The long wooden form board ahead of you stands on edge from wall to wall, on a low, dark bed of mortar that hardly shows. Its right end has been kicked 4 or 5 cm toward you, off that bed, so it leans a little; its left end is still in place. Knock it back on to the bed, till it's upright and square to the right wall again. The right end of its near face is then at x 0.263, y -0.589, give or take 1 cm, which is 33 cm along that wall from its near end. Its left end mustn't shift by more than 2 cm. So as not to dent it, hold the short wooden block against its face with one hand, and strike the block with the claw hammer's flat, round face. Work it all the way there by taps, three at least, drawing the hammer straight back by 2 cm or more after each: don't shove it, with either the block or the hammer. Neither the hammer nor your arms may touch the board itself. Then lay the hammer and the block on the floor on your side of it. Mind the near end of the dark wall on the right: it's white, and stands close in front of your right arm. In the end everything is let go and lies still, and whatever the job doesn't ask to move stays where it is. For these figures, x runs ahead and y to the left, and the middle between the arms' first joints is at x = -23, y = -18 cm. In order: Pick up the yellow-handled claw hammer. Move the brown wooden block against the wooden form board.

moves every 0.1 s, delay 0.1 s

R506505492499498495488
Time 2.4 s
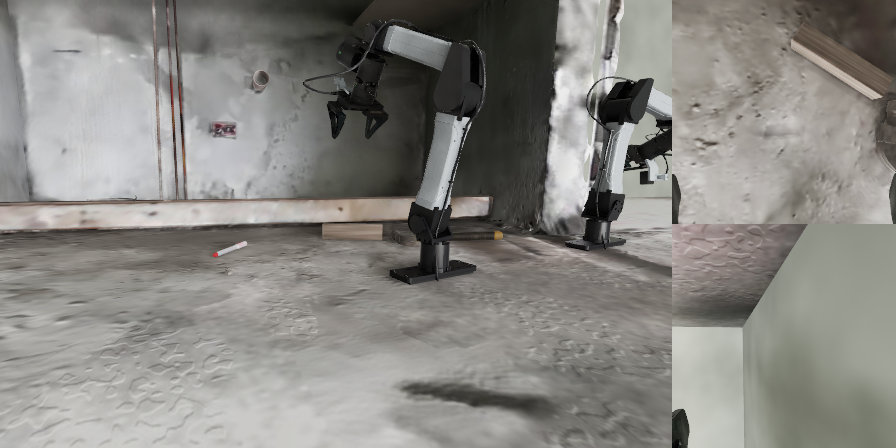C510 R734517616456554571414497449098 L510493534476587543586499551098

R511509484497497489488
R505513474495493482481
R495514466494490478487
R482512463493487475481
R475506463494485472487
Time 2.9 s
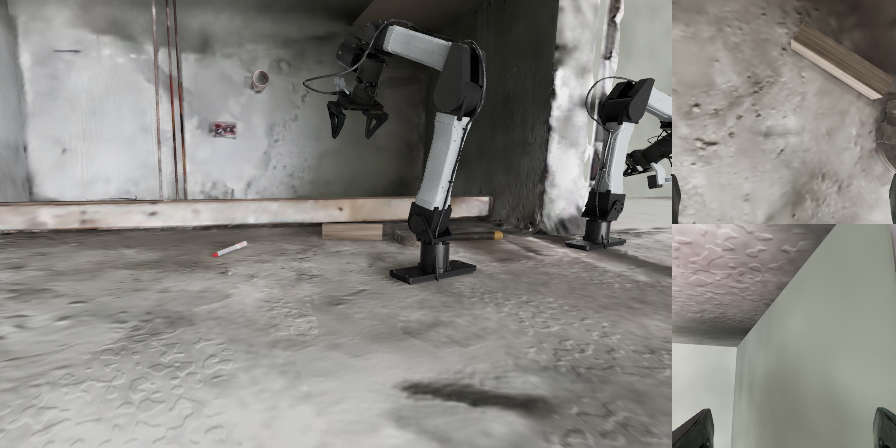C510 R735522609459564565417504444071 L510493534476587543586499551098

R472504465494484471482
R471505466494484472487
R470506467493485472493
R470506468493485473500
R468505472493484474500
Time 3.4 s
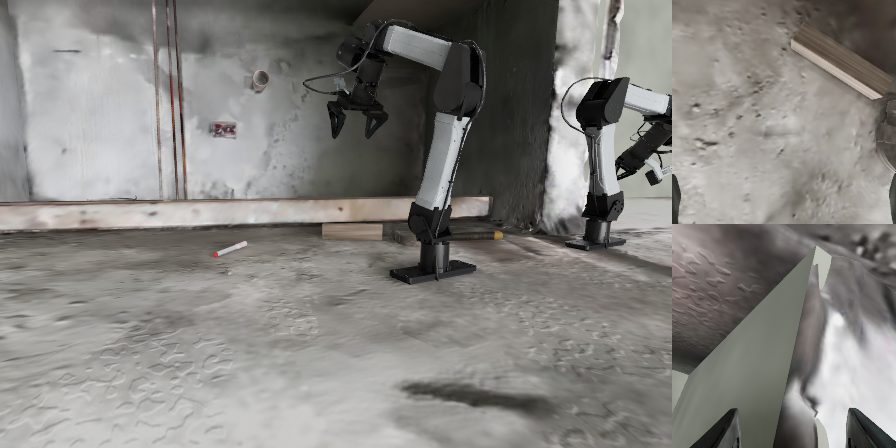C510 R721524596472579554433524430050 L510493534476587543586499551098

R466505477493483475500
R463506481494481477500
R462506483495481478500
R462506484496480480500
R462506484497480482500
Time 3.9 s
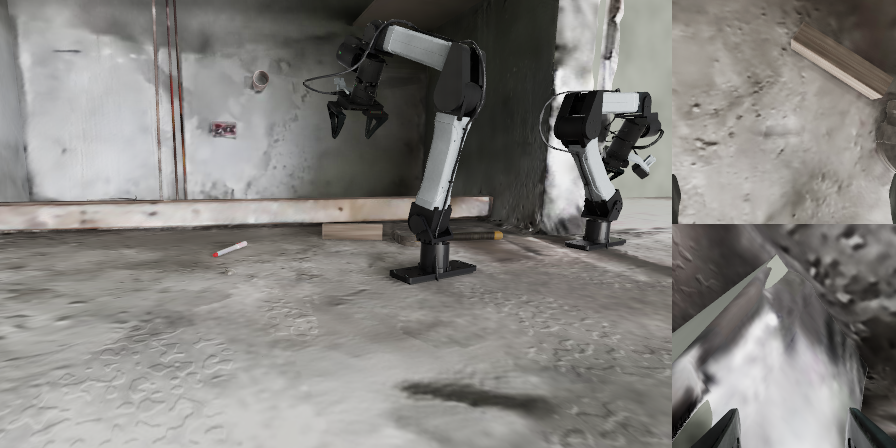C510 R706526589487588545462537415050 L510493534476587543586499551098

R464506485499481486500
R466506485500481490500
R469504487500481494500
R472503489499481497500
R473502489499481500500
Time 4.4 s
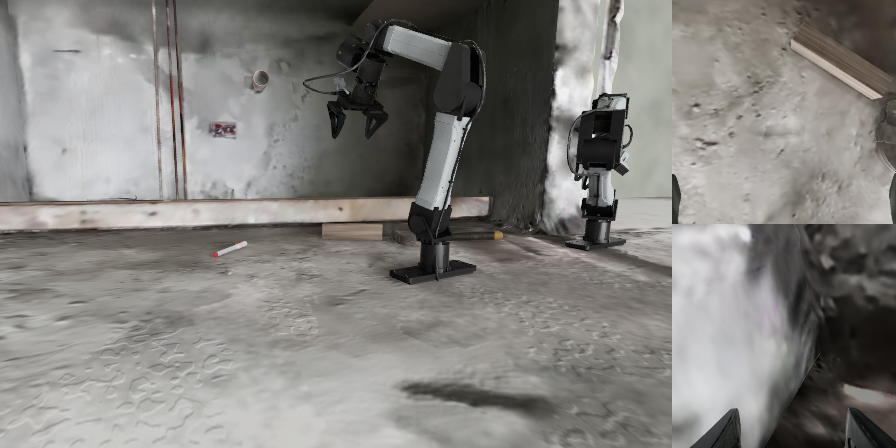C510 R689527585486589543501544410050 L510493534476587543586499551098

R474501489499481501500
R474501488499480502500
R475500487499480503500
R476500487499480504500
R475499487500479504500
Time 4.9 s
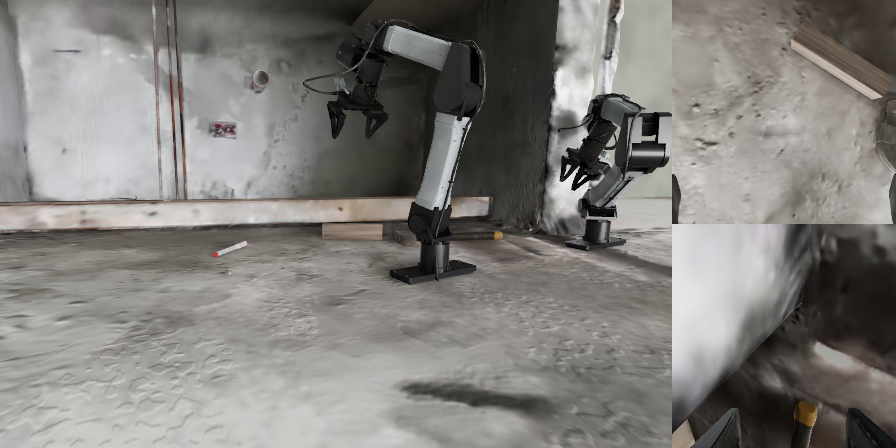C510 R678528582471589535529543415050 L510493534476587543586499551098

R473498485499477506500
R474497484499478507500
R475497482499477507500
R475497478499476507500
R477498476499475506500
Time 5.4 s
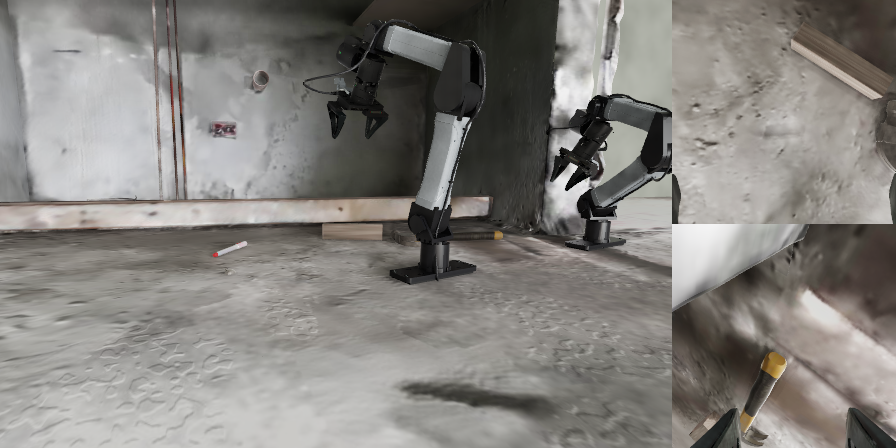C510 R669527576457587522553544428049 L510493534476587543586499551098

R480497475499475505500
R484496475500476505500
R486496476501477505500
R488495477502476504500
R490494477504475504500
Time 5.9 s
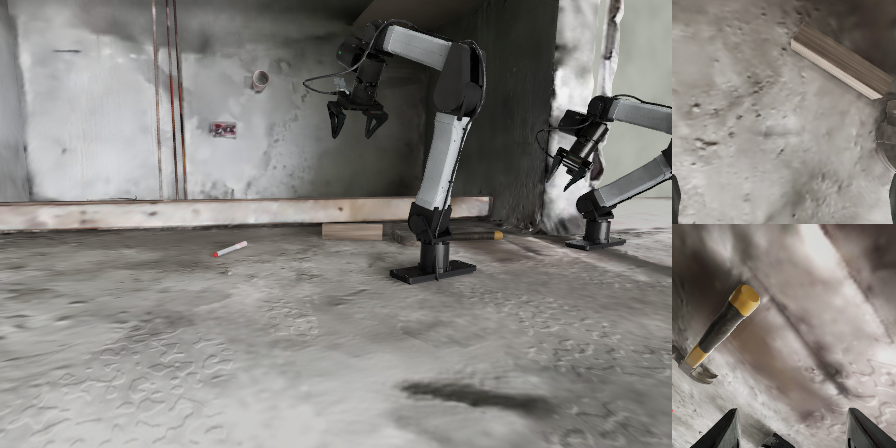C510 R662527566449586503574545450049 L510493534476587543586499551098

R492492480505475503500
R494490482507475503500
R495485486510475504500 L502506505500496500500
R495481489512475504500 L503511511501493501500
R495476494514476504500 L505518518501487502500
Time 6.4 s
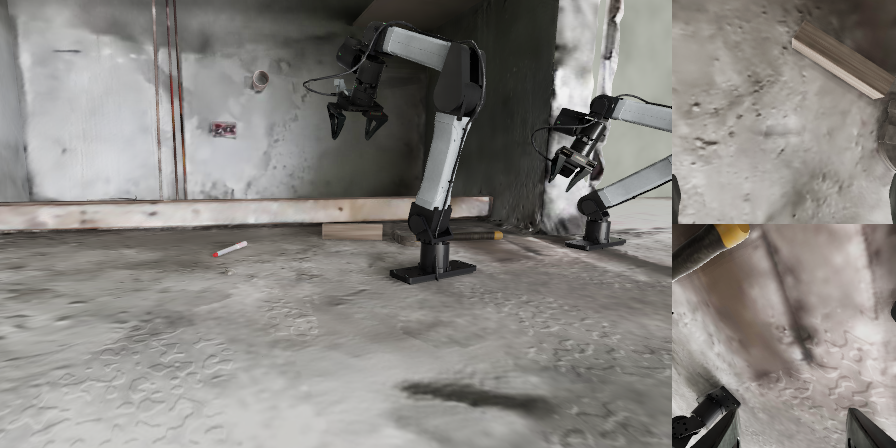C510 R659525557449585487586548483049 L511496536475587542586500552098

R494475498516477504500 L507520520502481502500
R490475504518478504505 L507522520503477502500
R487476509519478504505 L505522519503474503500
R479478516520479503508 L504522518503473503500
R473481521521478503506 L502523519503473503500
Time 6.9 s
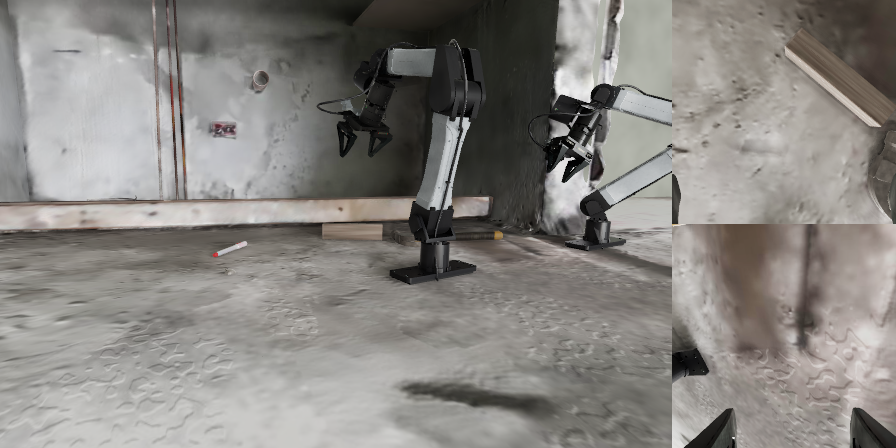C510 R655519557452586486585550514055 L515506546467586538577501564098

R468485524522477503509 L500526521503472503500
R467488525522477503506 L501528522503473503500
R466491524523477503508 L501526522503473504500
R465492523523477503506 L501525522504473504500
R464495521524477502508 L501525523504473505500
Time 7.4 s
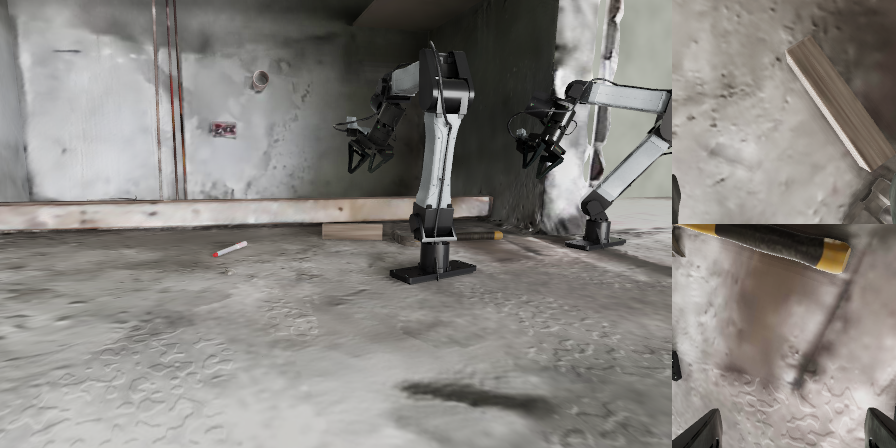C510 R641518565455589491578543546068 L518518556455585528557503582098

R463495520524477503506 L502525523504474505500
R462497516524478503508 L502524525505474505500
R461498514524478502506 L502520529507474506500
R461499510524479502500 L502515532509475507500
R462499508523480502500 L502512531509476507500
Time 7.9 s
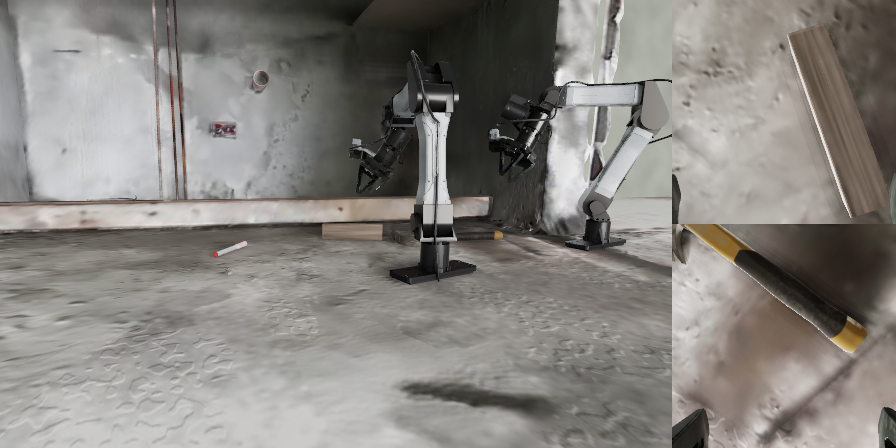C510 R624522571456590501560529575079 L522532565446584512532507594098

R474496506518486502500 L500504522509481506500
R478494505516488502500 L499500518509485505500
R477492504515489504500 L499496515508488504500
R476493502514489503500 L500497515506491504500
R480493502512491503500 L501499513505492504500
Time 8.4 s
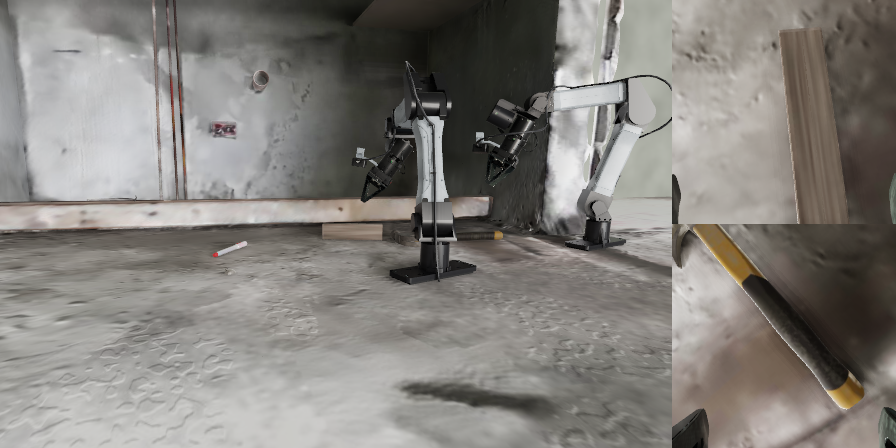C510 R614526571456589509544513589080 L523538572442581505514504599098

R485491503510494503500 L500497511504494503500
R486489503509495504500 L500495510504495503500
R487489502508495503500 L499494510504496503500
R486491501508495503500 L500495510504497503500
R486490501508495503500 L500496510503497503500
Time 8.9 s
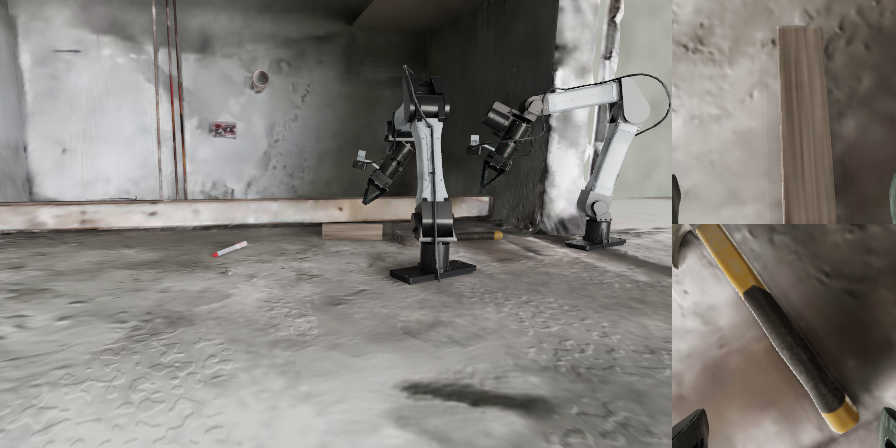C510 R610528571456589513537505593080 L523540574441580502507503600098

R486489501507495504500 L500496510503497503500
R487489501507495504500 L500495509503497503500
R489488502506497504500 L500494508503498503500
R492488502505498503500 L500493508503499503500
R493488502504498503500 L499493508503499503500
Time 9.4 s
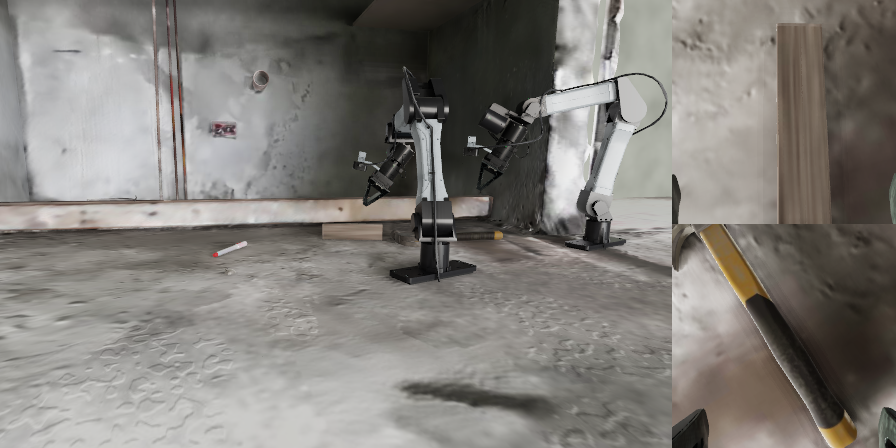C510 R607529570455588515533501594080 L523540574440580501506503600098

R493487502503498503500 L499493508503499503500
R493487501503499503500 L499495505
R493487501503499504500 L500497503
R495489501502499503500
R497493501
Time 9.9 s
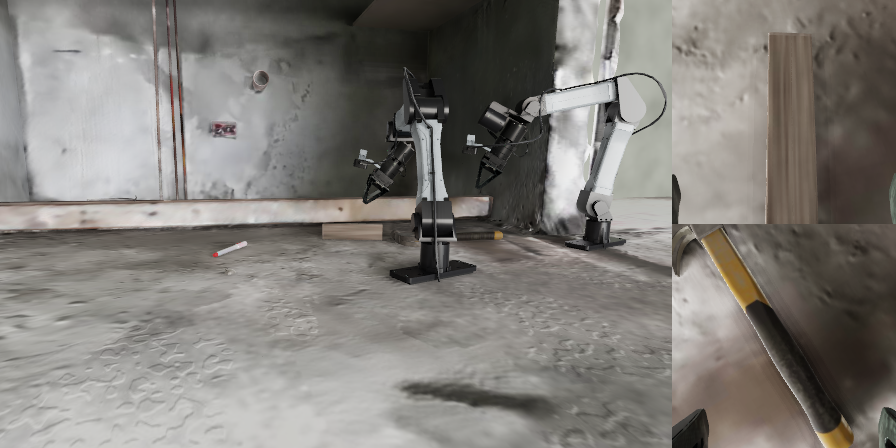C510 R606528571454587516532500595080 L523539576438579503505500600098

R498494501
R500497500
hold
hold
R494505499500498501500
R488510498500495501500
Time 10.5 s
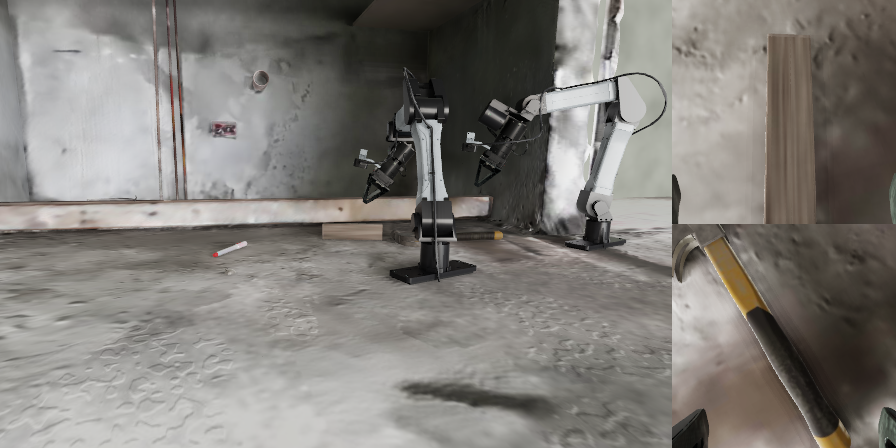C510 R605526571452586517532499595080 L523539576438578503505500600098

R481520496500491500500
R478532493499487498500
R477539491498485497500
R480543490498484495500
R482545489497483494500
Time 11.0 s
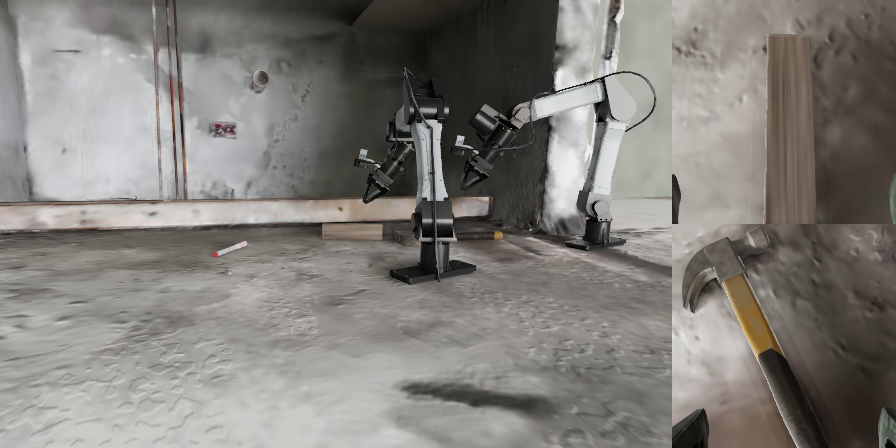C510 R593530571445582514521498598080 L523539576438578503505500600098

R482545489497483495500
R481544489497483496500 L495507500
R482543490497483496500 L489514501
R482543491497483496500 L481525501
R480539492497484497500 L475535497496501499500
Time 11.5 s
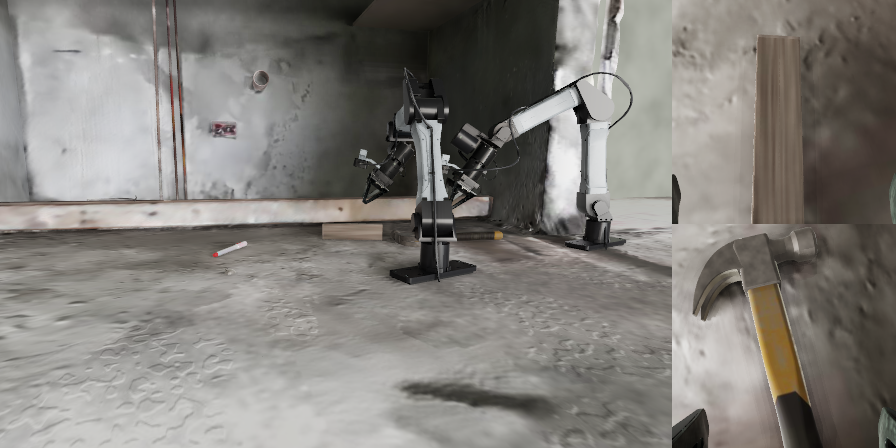C510 R581546567445584502499497600080 L522540579438578507505495600098

R477535492497484499500 L472543492493501499500
R475530492497485501500 L474544491493501499500
R483520494497489500500 L484533491493502498500
R489521495497491499500 L488530490494502498500
R489520496497494500500 L490529492496502498500
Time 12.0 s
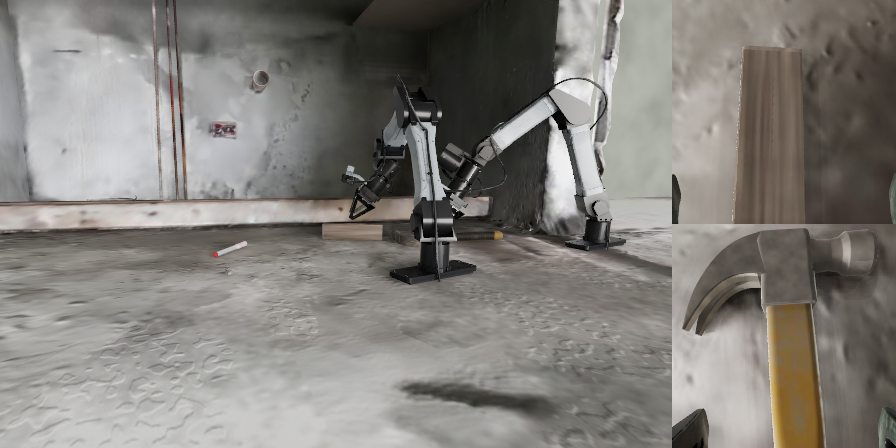C510 R573556565446584494484497599080 L513551580437578505504497600098

R489523497496495500500 L490531491496501498500
R494521497496496499500 L492528489494501497500
R496518497496497499500 L494524489495501497500
R496514497496498499500 L495521491497501498500
R497514498496498499500 L495521490497501498500
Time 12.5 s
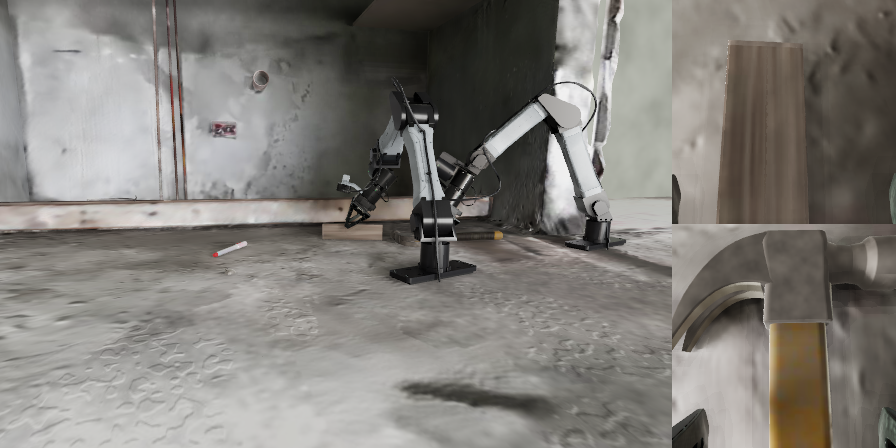C510 R570562564446584491480497598080 L510558580437577505505498600098

R497514497497499499500 L495521489496500497500
R498513497497499499500 L495520489496500497500
R498514497497499499500 L495519491496500498500
R498514498497499499500 L496519491497501498500
R499513498497499499500 L497517490497501498500
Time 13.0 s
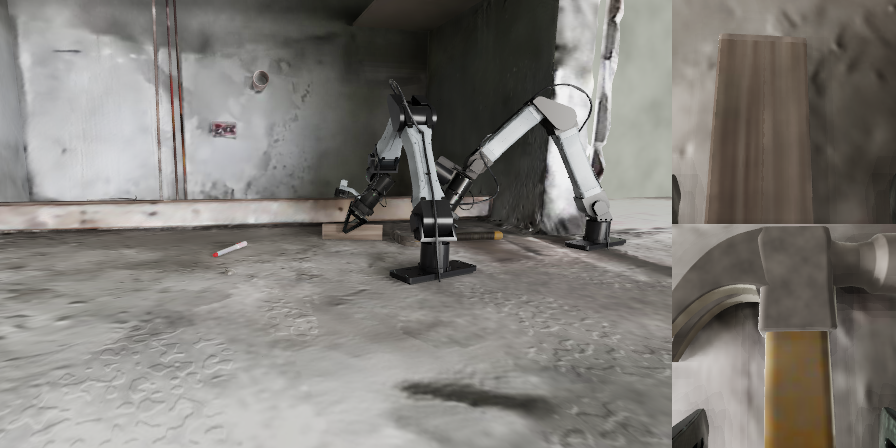C510 R568565564446584491479497598080 L509562581437578505505498600098

R500510498497499499500 L497514489496500498500
R501508498497499499500 L497512489496500497500
R501507498497499499500 L498511490497500498500
R501507498497499499500 L498509491497500498500
R501506497497499499500 L499509491497500498500
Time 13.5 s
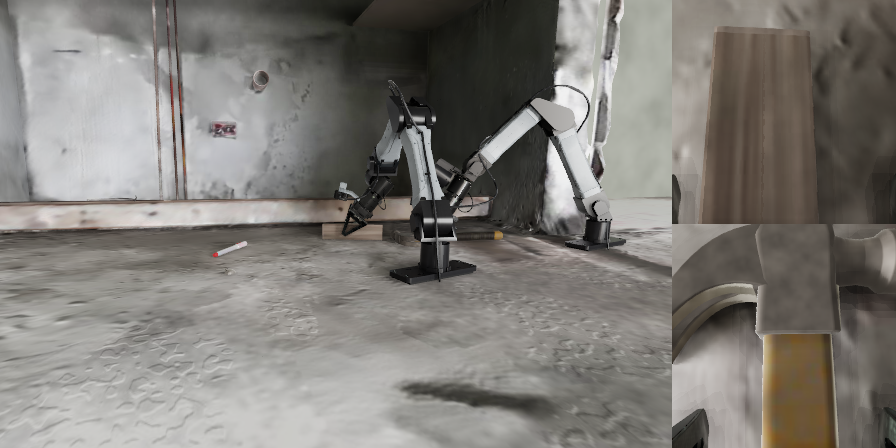C510 R568567564446584491479497598080 L508563580437578505506499600098

R501503498 L499508492
R501502499 L499506494
L500503498
hold
R501501502
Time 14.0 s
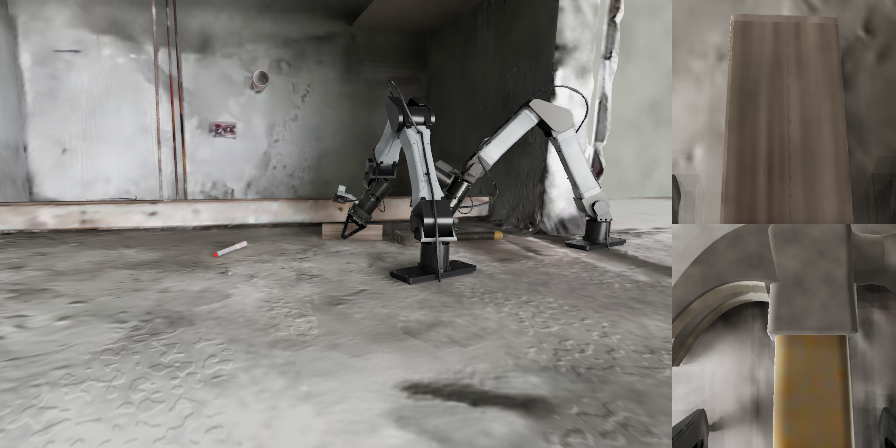C510 R568568563446583488478500597080 L508565578439579502506501600098

R501501502
R501501502
hold
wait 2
R500501503500501500481 L500500500500500500476
R500501506500500500481 L500500500500500500476
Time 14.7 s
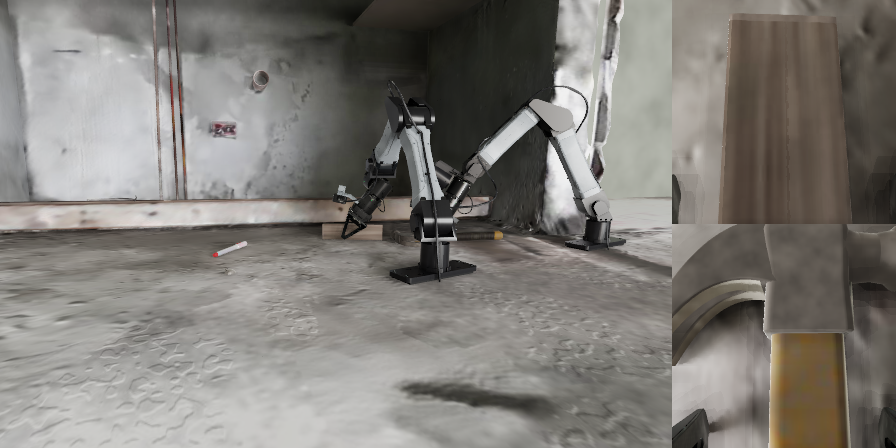C510 R568568563446583488478500598075 L508565578439579503506501600092

R500501505500500500460 L500500500500500500460
R499500503500500500460 L500500500500500500460
R499499499500499500460 L500500500500500500460
R499499499500499500470 L500500499500500500460
R499499499500499500470 L500500499500500500461
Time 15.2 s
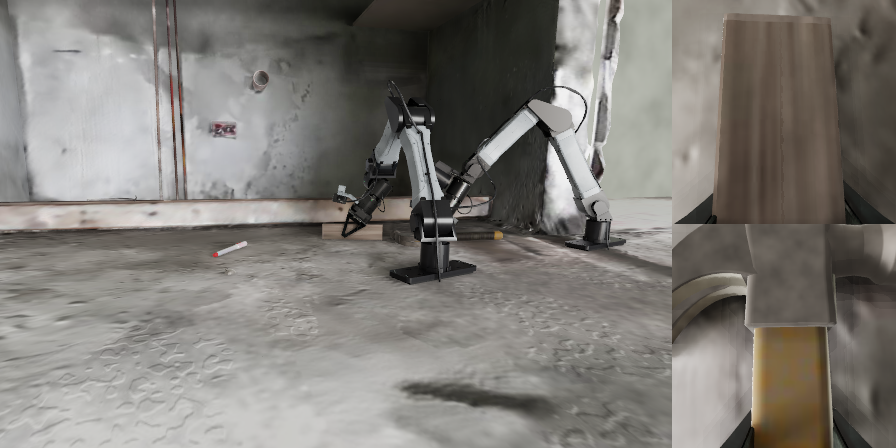C510 R568568565446584488479500598031 L508565578439579503506501600040

R499499499500499500470 L500500499500500500461
L500500499500500500461
R500494500 L500493503
R502488501 L499486506
R505480502 L502476517500505500490
R507473504 L503468529502509500490
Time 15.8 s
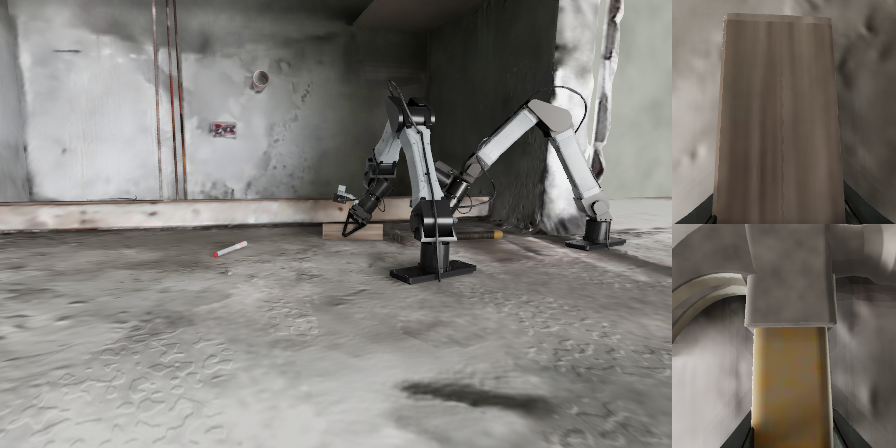C510 R568568565448584488478500597031 L508565577440580500506505600040

R511466506 L508468541505515501490
R514459508500500503490 L513472545505520502490
R516457511499499505490 L520479544503524502490
R516456513500498508490 L523480545503527501490
R517457513500496510490 L524481544503527501490
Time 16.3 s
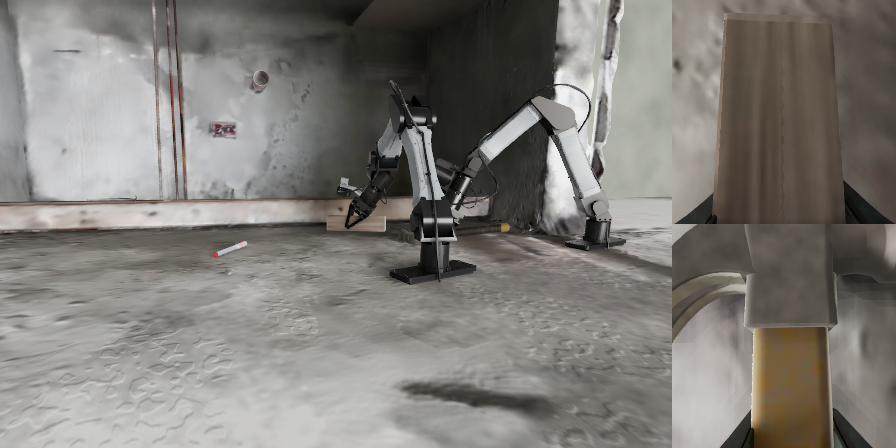C510 R575567568455588487477502597031 L512560588442580513525503597040

R518458511500494511490 L525481543503527501490
R517459509499492512490 L529481543503527502490
R517460507499491512490 L533481542503527501490
R515461505499491512490 L536482540503527501490
R513462504499491512490 L538482539504526501490
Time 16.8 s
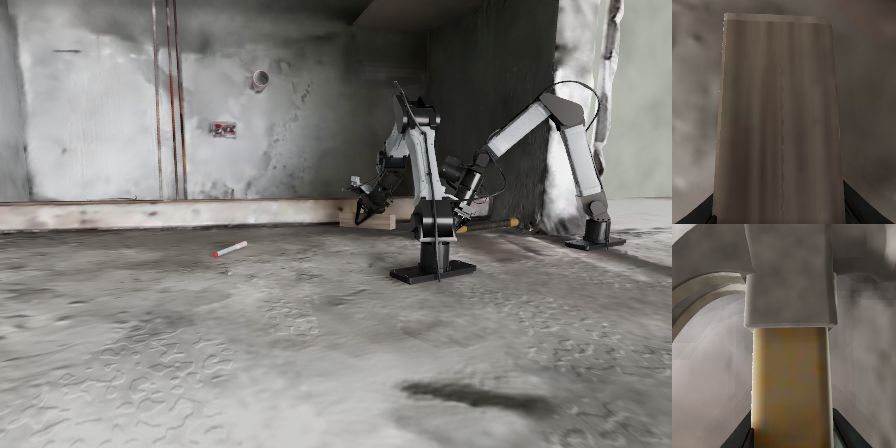C510 R586565576457589485473503596031 L522560599450581530556503583040

R509463502499491512490 L539482538505526501490
R507465500499492512490 L540482538505525500490
R504466498499493512490 L540481537505525500490
R502467496499494512490 L540481538505525500490
R499467495499496511490 L541480538506525500490
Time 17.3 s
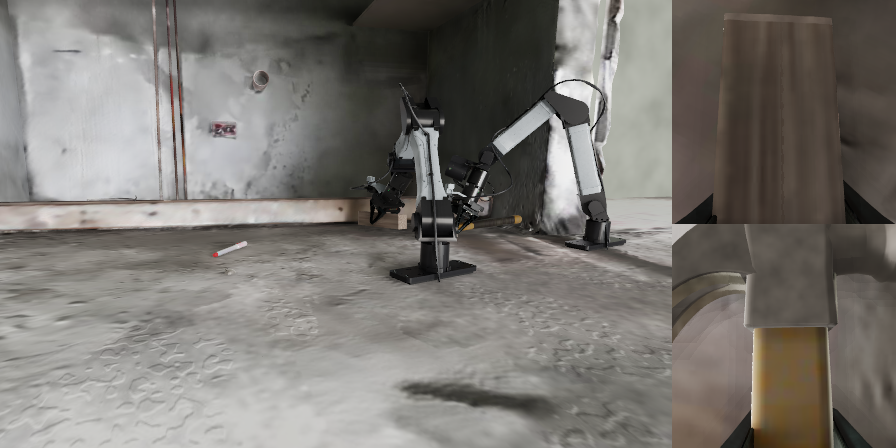C510 R592563579457588482467503594031 L536561608462582543578503562040

R496468494499497511490 L541479539506524500490
R495468494499497511490 L531479531506518500490
R494468494499498511490 L528479530506516499490
R494468494499498511490 L526479529506514499490
R494468494499498511490 L526478530507513499490
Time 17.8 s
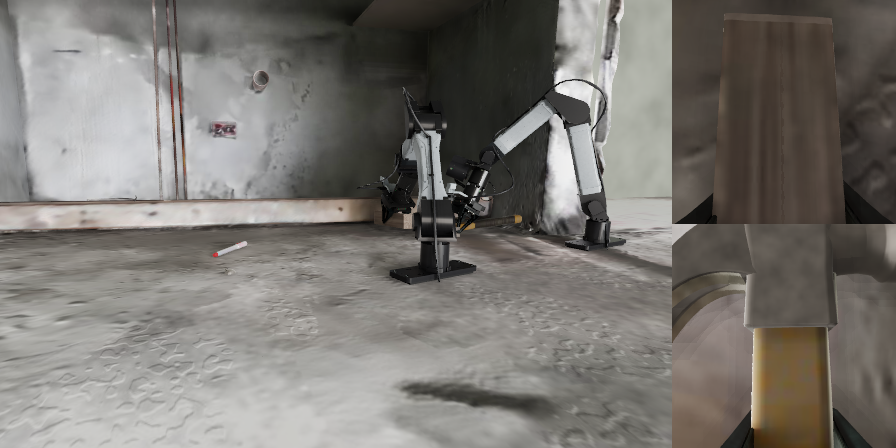C510 R593563579457588481466503594031 L547561616474583550591503542040

R493470495499498510490 L524479525506511499490
R494477497499499508490 L521479522506510499490
R496486499500499505490 L518479521506509499490
R498494500 L517479520506508499490
L518479520506507499490
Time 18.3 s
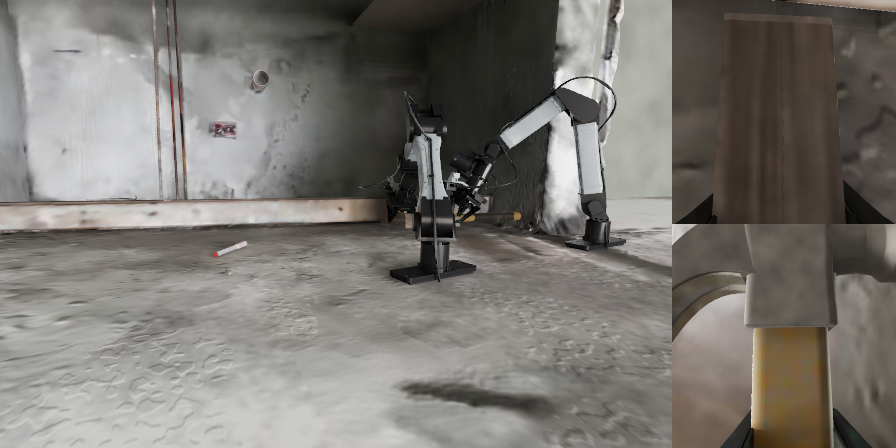C510 R592555577450584479464501593031 L553561621481583553595502531040

L517479519506507499490
L517478519506507499490
L516478519506506499490
L514478518506505499490
L513478516506504498490
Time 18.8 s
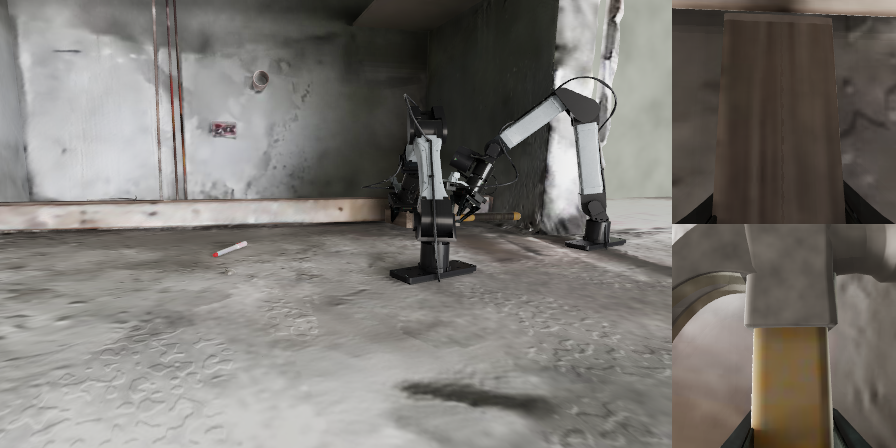C510 R592555577450584479464501593031 L556562623483582554597503526040

L511479514506503498490
L510478514506503499490
L509478514506503499490
L509478514506502499490
L508481511505502499490
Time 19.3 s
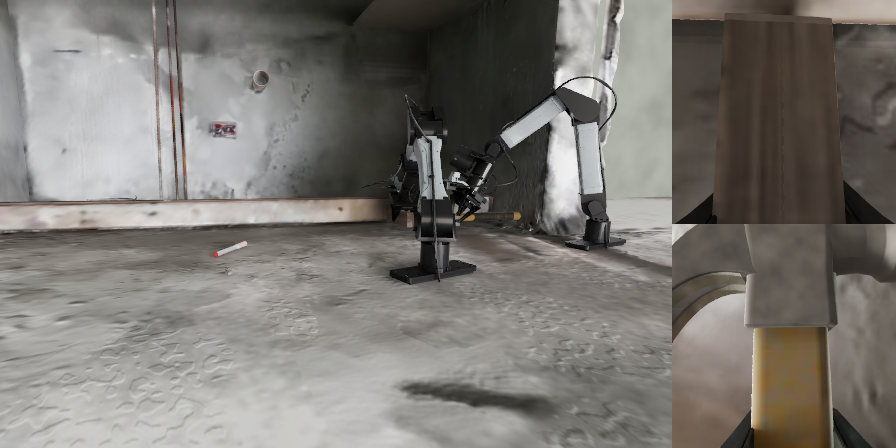C510 R592555577449584479463501593031 L557559625485581556597502524040

L505488506504501499490
L502494502
L500495501
L499495501
L499496501
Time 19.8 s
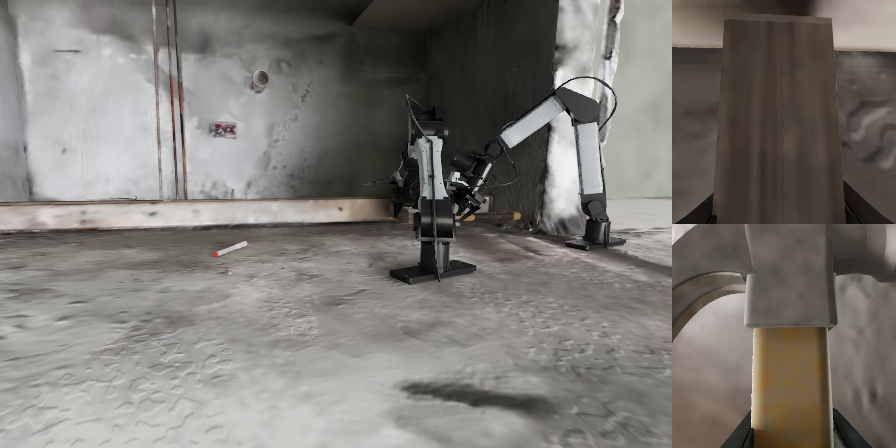C510 R592555577449584479463501593031 L559557626486580558597501523040

L499496500
L499497499
L499497499
L499498498
L499498498
L499498498
L499498498
L499498499
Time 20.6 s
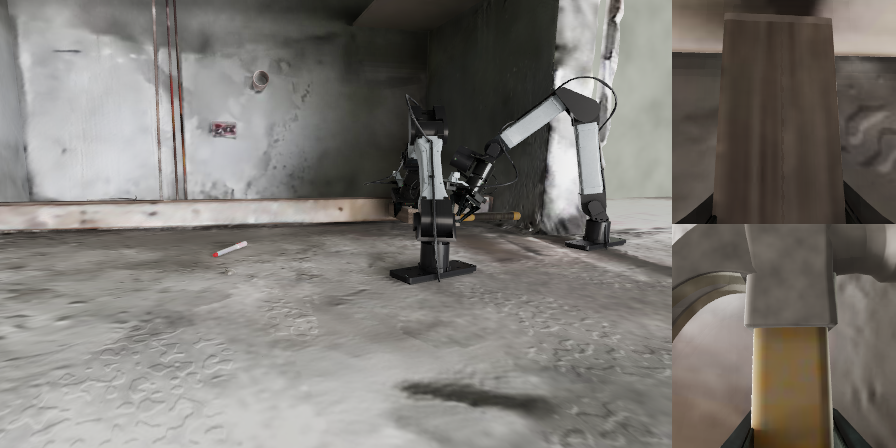C510 R592555578449584480464501593031 L559557627486580559597500523040

L499497499
L500497499
L500497500
L500497500
L500499501
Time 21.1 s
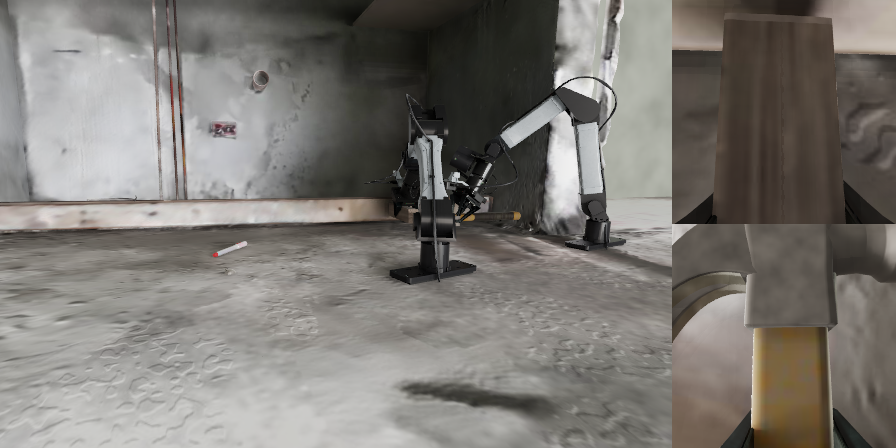C510 R592555578449584480464501593031 L559557626486580559597500523040

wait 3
L499500502
L499500504
L499500506
L499499508
L499499510
L499501511
L499507510
L499512510
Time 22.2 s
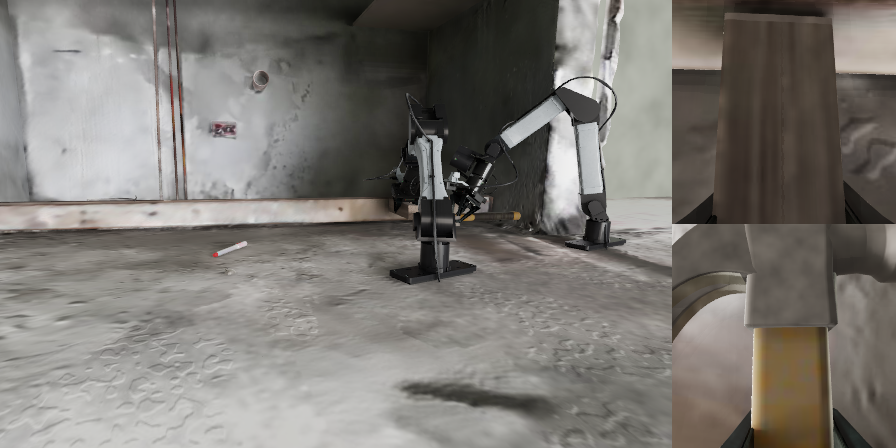C510 R592555578449584480464501593031 L559553628486578561597499522040

L498516509496500500490
L497519510496500500490
L500500500500500500490
L500500500500500500490
hold
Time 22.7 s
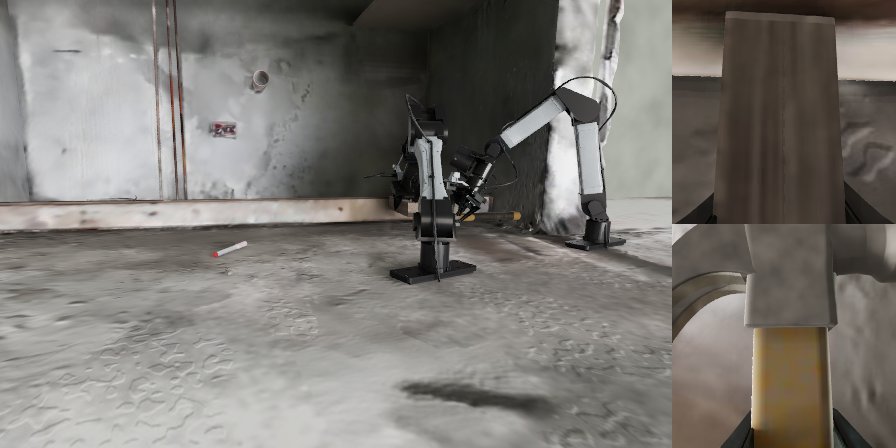C510 R592555578449584480464501593031 L559552629486579560597500523040

hold
hold
R494499514500504500490 L500507500
R488498528500508500490 L499514501499500500490
R482496538500511500490 L499520501
R477493544500517500490 L500520501
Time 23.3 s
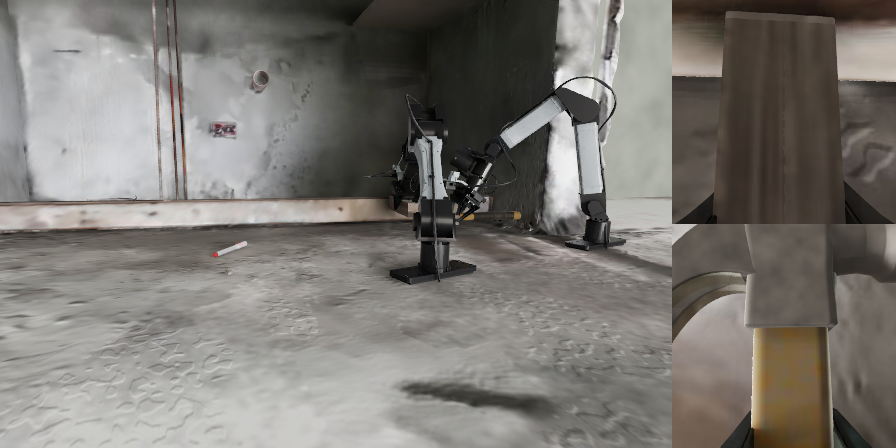C510 R591554582448583482467500594031 L559552629486579560597500523040

R479495545499522499490 L500519500
R484495545497526497490 L499517503
R486494547497528497490 L499516505497501500490
R490497532500518498490 L499517506496500500490
R493502518503507499490 L499516508497499500490
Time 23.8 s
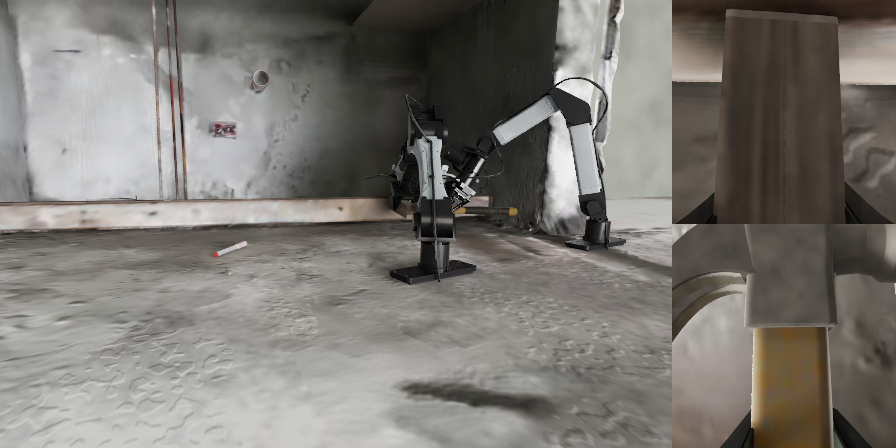C510 R587550590445582485481505598031 L558552630487578561598500521039

R499508505505498498490 L499517507497499499490
R504513491505490498490 L499518506
R504513492505491498490 L500518506
R509513479503488498490 L500518506
R511509467502486499490 L500518506
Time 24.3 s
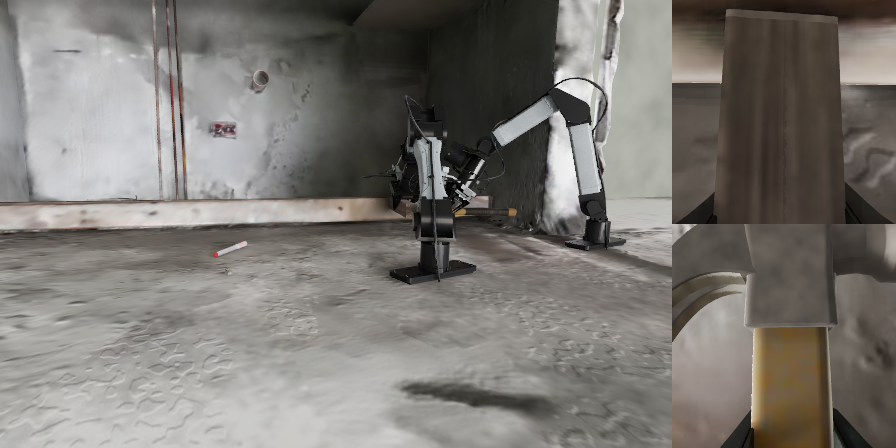C510 R588552589446583485476502597031 L558552630487579560598500521039

R510504466501487500490 L500518506
R498498490501495501490 L500518506
R488495517500503502490 L500519506
R482495533500509502490 L500519506
R478491544500516502490 L500519505
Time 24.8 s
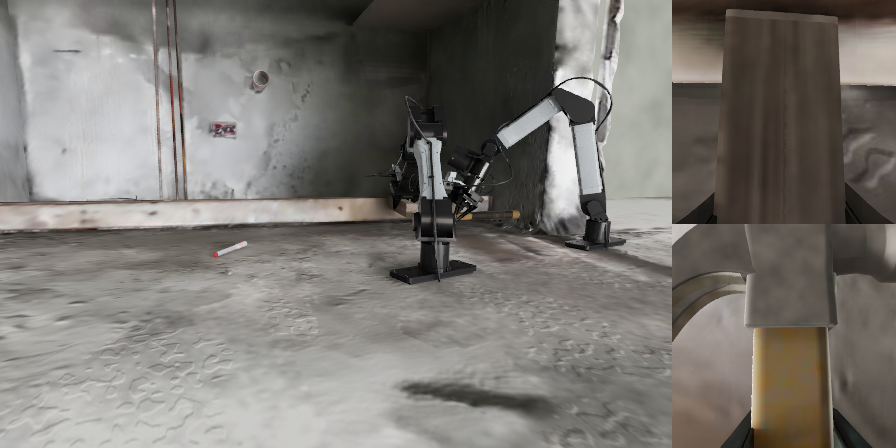C510 R591554584449584483469501595031 L558551630487579560598500521039

R479493546499521500490 L500519505
R483493546498525499490 L500519507
R484492551499529498490 L499519509
R488495536501519498490 L499520507
R492498521504507499490 L500519506
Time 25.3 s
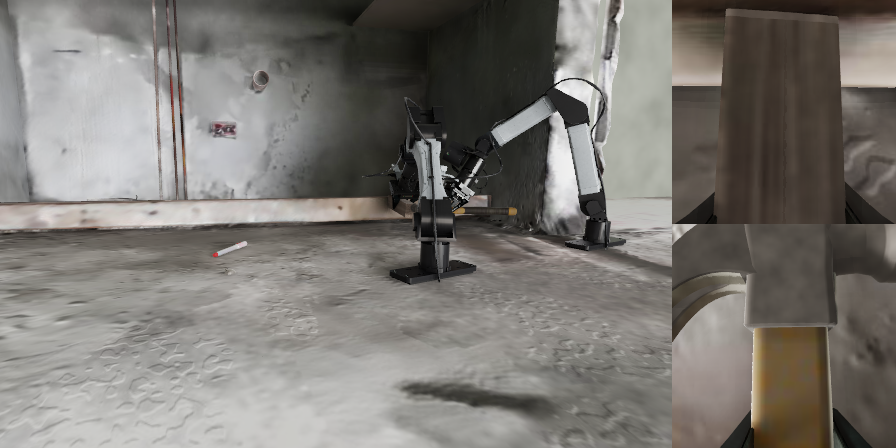C510 R587551591446583485482506598031 L558551632487579560598501521040

R496504509506499500490 L500520505
R498507499506493500490 L500520505
R500509495505492500490 L500520505
R503509487504491499490 L500520505
R506508482502491499490 L500520505
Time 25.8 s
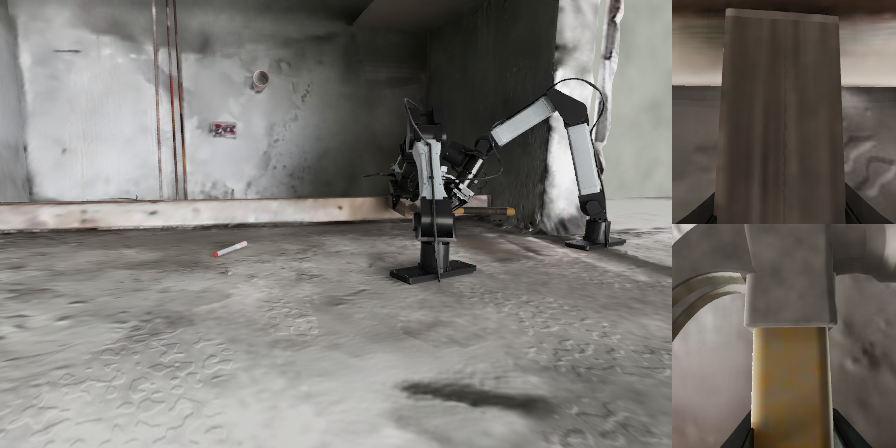C510 R587552592446583486478502598031 L558551631487579560598500521039

R506506479501491499490 L500520505
R503500480501492500490 L500520505
R501496483501493502490 L500520505
R501495485500494502490 L500520505
R501497485500494501490 L500520505
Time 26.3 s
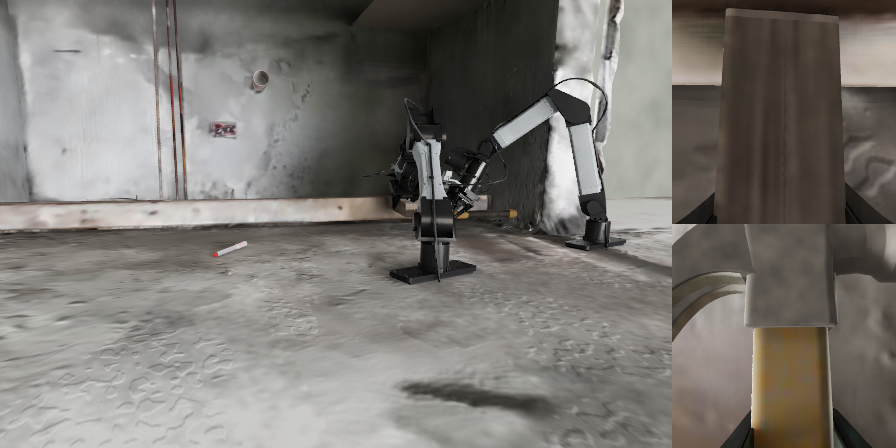C510 R590554587449584484471501596031 L558551631487579560598500522039

R501499484499494501490 L500520505
R502499482499494501490 L500520505
R501499484499495501490 L500520505
R499497488499496501490 L500520505
R497497491499497501490 L500520505
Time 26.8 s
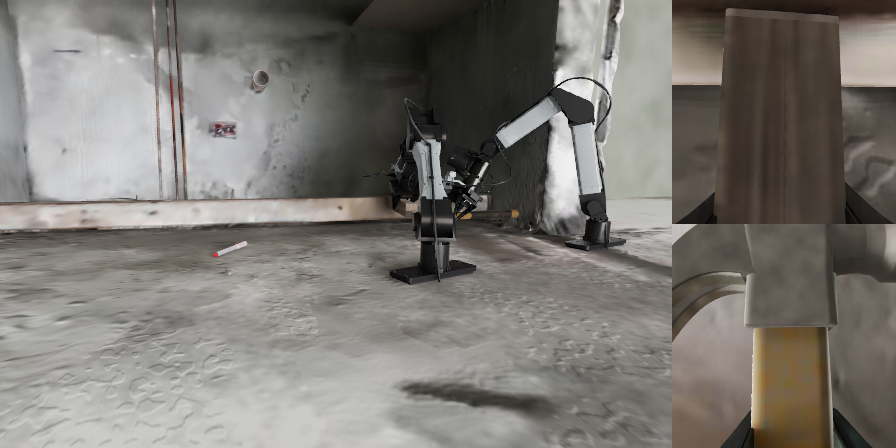C510 R591555584450585482467500594031 L558551631487579560598500522039

R497497492498497501490 L500520505
R497497492498497501490 L500520505
R497497492498497501490 L500520505
R497497493 L500520505
R498497495 L500520505
R498497497 L500520505
R499498499 L500520505
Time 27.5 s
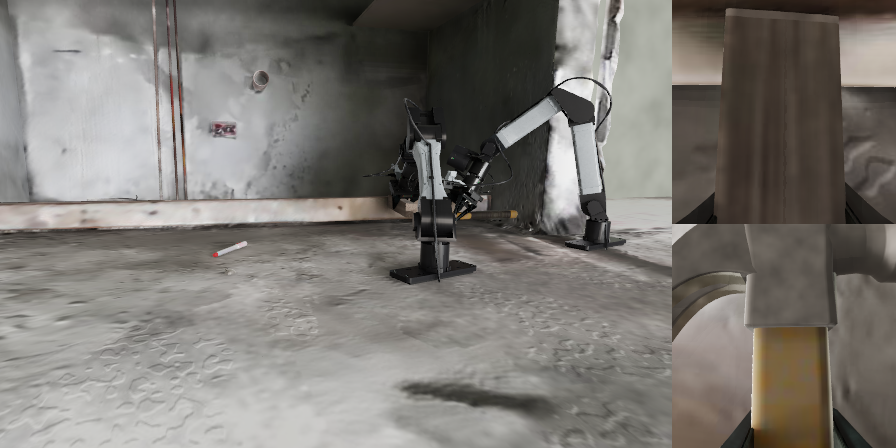C510 R591554582449584480464501593031 L558551631487579560598500522039

R499498500 L500520505
R498498501 L500520505
R498498501 L500520505
R498498501 L500520505
R498498502 L500520505
R498498502 L501521500
R498498502 L502522495
R498498501 L502522495
L501522495
R494503514500505500490 L499521498497499500490
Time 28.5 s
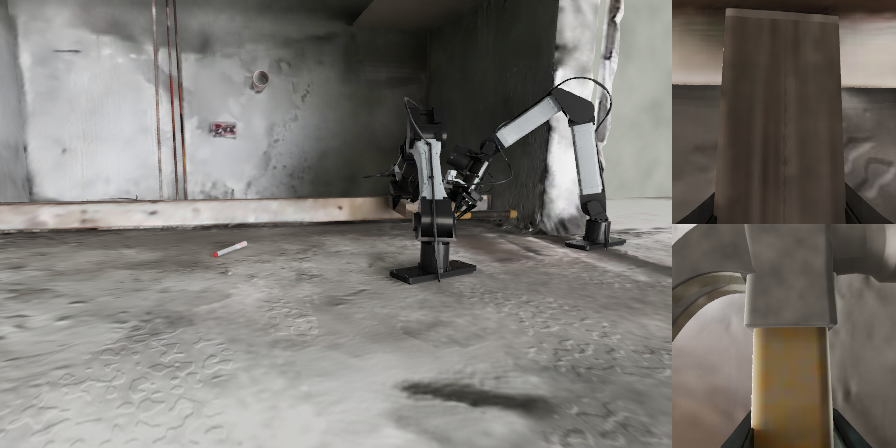C510 R590554582449584479464501593031 L558551631487579560598499522039

R489506528500510500490 L498521500497500500490
R485510539500514500490 L498521502497500500490
R489516537499514498490 L499521503
R495516539498519495490 L500521503
R497511541498523495490 L500521503
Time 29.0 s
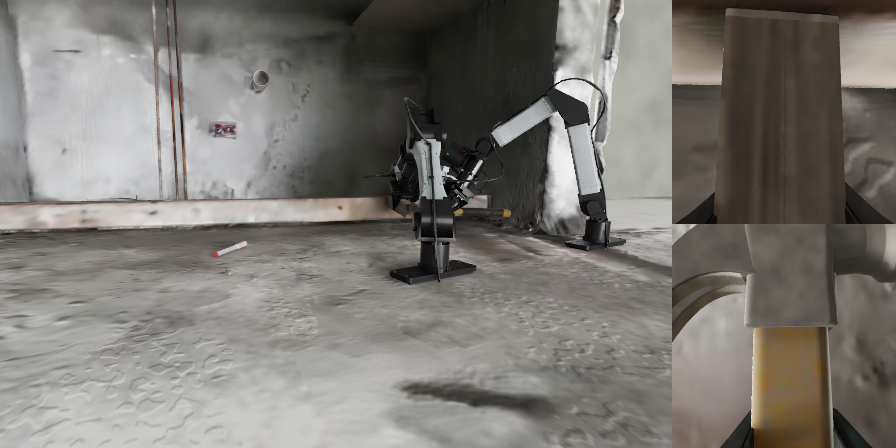C510 R585552590444582485472499596031 L558551631487579560598499522039

R496503548499527496490 L500521504
R496499557500531496490 L499521506
R498503542503521496490 L499521507
R502509529506512497490 L499521508
R506516516508503497490 L500522508
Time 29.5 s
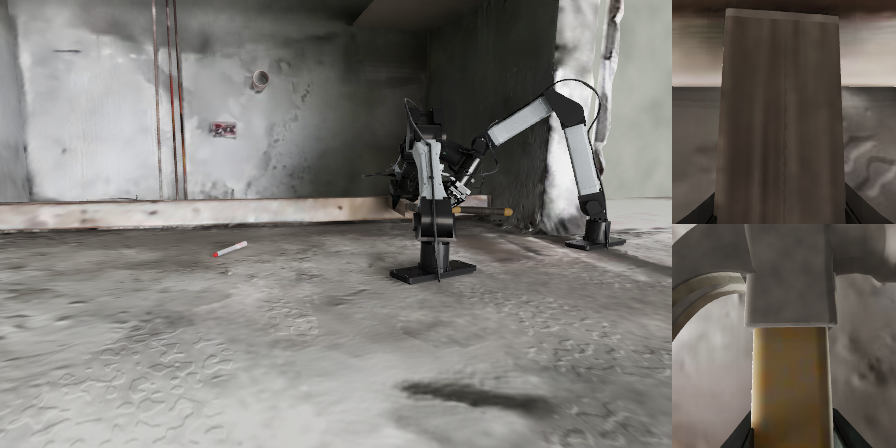C510 R584550591445581482480508598031 L558551632487579559598501521039

R509521503508495497490 L500522507
R509522503508496497490 L500522507
R515519490506492496490 L499522508
R522516476504489496490 L499522508
R524513469503487496490 L500522508
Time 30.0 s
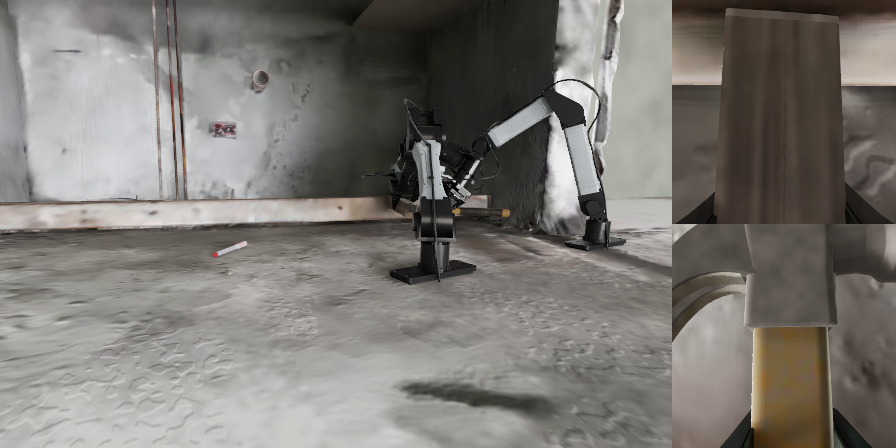C510 R584552591445582484474502597031 L558551632487580559598501521039

R513508490502495497490 L499522508
R501505516501505498490 L499522508
R493506535501513499490 L500522508
R491502547501520498490 L499522508
R492503552500526497490 L499522508
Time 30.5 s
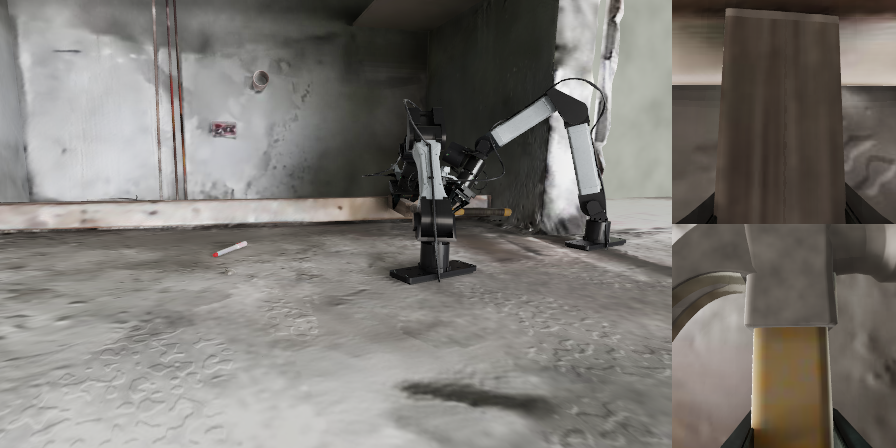C510 R585550591444582485472499596031 L558551632487580559598501521039

R496504552499528496490 L499522509
R496502561500532495490 L499522511
R499506547503523495490 L499522512
R502511532506513496490 L499523512
R507518518508504497490 L499525508
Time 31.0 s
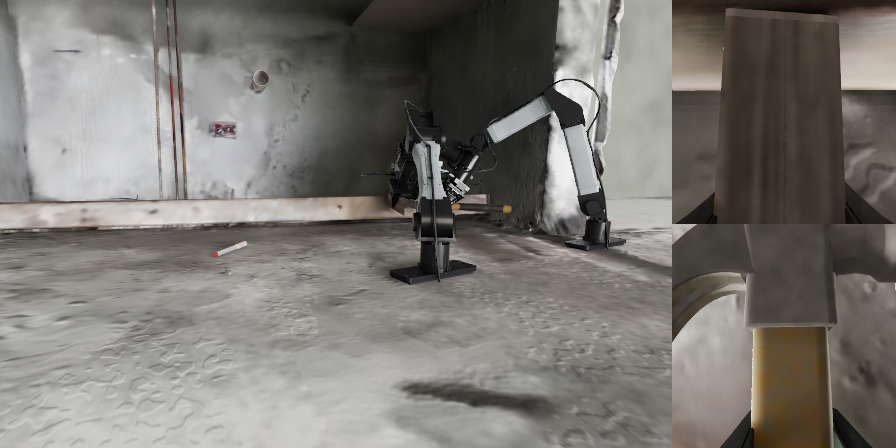C510 R583548593444581483481508598031 L557550633487579560598501521039

R500500500500500500490 L500500500500500500490
R500500500500500500490 L500500500
hold
R500500502
R504500490502496499490
R509500477504491499490
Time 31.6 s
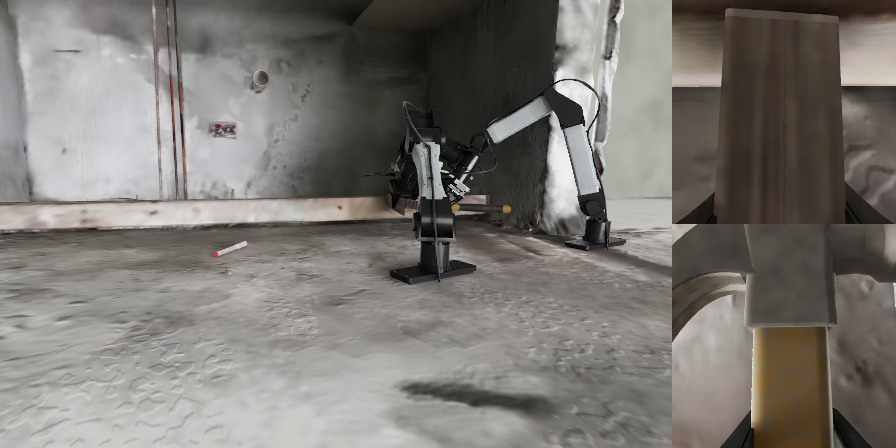C510 R583548593445582483480507598031 L557551633487579559598501521039

R514508472505489499490 L501505497499499500490
R520516473506489499490 L502508494
R519520485504493497490 L502508494
R518526494503496496490 L501517493
R516526499503498497490 L500523493
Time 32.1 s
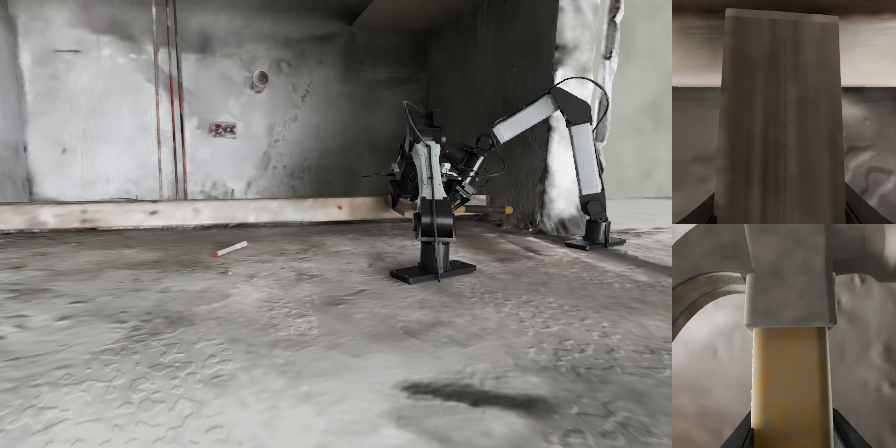C510 R586550584446582480467502594031 L557551633487578561598500521039

R516525500502499497490 L499525493497499500490
R516523500501500496490 L499529494496499500490
R513519501501500497490 L499532494495499500490
R512518501 L499535495495499500490
R512517501501500497490 L499534495495499500490
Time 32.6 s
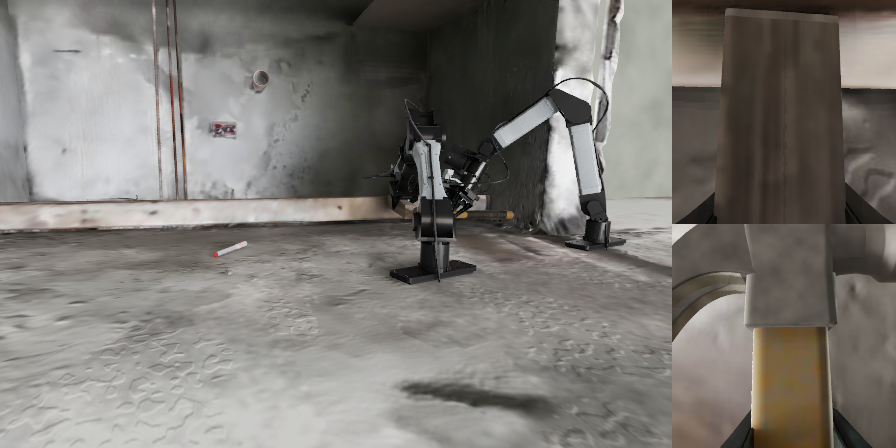C510 R588554583447582479465501594031 L558552633487577562598499522039

R512516501500501497490 L499535497495499501490
R511514501500501497490 L498535499495500501490
R511514501500501497490 L498532500495500501490
R511513501500502497490 L498529501495500501490
R511513501500502497490 L499528502495500501490
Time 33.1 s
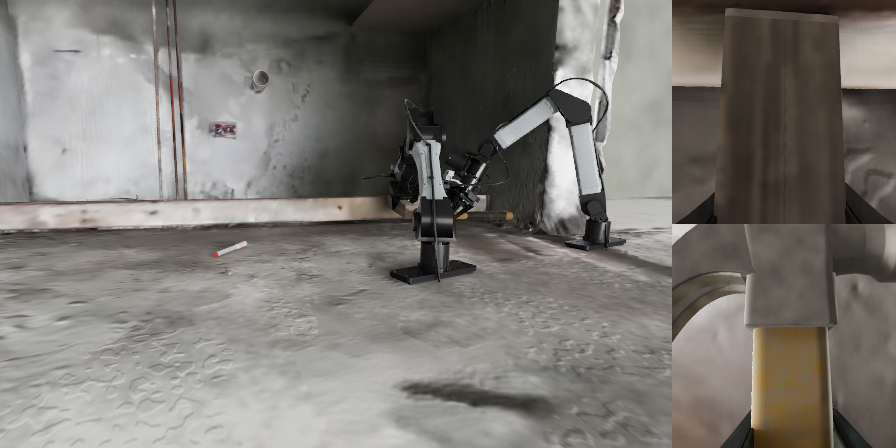C510 R588555583447582479464500593031 L558552633487577562598499522039

R510511501500502497490 L500527502495500501490
R505505503 L500528502495500501490
R501501503 L500528502496500501490
R500500503 L500528502496500501490
L499528502496500501490
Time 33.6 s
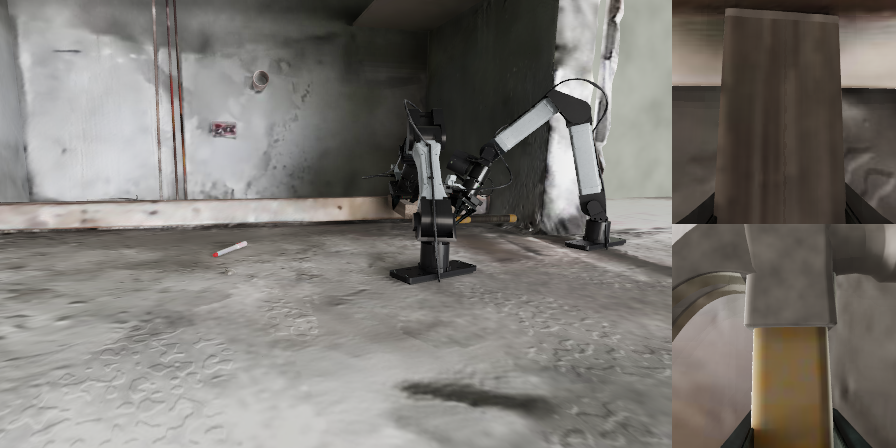C510 R591558583449583480465501594031 L558552633487578561598499522039

L499528502496500501490
L499528502496500501490
L500528502496500501490
L500528502496500501490
R497491510 L500516502496500501490
R495483522 L499504501496500501490
R486483534500508500490 L499505502496500500490
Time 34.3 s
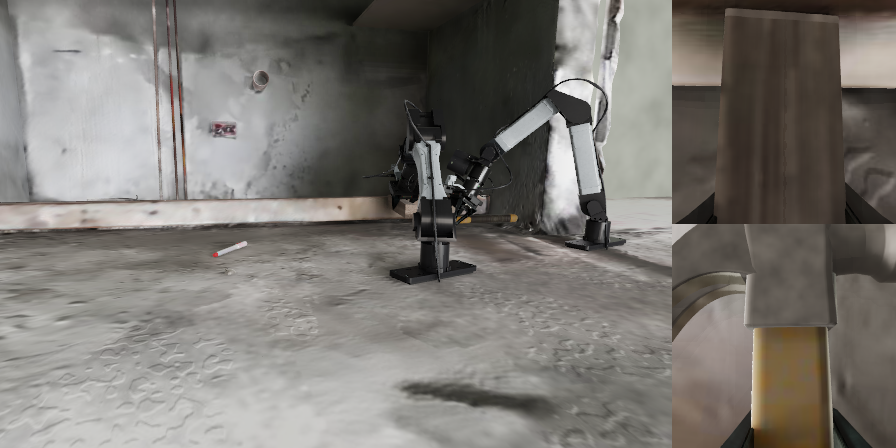C510 R592558584450584480466502594031 L558551633487578561598499522039

R472484542502515504490 L499506502
R473490543501520502490 L500506502
R483500544498525498490 L500507502
R489503547497526497490 L499506503
R489501562499530496490 L499507505
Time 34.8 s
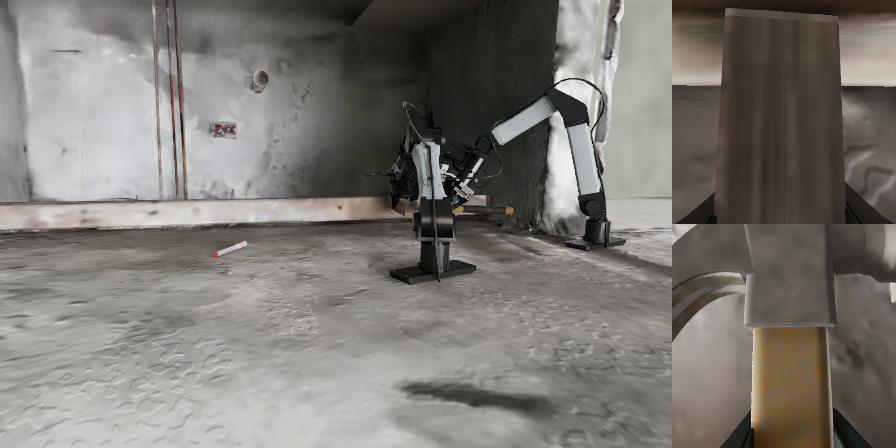C510 R587550594444582486478502598031 L558551633487580559598500521039

R493503548502522496490 L499507506
R496505533506513497490 L500507506
R499509518508504497490 L500506503
R501513503508496497490 L500507503
R502513504508496497490 L500507503
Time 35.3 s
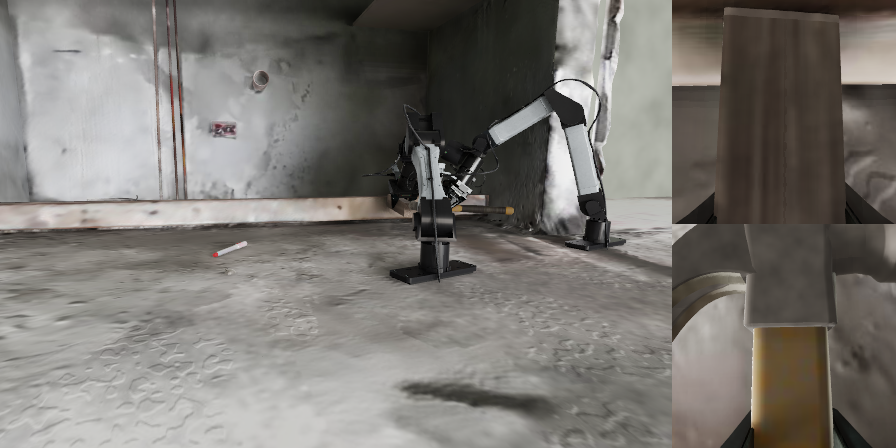C510 R586550595444582484481506598031 L557551635487580559598501521039

R508513491506490497490 L500507503
R515510476504483498490 L500507502
R515509469503484498490 L500507502
R510502465502488500490 L500507502
R499497484501492502490 L500507502
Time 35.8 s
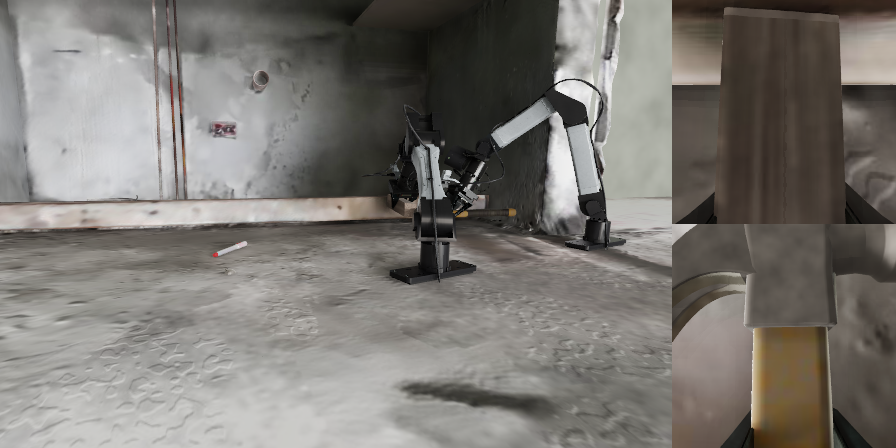C510 R591554590449584483471502596031 L557551635487580559598501521039

R493497506500496502490 L500507502
R486498526500506501490 L500507502
R478498538500515501490 L500507502
R477498543499521500490 L500507502
R482500546498525499490 L500507502
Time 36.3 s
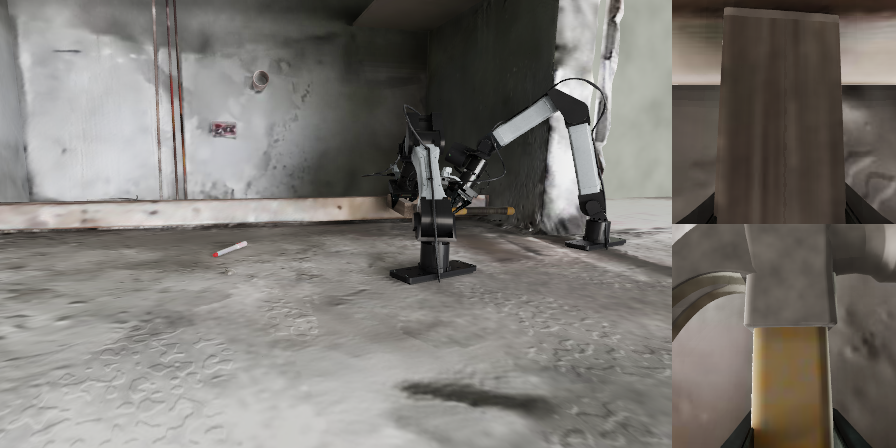C510 R588551596445583488476498597031 L557551635487580559598500521039

R487499548497526498490 L499507504
R487497561499529498490 L499507505
R490499547503520498490 L499507506
R493500531506512498490 L499507504
R497504516508503499490 L500507502
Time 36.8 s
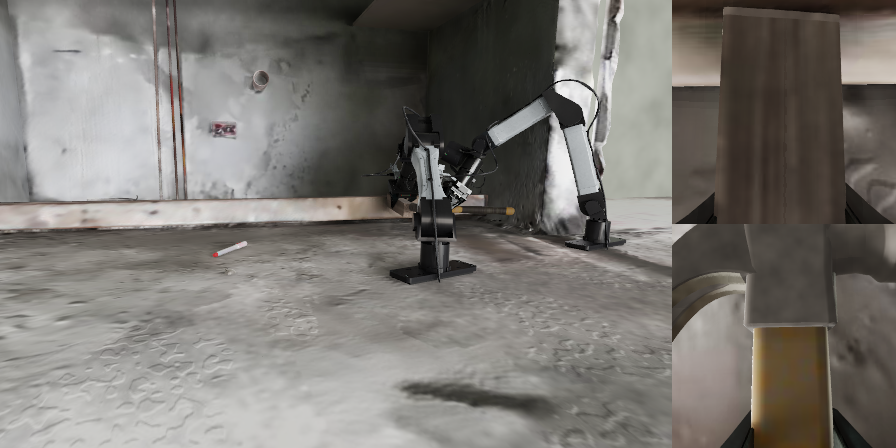C510 R586551595445582484483508598031 L557551636487580559598501521039

R499509503508495499490 L500507502
R499509503508495499490 L500507502
R506508490506489498490 L500507502
R513507475504482498490 L500507502
R513506468503484499490 L500507502
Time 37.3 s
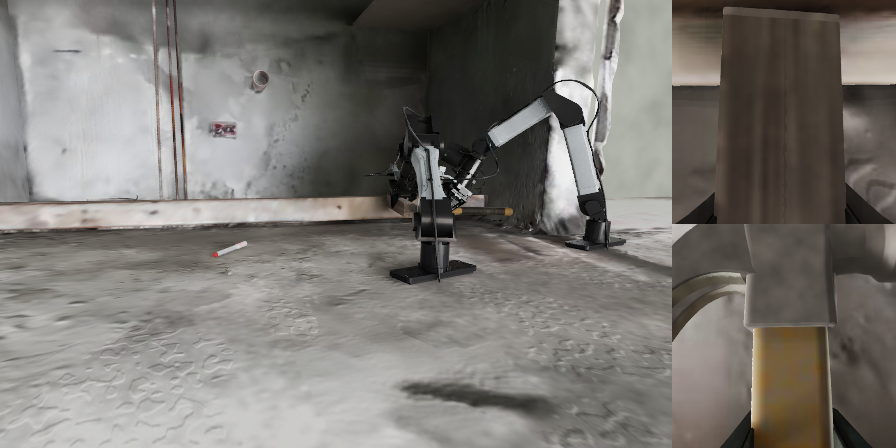C510 R588553595447583485476502597031 L557551636487580559598500521039

R510502463502487500490 L500507502
R500498484500492501490 L500507502
R493497507500496502490 L500507502
R485497527500506502490 L500507502
R478497538500514501490 L500507502
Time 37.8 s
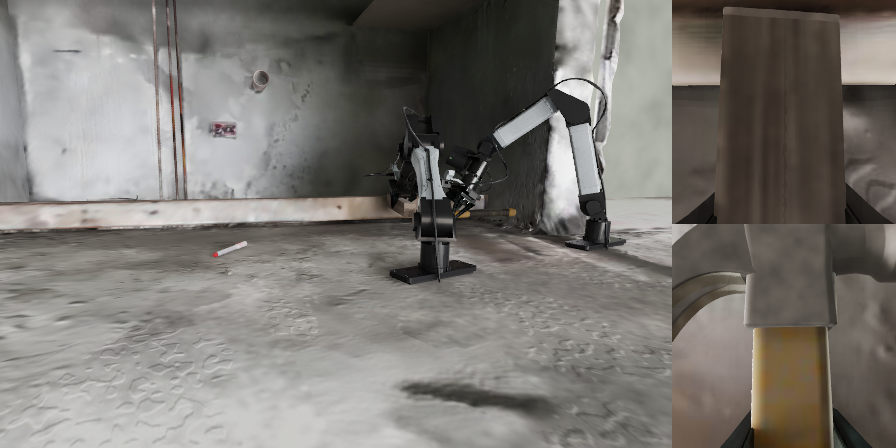C510 R591554590449584482468501595031 L557551636487580559598500521039

R477498543499521500490 L500507502
R481500545498525499490 L500507502
R487499548497526498490 L500507503
R487497560499529498490 L499507504
R490499546503520498490 L499507505
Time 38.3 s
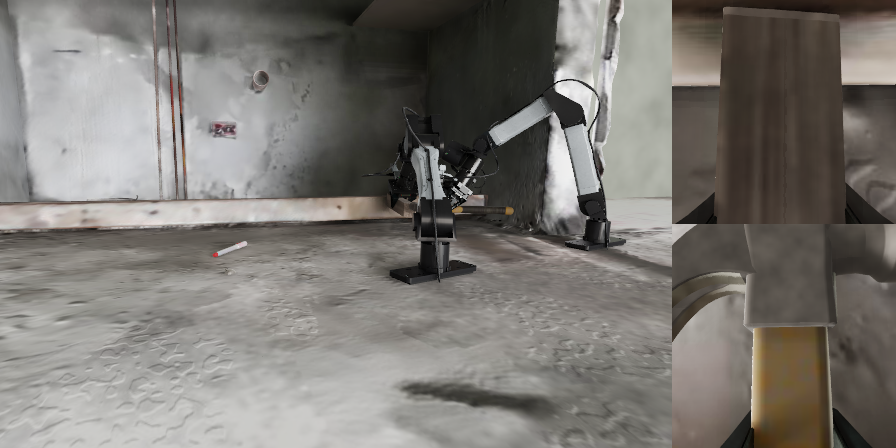C510 R587551596445582485481505598031 L557551636487580559598501521039

R493501531506512498490 L500507504
R497505516508502499490 L500507502
R498508505508496499490 L500507502
R499509503508495499490 L500507501
R503508494506492498490 L500507501
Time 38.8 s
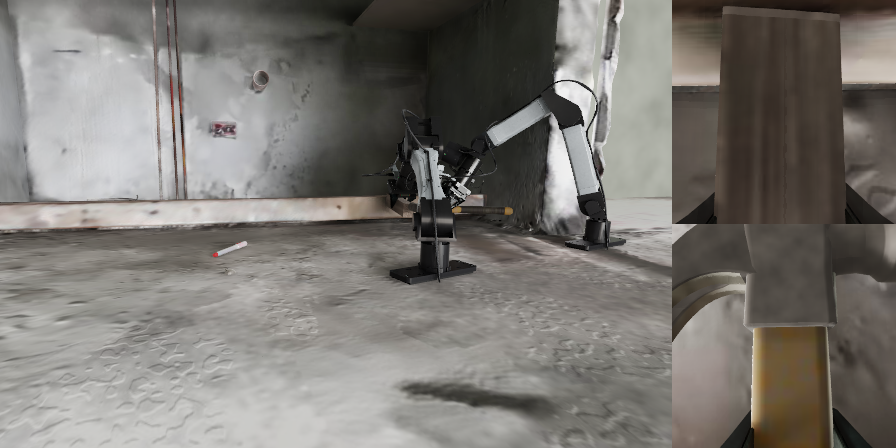C510 R586551597445582485481505598031 L557551637487580559598501521039

R507507487504489498490 L500507501
R509506482503487499490 L500507501
R509503478502486499490 L500507501
R505498480501488500490 L500507501
R501496481500491501490 L500507501
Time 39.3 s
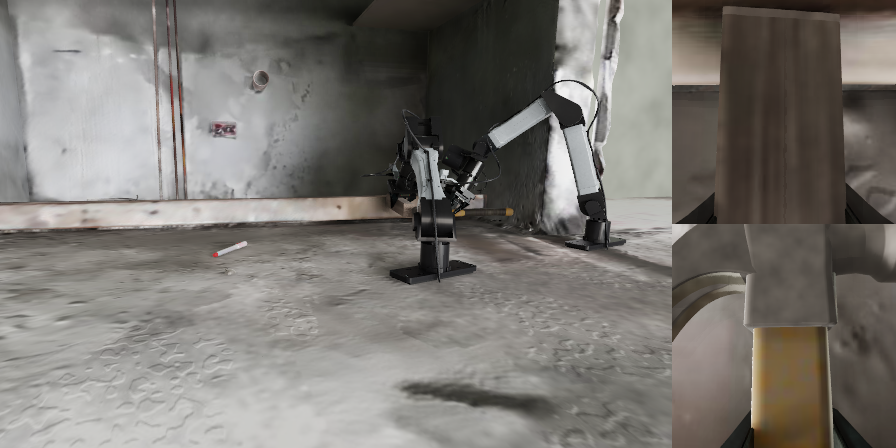C510 R589554595449584484472501596031 L557551637487580559598500522039

R500497482499494501490 L500507501
R501499481498495501490 L500507501
R501500480498496501490 L500507501
R500500481498496501490 L500507501
R499498483498497501490 L500507501
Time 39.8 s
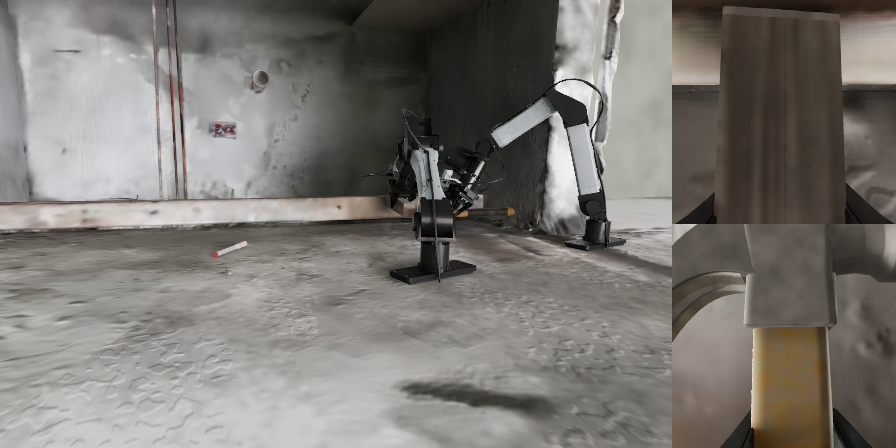C510 R591554591449584483468500595031 L557551637487580559598500522039

R498498486498498501490 L500507501
R497498490 L500507501
R497498491 L500507501
R497499492 L500507501
R497499492 L500507501
R497499492 L500507501
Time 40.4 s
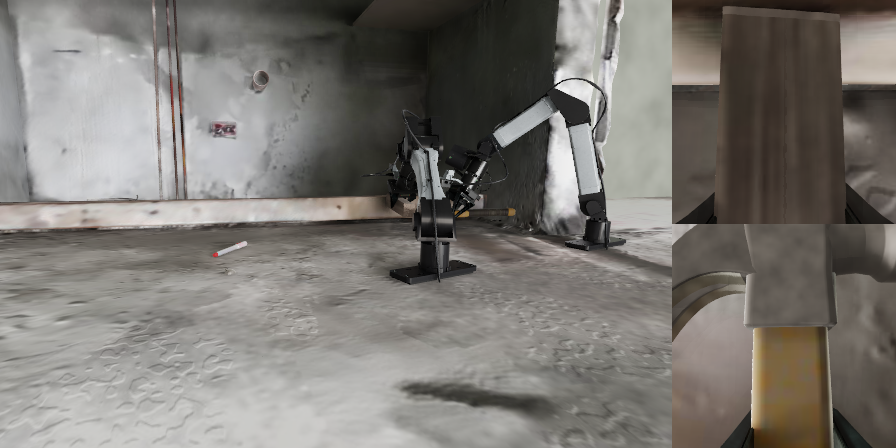C510 R591554589449584482467500594031 L557551637487580559598500522039

R498499493 L500507501
R499499495 L500507501
R499499497 L500507501
L500507501
L500507501
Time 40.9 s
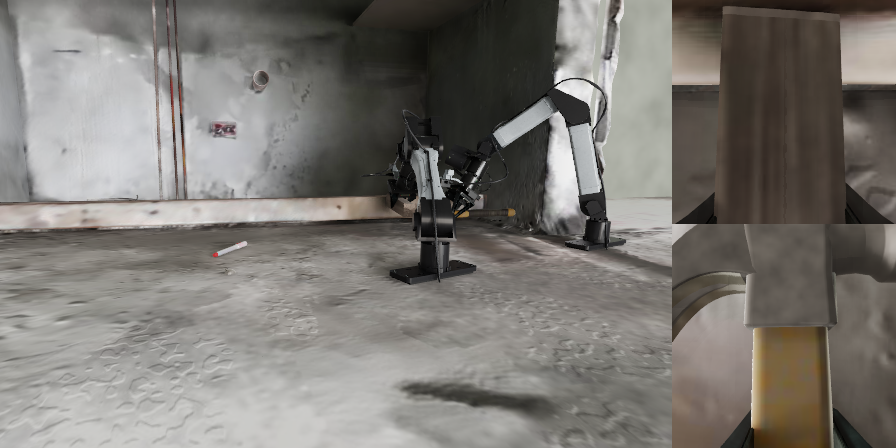C510 R590554587449584481466501594031 L557551637487580559598500522039

L500507501
L500507501
L500507501
R498504512 L500507502
R495508524 L500507502
R488508535500507500490 L500507502
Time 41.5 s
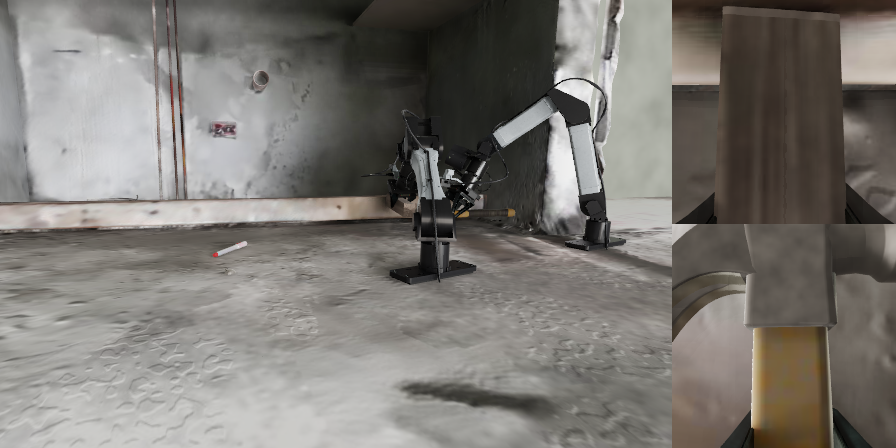C510 R590553587449583480466501594031 L557551637487580559598500522039

R481508547501515499490 L500507502
R482505551501522499490 L500507502
R485501554501527498490 L500507502
R490499558501528497490 L500507503
R491499563501528497490 L499507504
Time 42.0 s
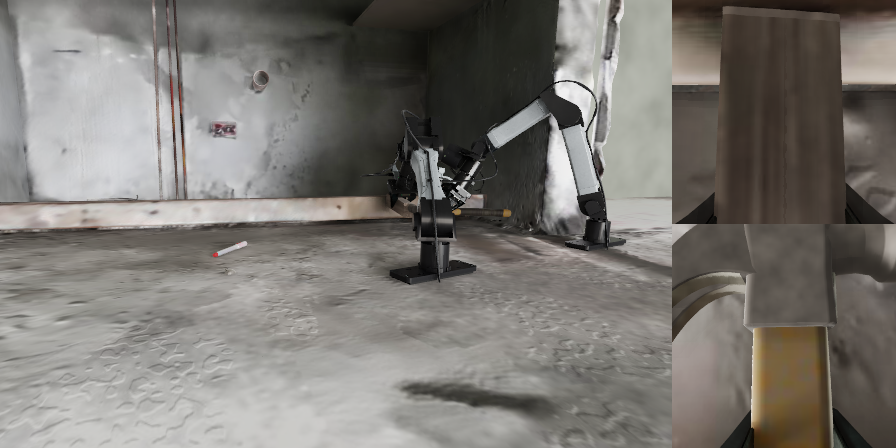C510 R586552597445582485481505598031 L557551637487580559598500522039

R494501549504519497490 L499507505
R497502533508510498490 L500507504
R501506519510501498490 L500507502
R503509507510494499490 L500507502
R503510506509494498490 L500507502
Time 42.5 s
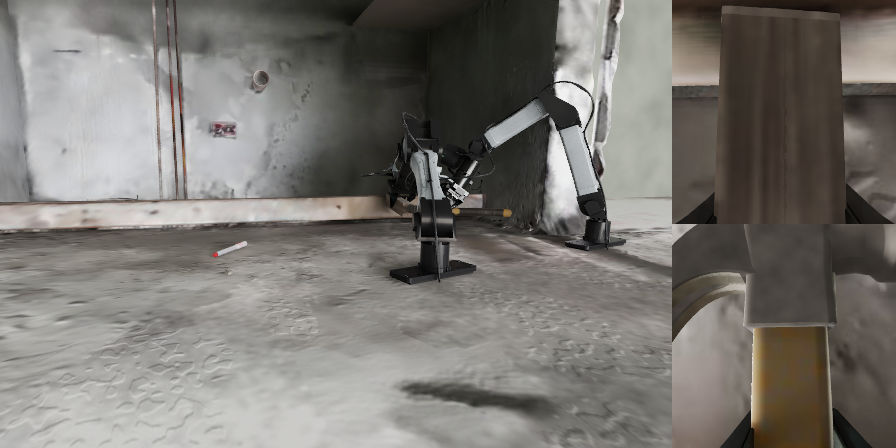C510 R585553598445582484483508598031 L556551638487580559598501521039

R508509497508490498490 L500507502
R512508490506488498490 L500507501
R513507485504486498490 L500507501
R511503485503487499490 L500507501
R507499489503490501490 L500507501
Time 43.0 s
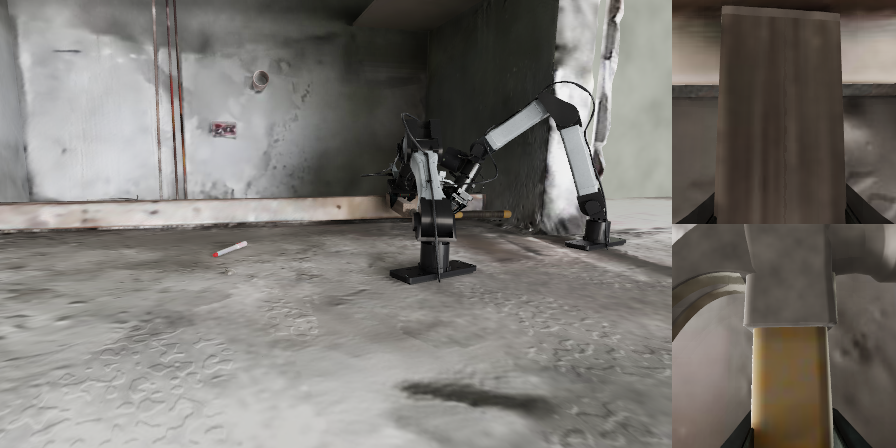C510 R588556595449584482472503596031 L557551638487580559598500522039

R505496490503493501490 L500507501
R505496490502495501490 L500507501
R504497490501496500490 L500507501
R504498491 L500507501
R504499491 L500507501
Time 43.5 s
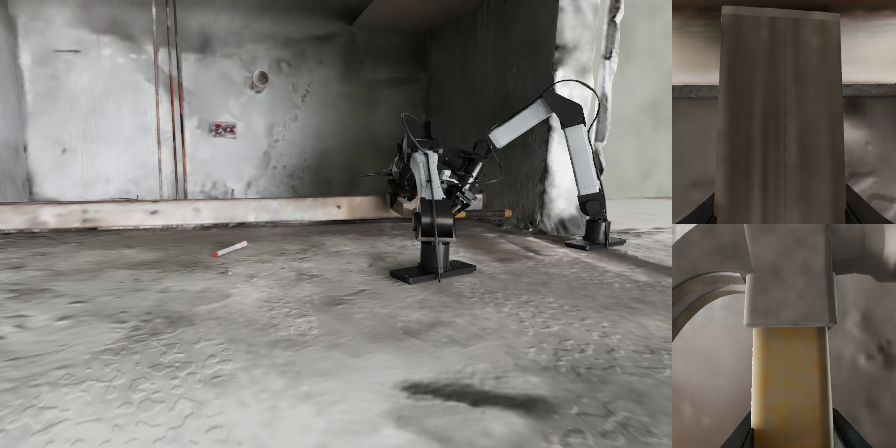C510 R589554591448583480467502594031 L557551638487580559598500522039

R505499491 L500507501
R504500494 L500507501
R503500498 L500507501
R503501500 L500507501
R503501500 L500507501
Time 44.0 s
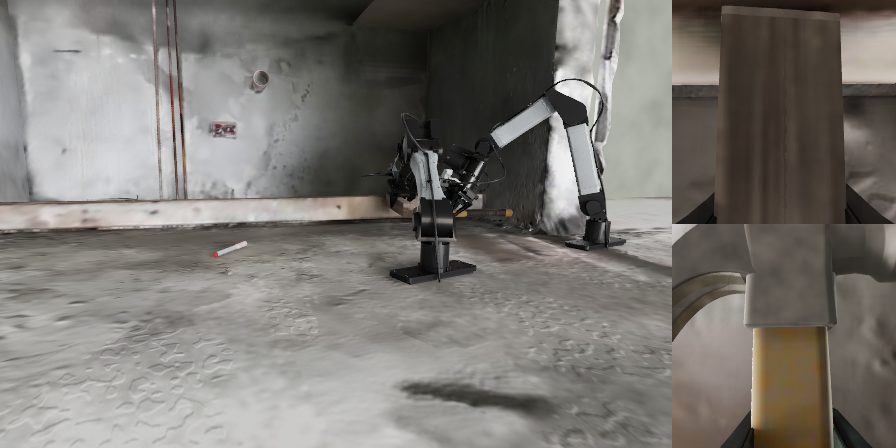C510 R589553589449583480465501594031 L557551638487580559598500522039

R503501500 L500507501
R503501500 L500507501
R503501501 L500507501
R502501501 L500507501
R502501501 L500507501
R501501501 L500507501
L500507501
L500507501
R499501496501502500490 L501504496
R498501490501504500490 L502500490498500500490
R495500483501507500490 L504498481497500500490
R492499478500509500490 L505496473495500499490
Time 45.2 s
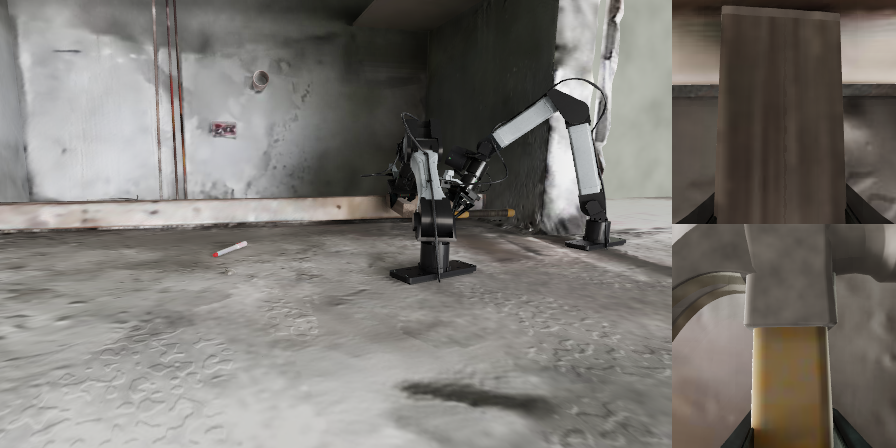C510 R590554586449584481466501594031 L557552638487580558598500522039

R491502479499511500490 L505492468495500499490
R492506481499513500490 L507481471499500499490
R494514488500512499490 L508484477
R496520492500511499490 L509494480501500499490
R497524499500509499490 L508508483
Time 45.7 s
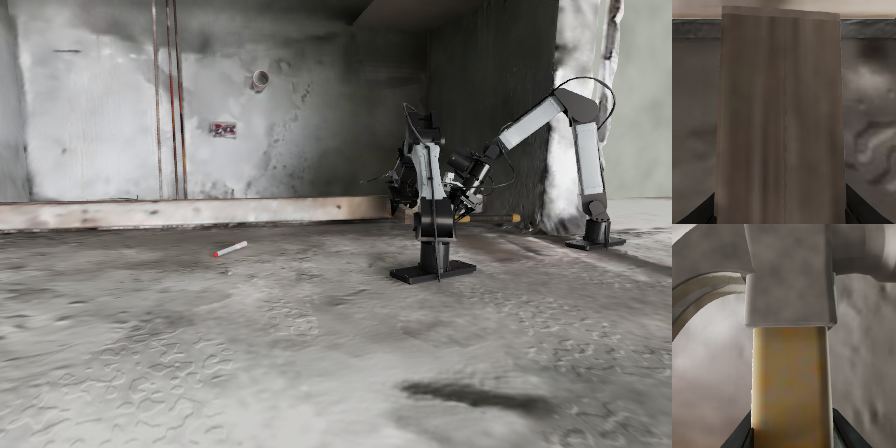C510 R587556576447583484473501596031 L557557630487583554597501523039

R498527503501508499490 L506516485
R498528504501506498490 L504514488
R499531504500504496490 L504513490
R500531503500503495490 L504511490
R501529503500503495490 L504510490
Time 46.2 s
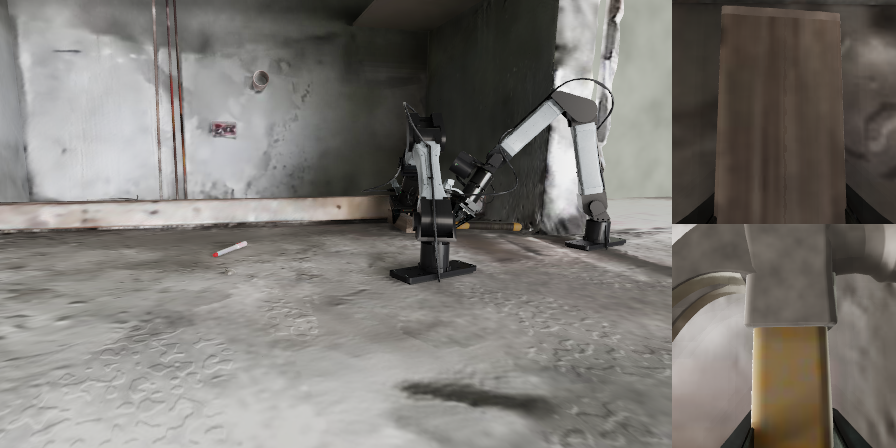C510 R587562575444582487477500597031 L558564628487583555597500523039

R501524503500503496531 L504510489497501500535
R499519503500503497531 L504509489497501500535
R500518503500503496524 L504508488496501500529
R505522502500503493500 L503510486495501500500
R505522503500503493500 L503510486495501501500
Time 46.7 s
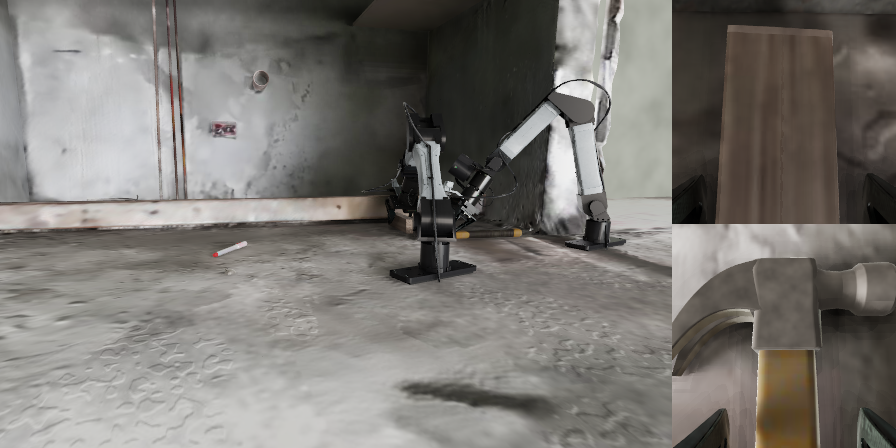C510 R585562575442580487477499597060 L558564629487581557597499523073

R505522503500503493500 L503510486495501501500
R505522503501503493500 L503505489496501500500
R506512504501503494500 L504493491
R507499504501502496500 L503483492
R509483505 L503471492
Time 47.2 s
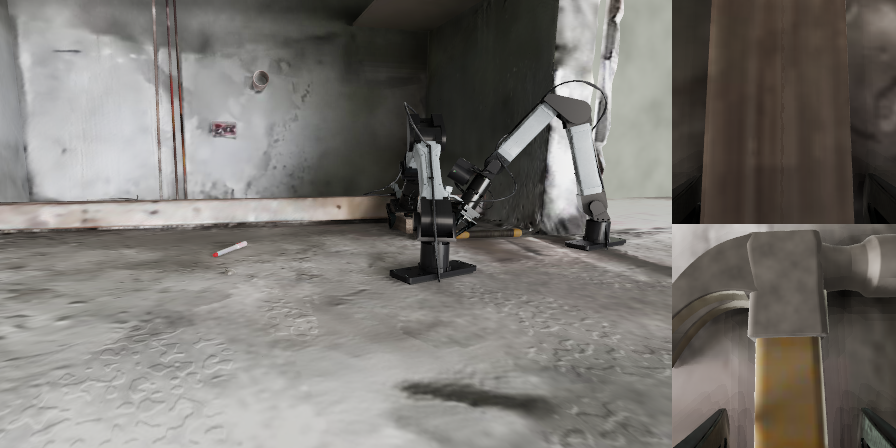C510 R588566575447584487479502598060 L558567625487585551597501523074

R508469506 L503461492
R505456508503501504500 L503455493503500500500
R503451510503500506500 L503454493503500500500
R504458510503500505500 L502461494503500500500
R505466509503500503500 L502465496503499500500
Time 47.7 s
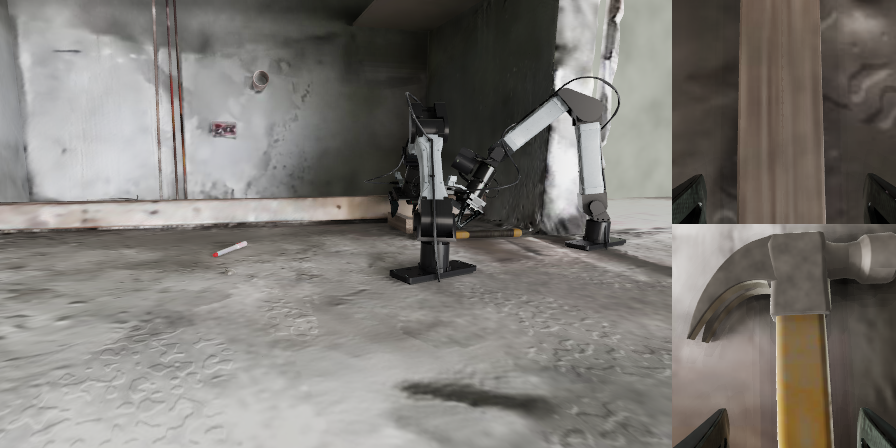C510 R591556575448585487480503598060 L560556620488585551598501522074

R504474507502499503500 L501471499504499500500
R502479507502499503500 L501474501504499500500
R501484507502499503500 L500478503504499500500
R500487505502499503500 L499482504504499500500
R500488505502499503500 L499483505504499500500
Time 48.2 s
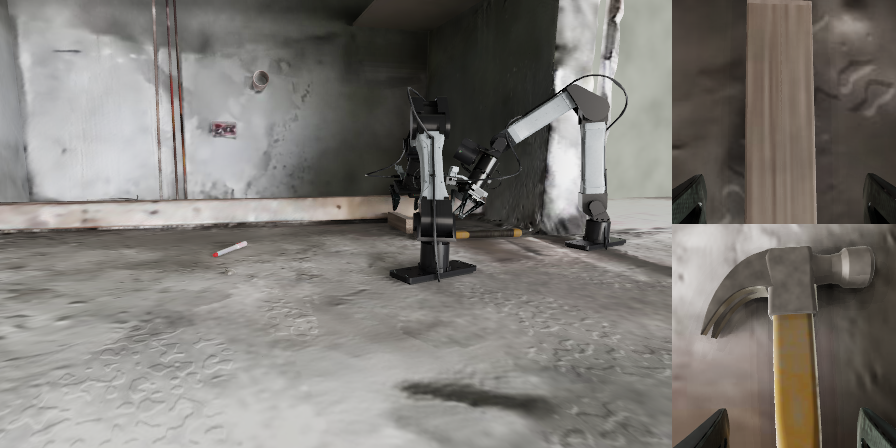C510 R592551576448585487480503598060 L560551618488585550598501522074

R501488505502499503500 L499483505504499500500
R501488505502499503500 L499483505504499500500
R501488505502499503500 L499483505504500500500
R500490504502499503500 L499484505504500501500
R499495502 L499486504503500501500
L499492503
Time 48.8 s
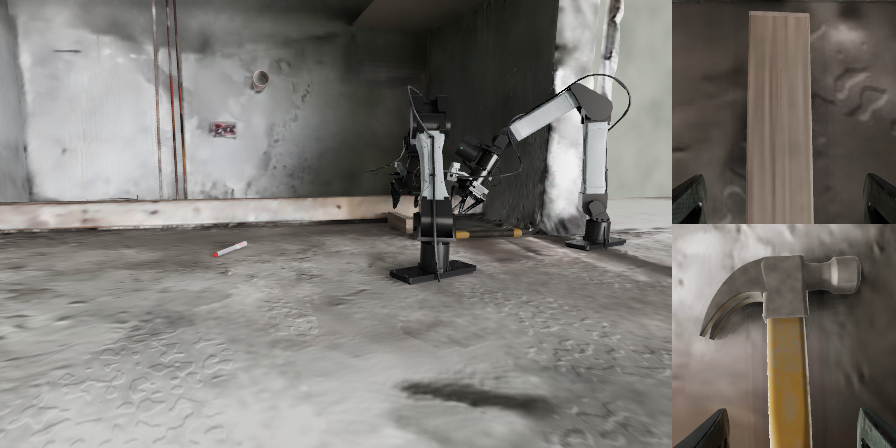C510 R592548577446584489480500598060 L560548619488584552597500522074

L499498501
hold
hold
hold
hold
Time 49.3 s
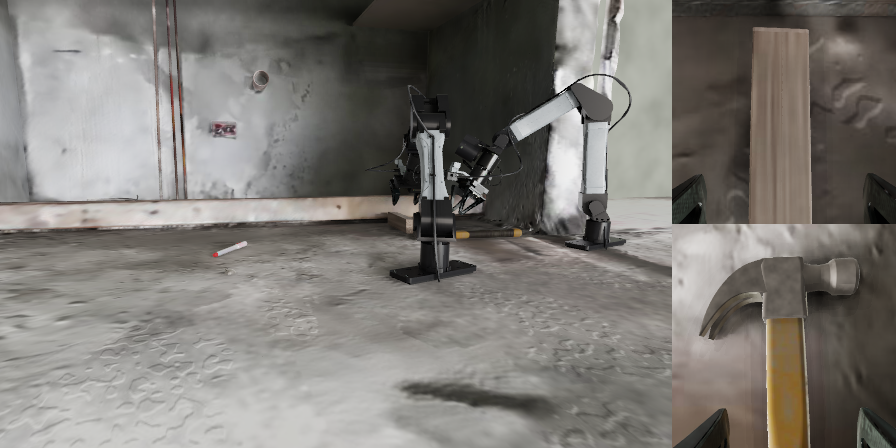C510 R592548577446584489479500598060 L560547620487583554597500523074

hold
L500502500
hold
hold
hold
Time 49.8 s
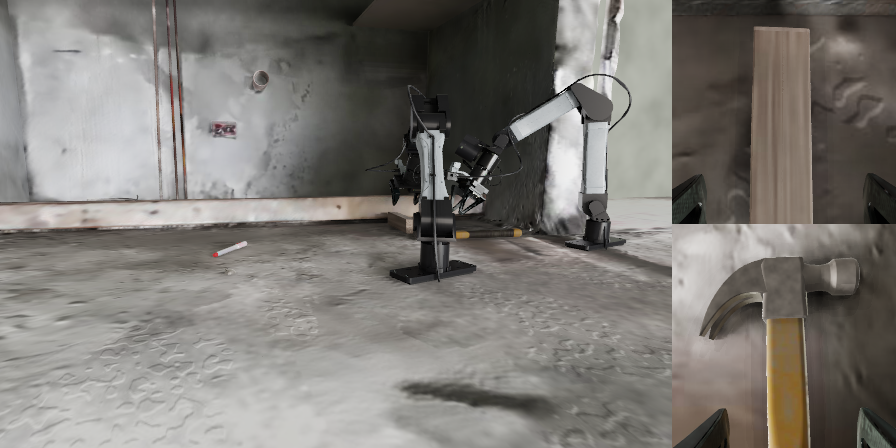C510 R592548577446584489479500598060 L560547620487584553597500523074

hold
hold
hold
L500502500
L500502500
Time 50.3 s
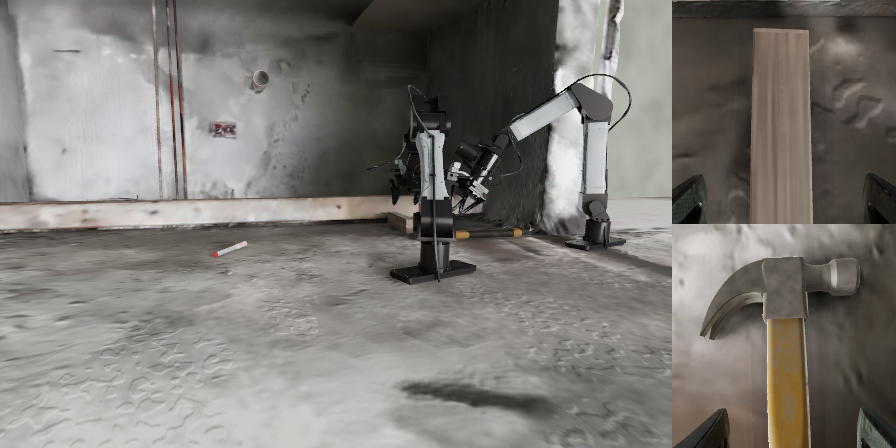C510 R592548577446583489479500598060 L560546620487583554597500522074

L500502500
L500502500
L500502500
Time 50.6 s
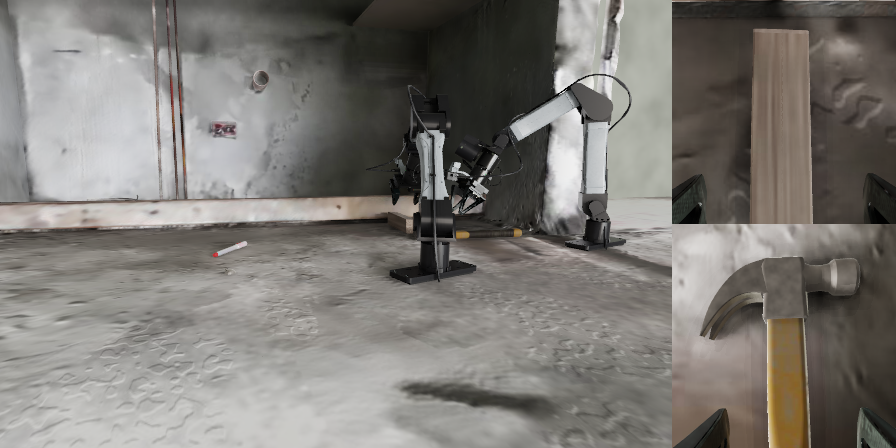C510 R592548577446583489479500598060 L560546620487583554597500522074

L501502500
done
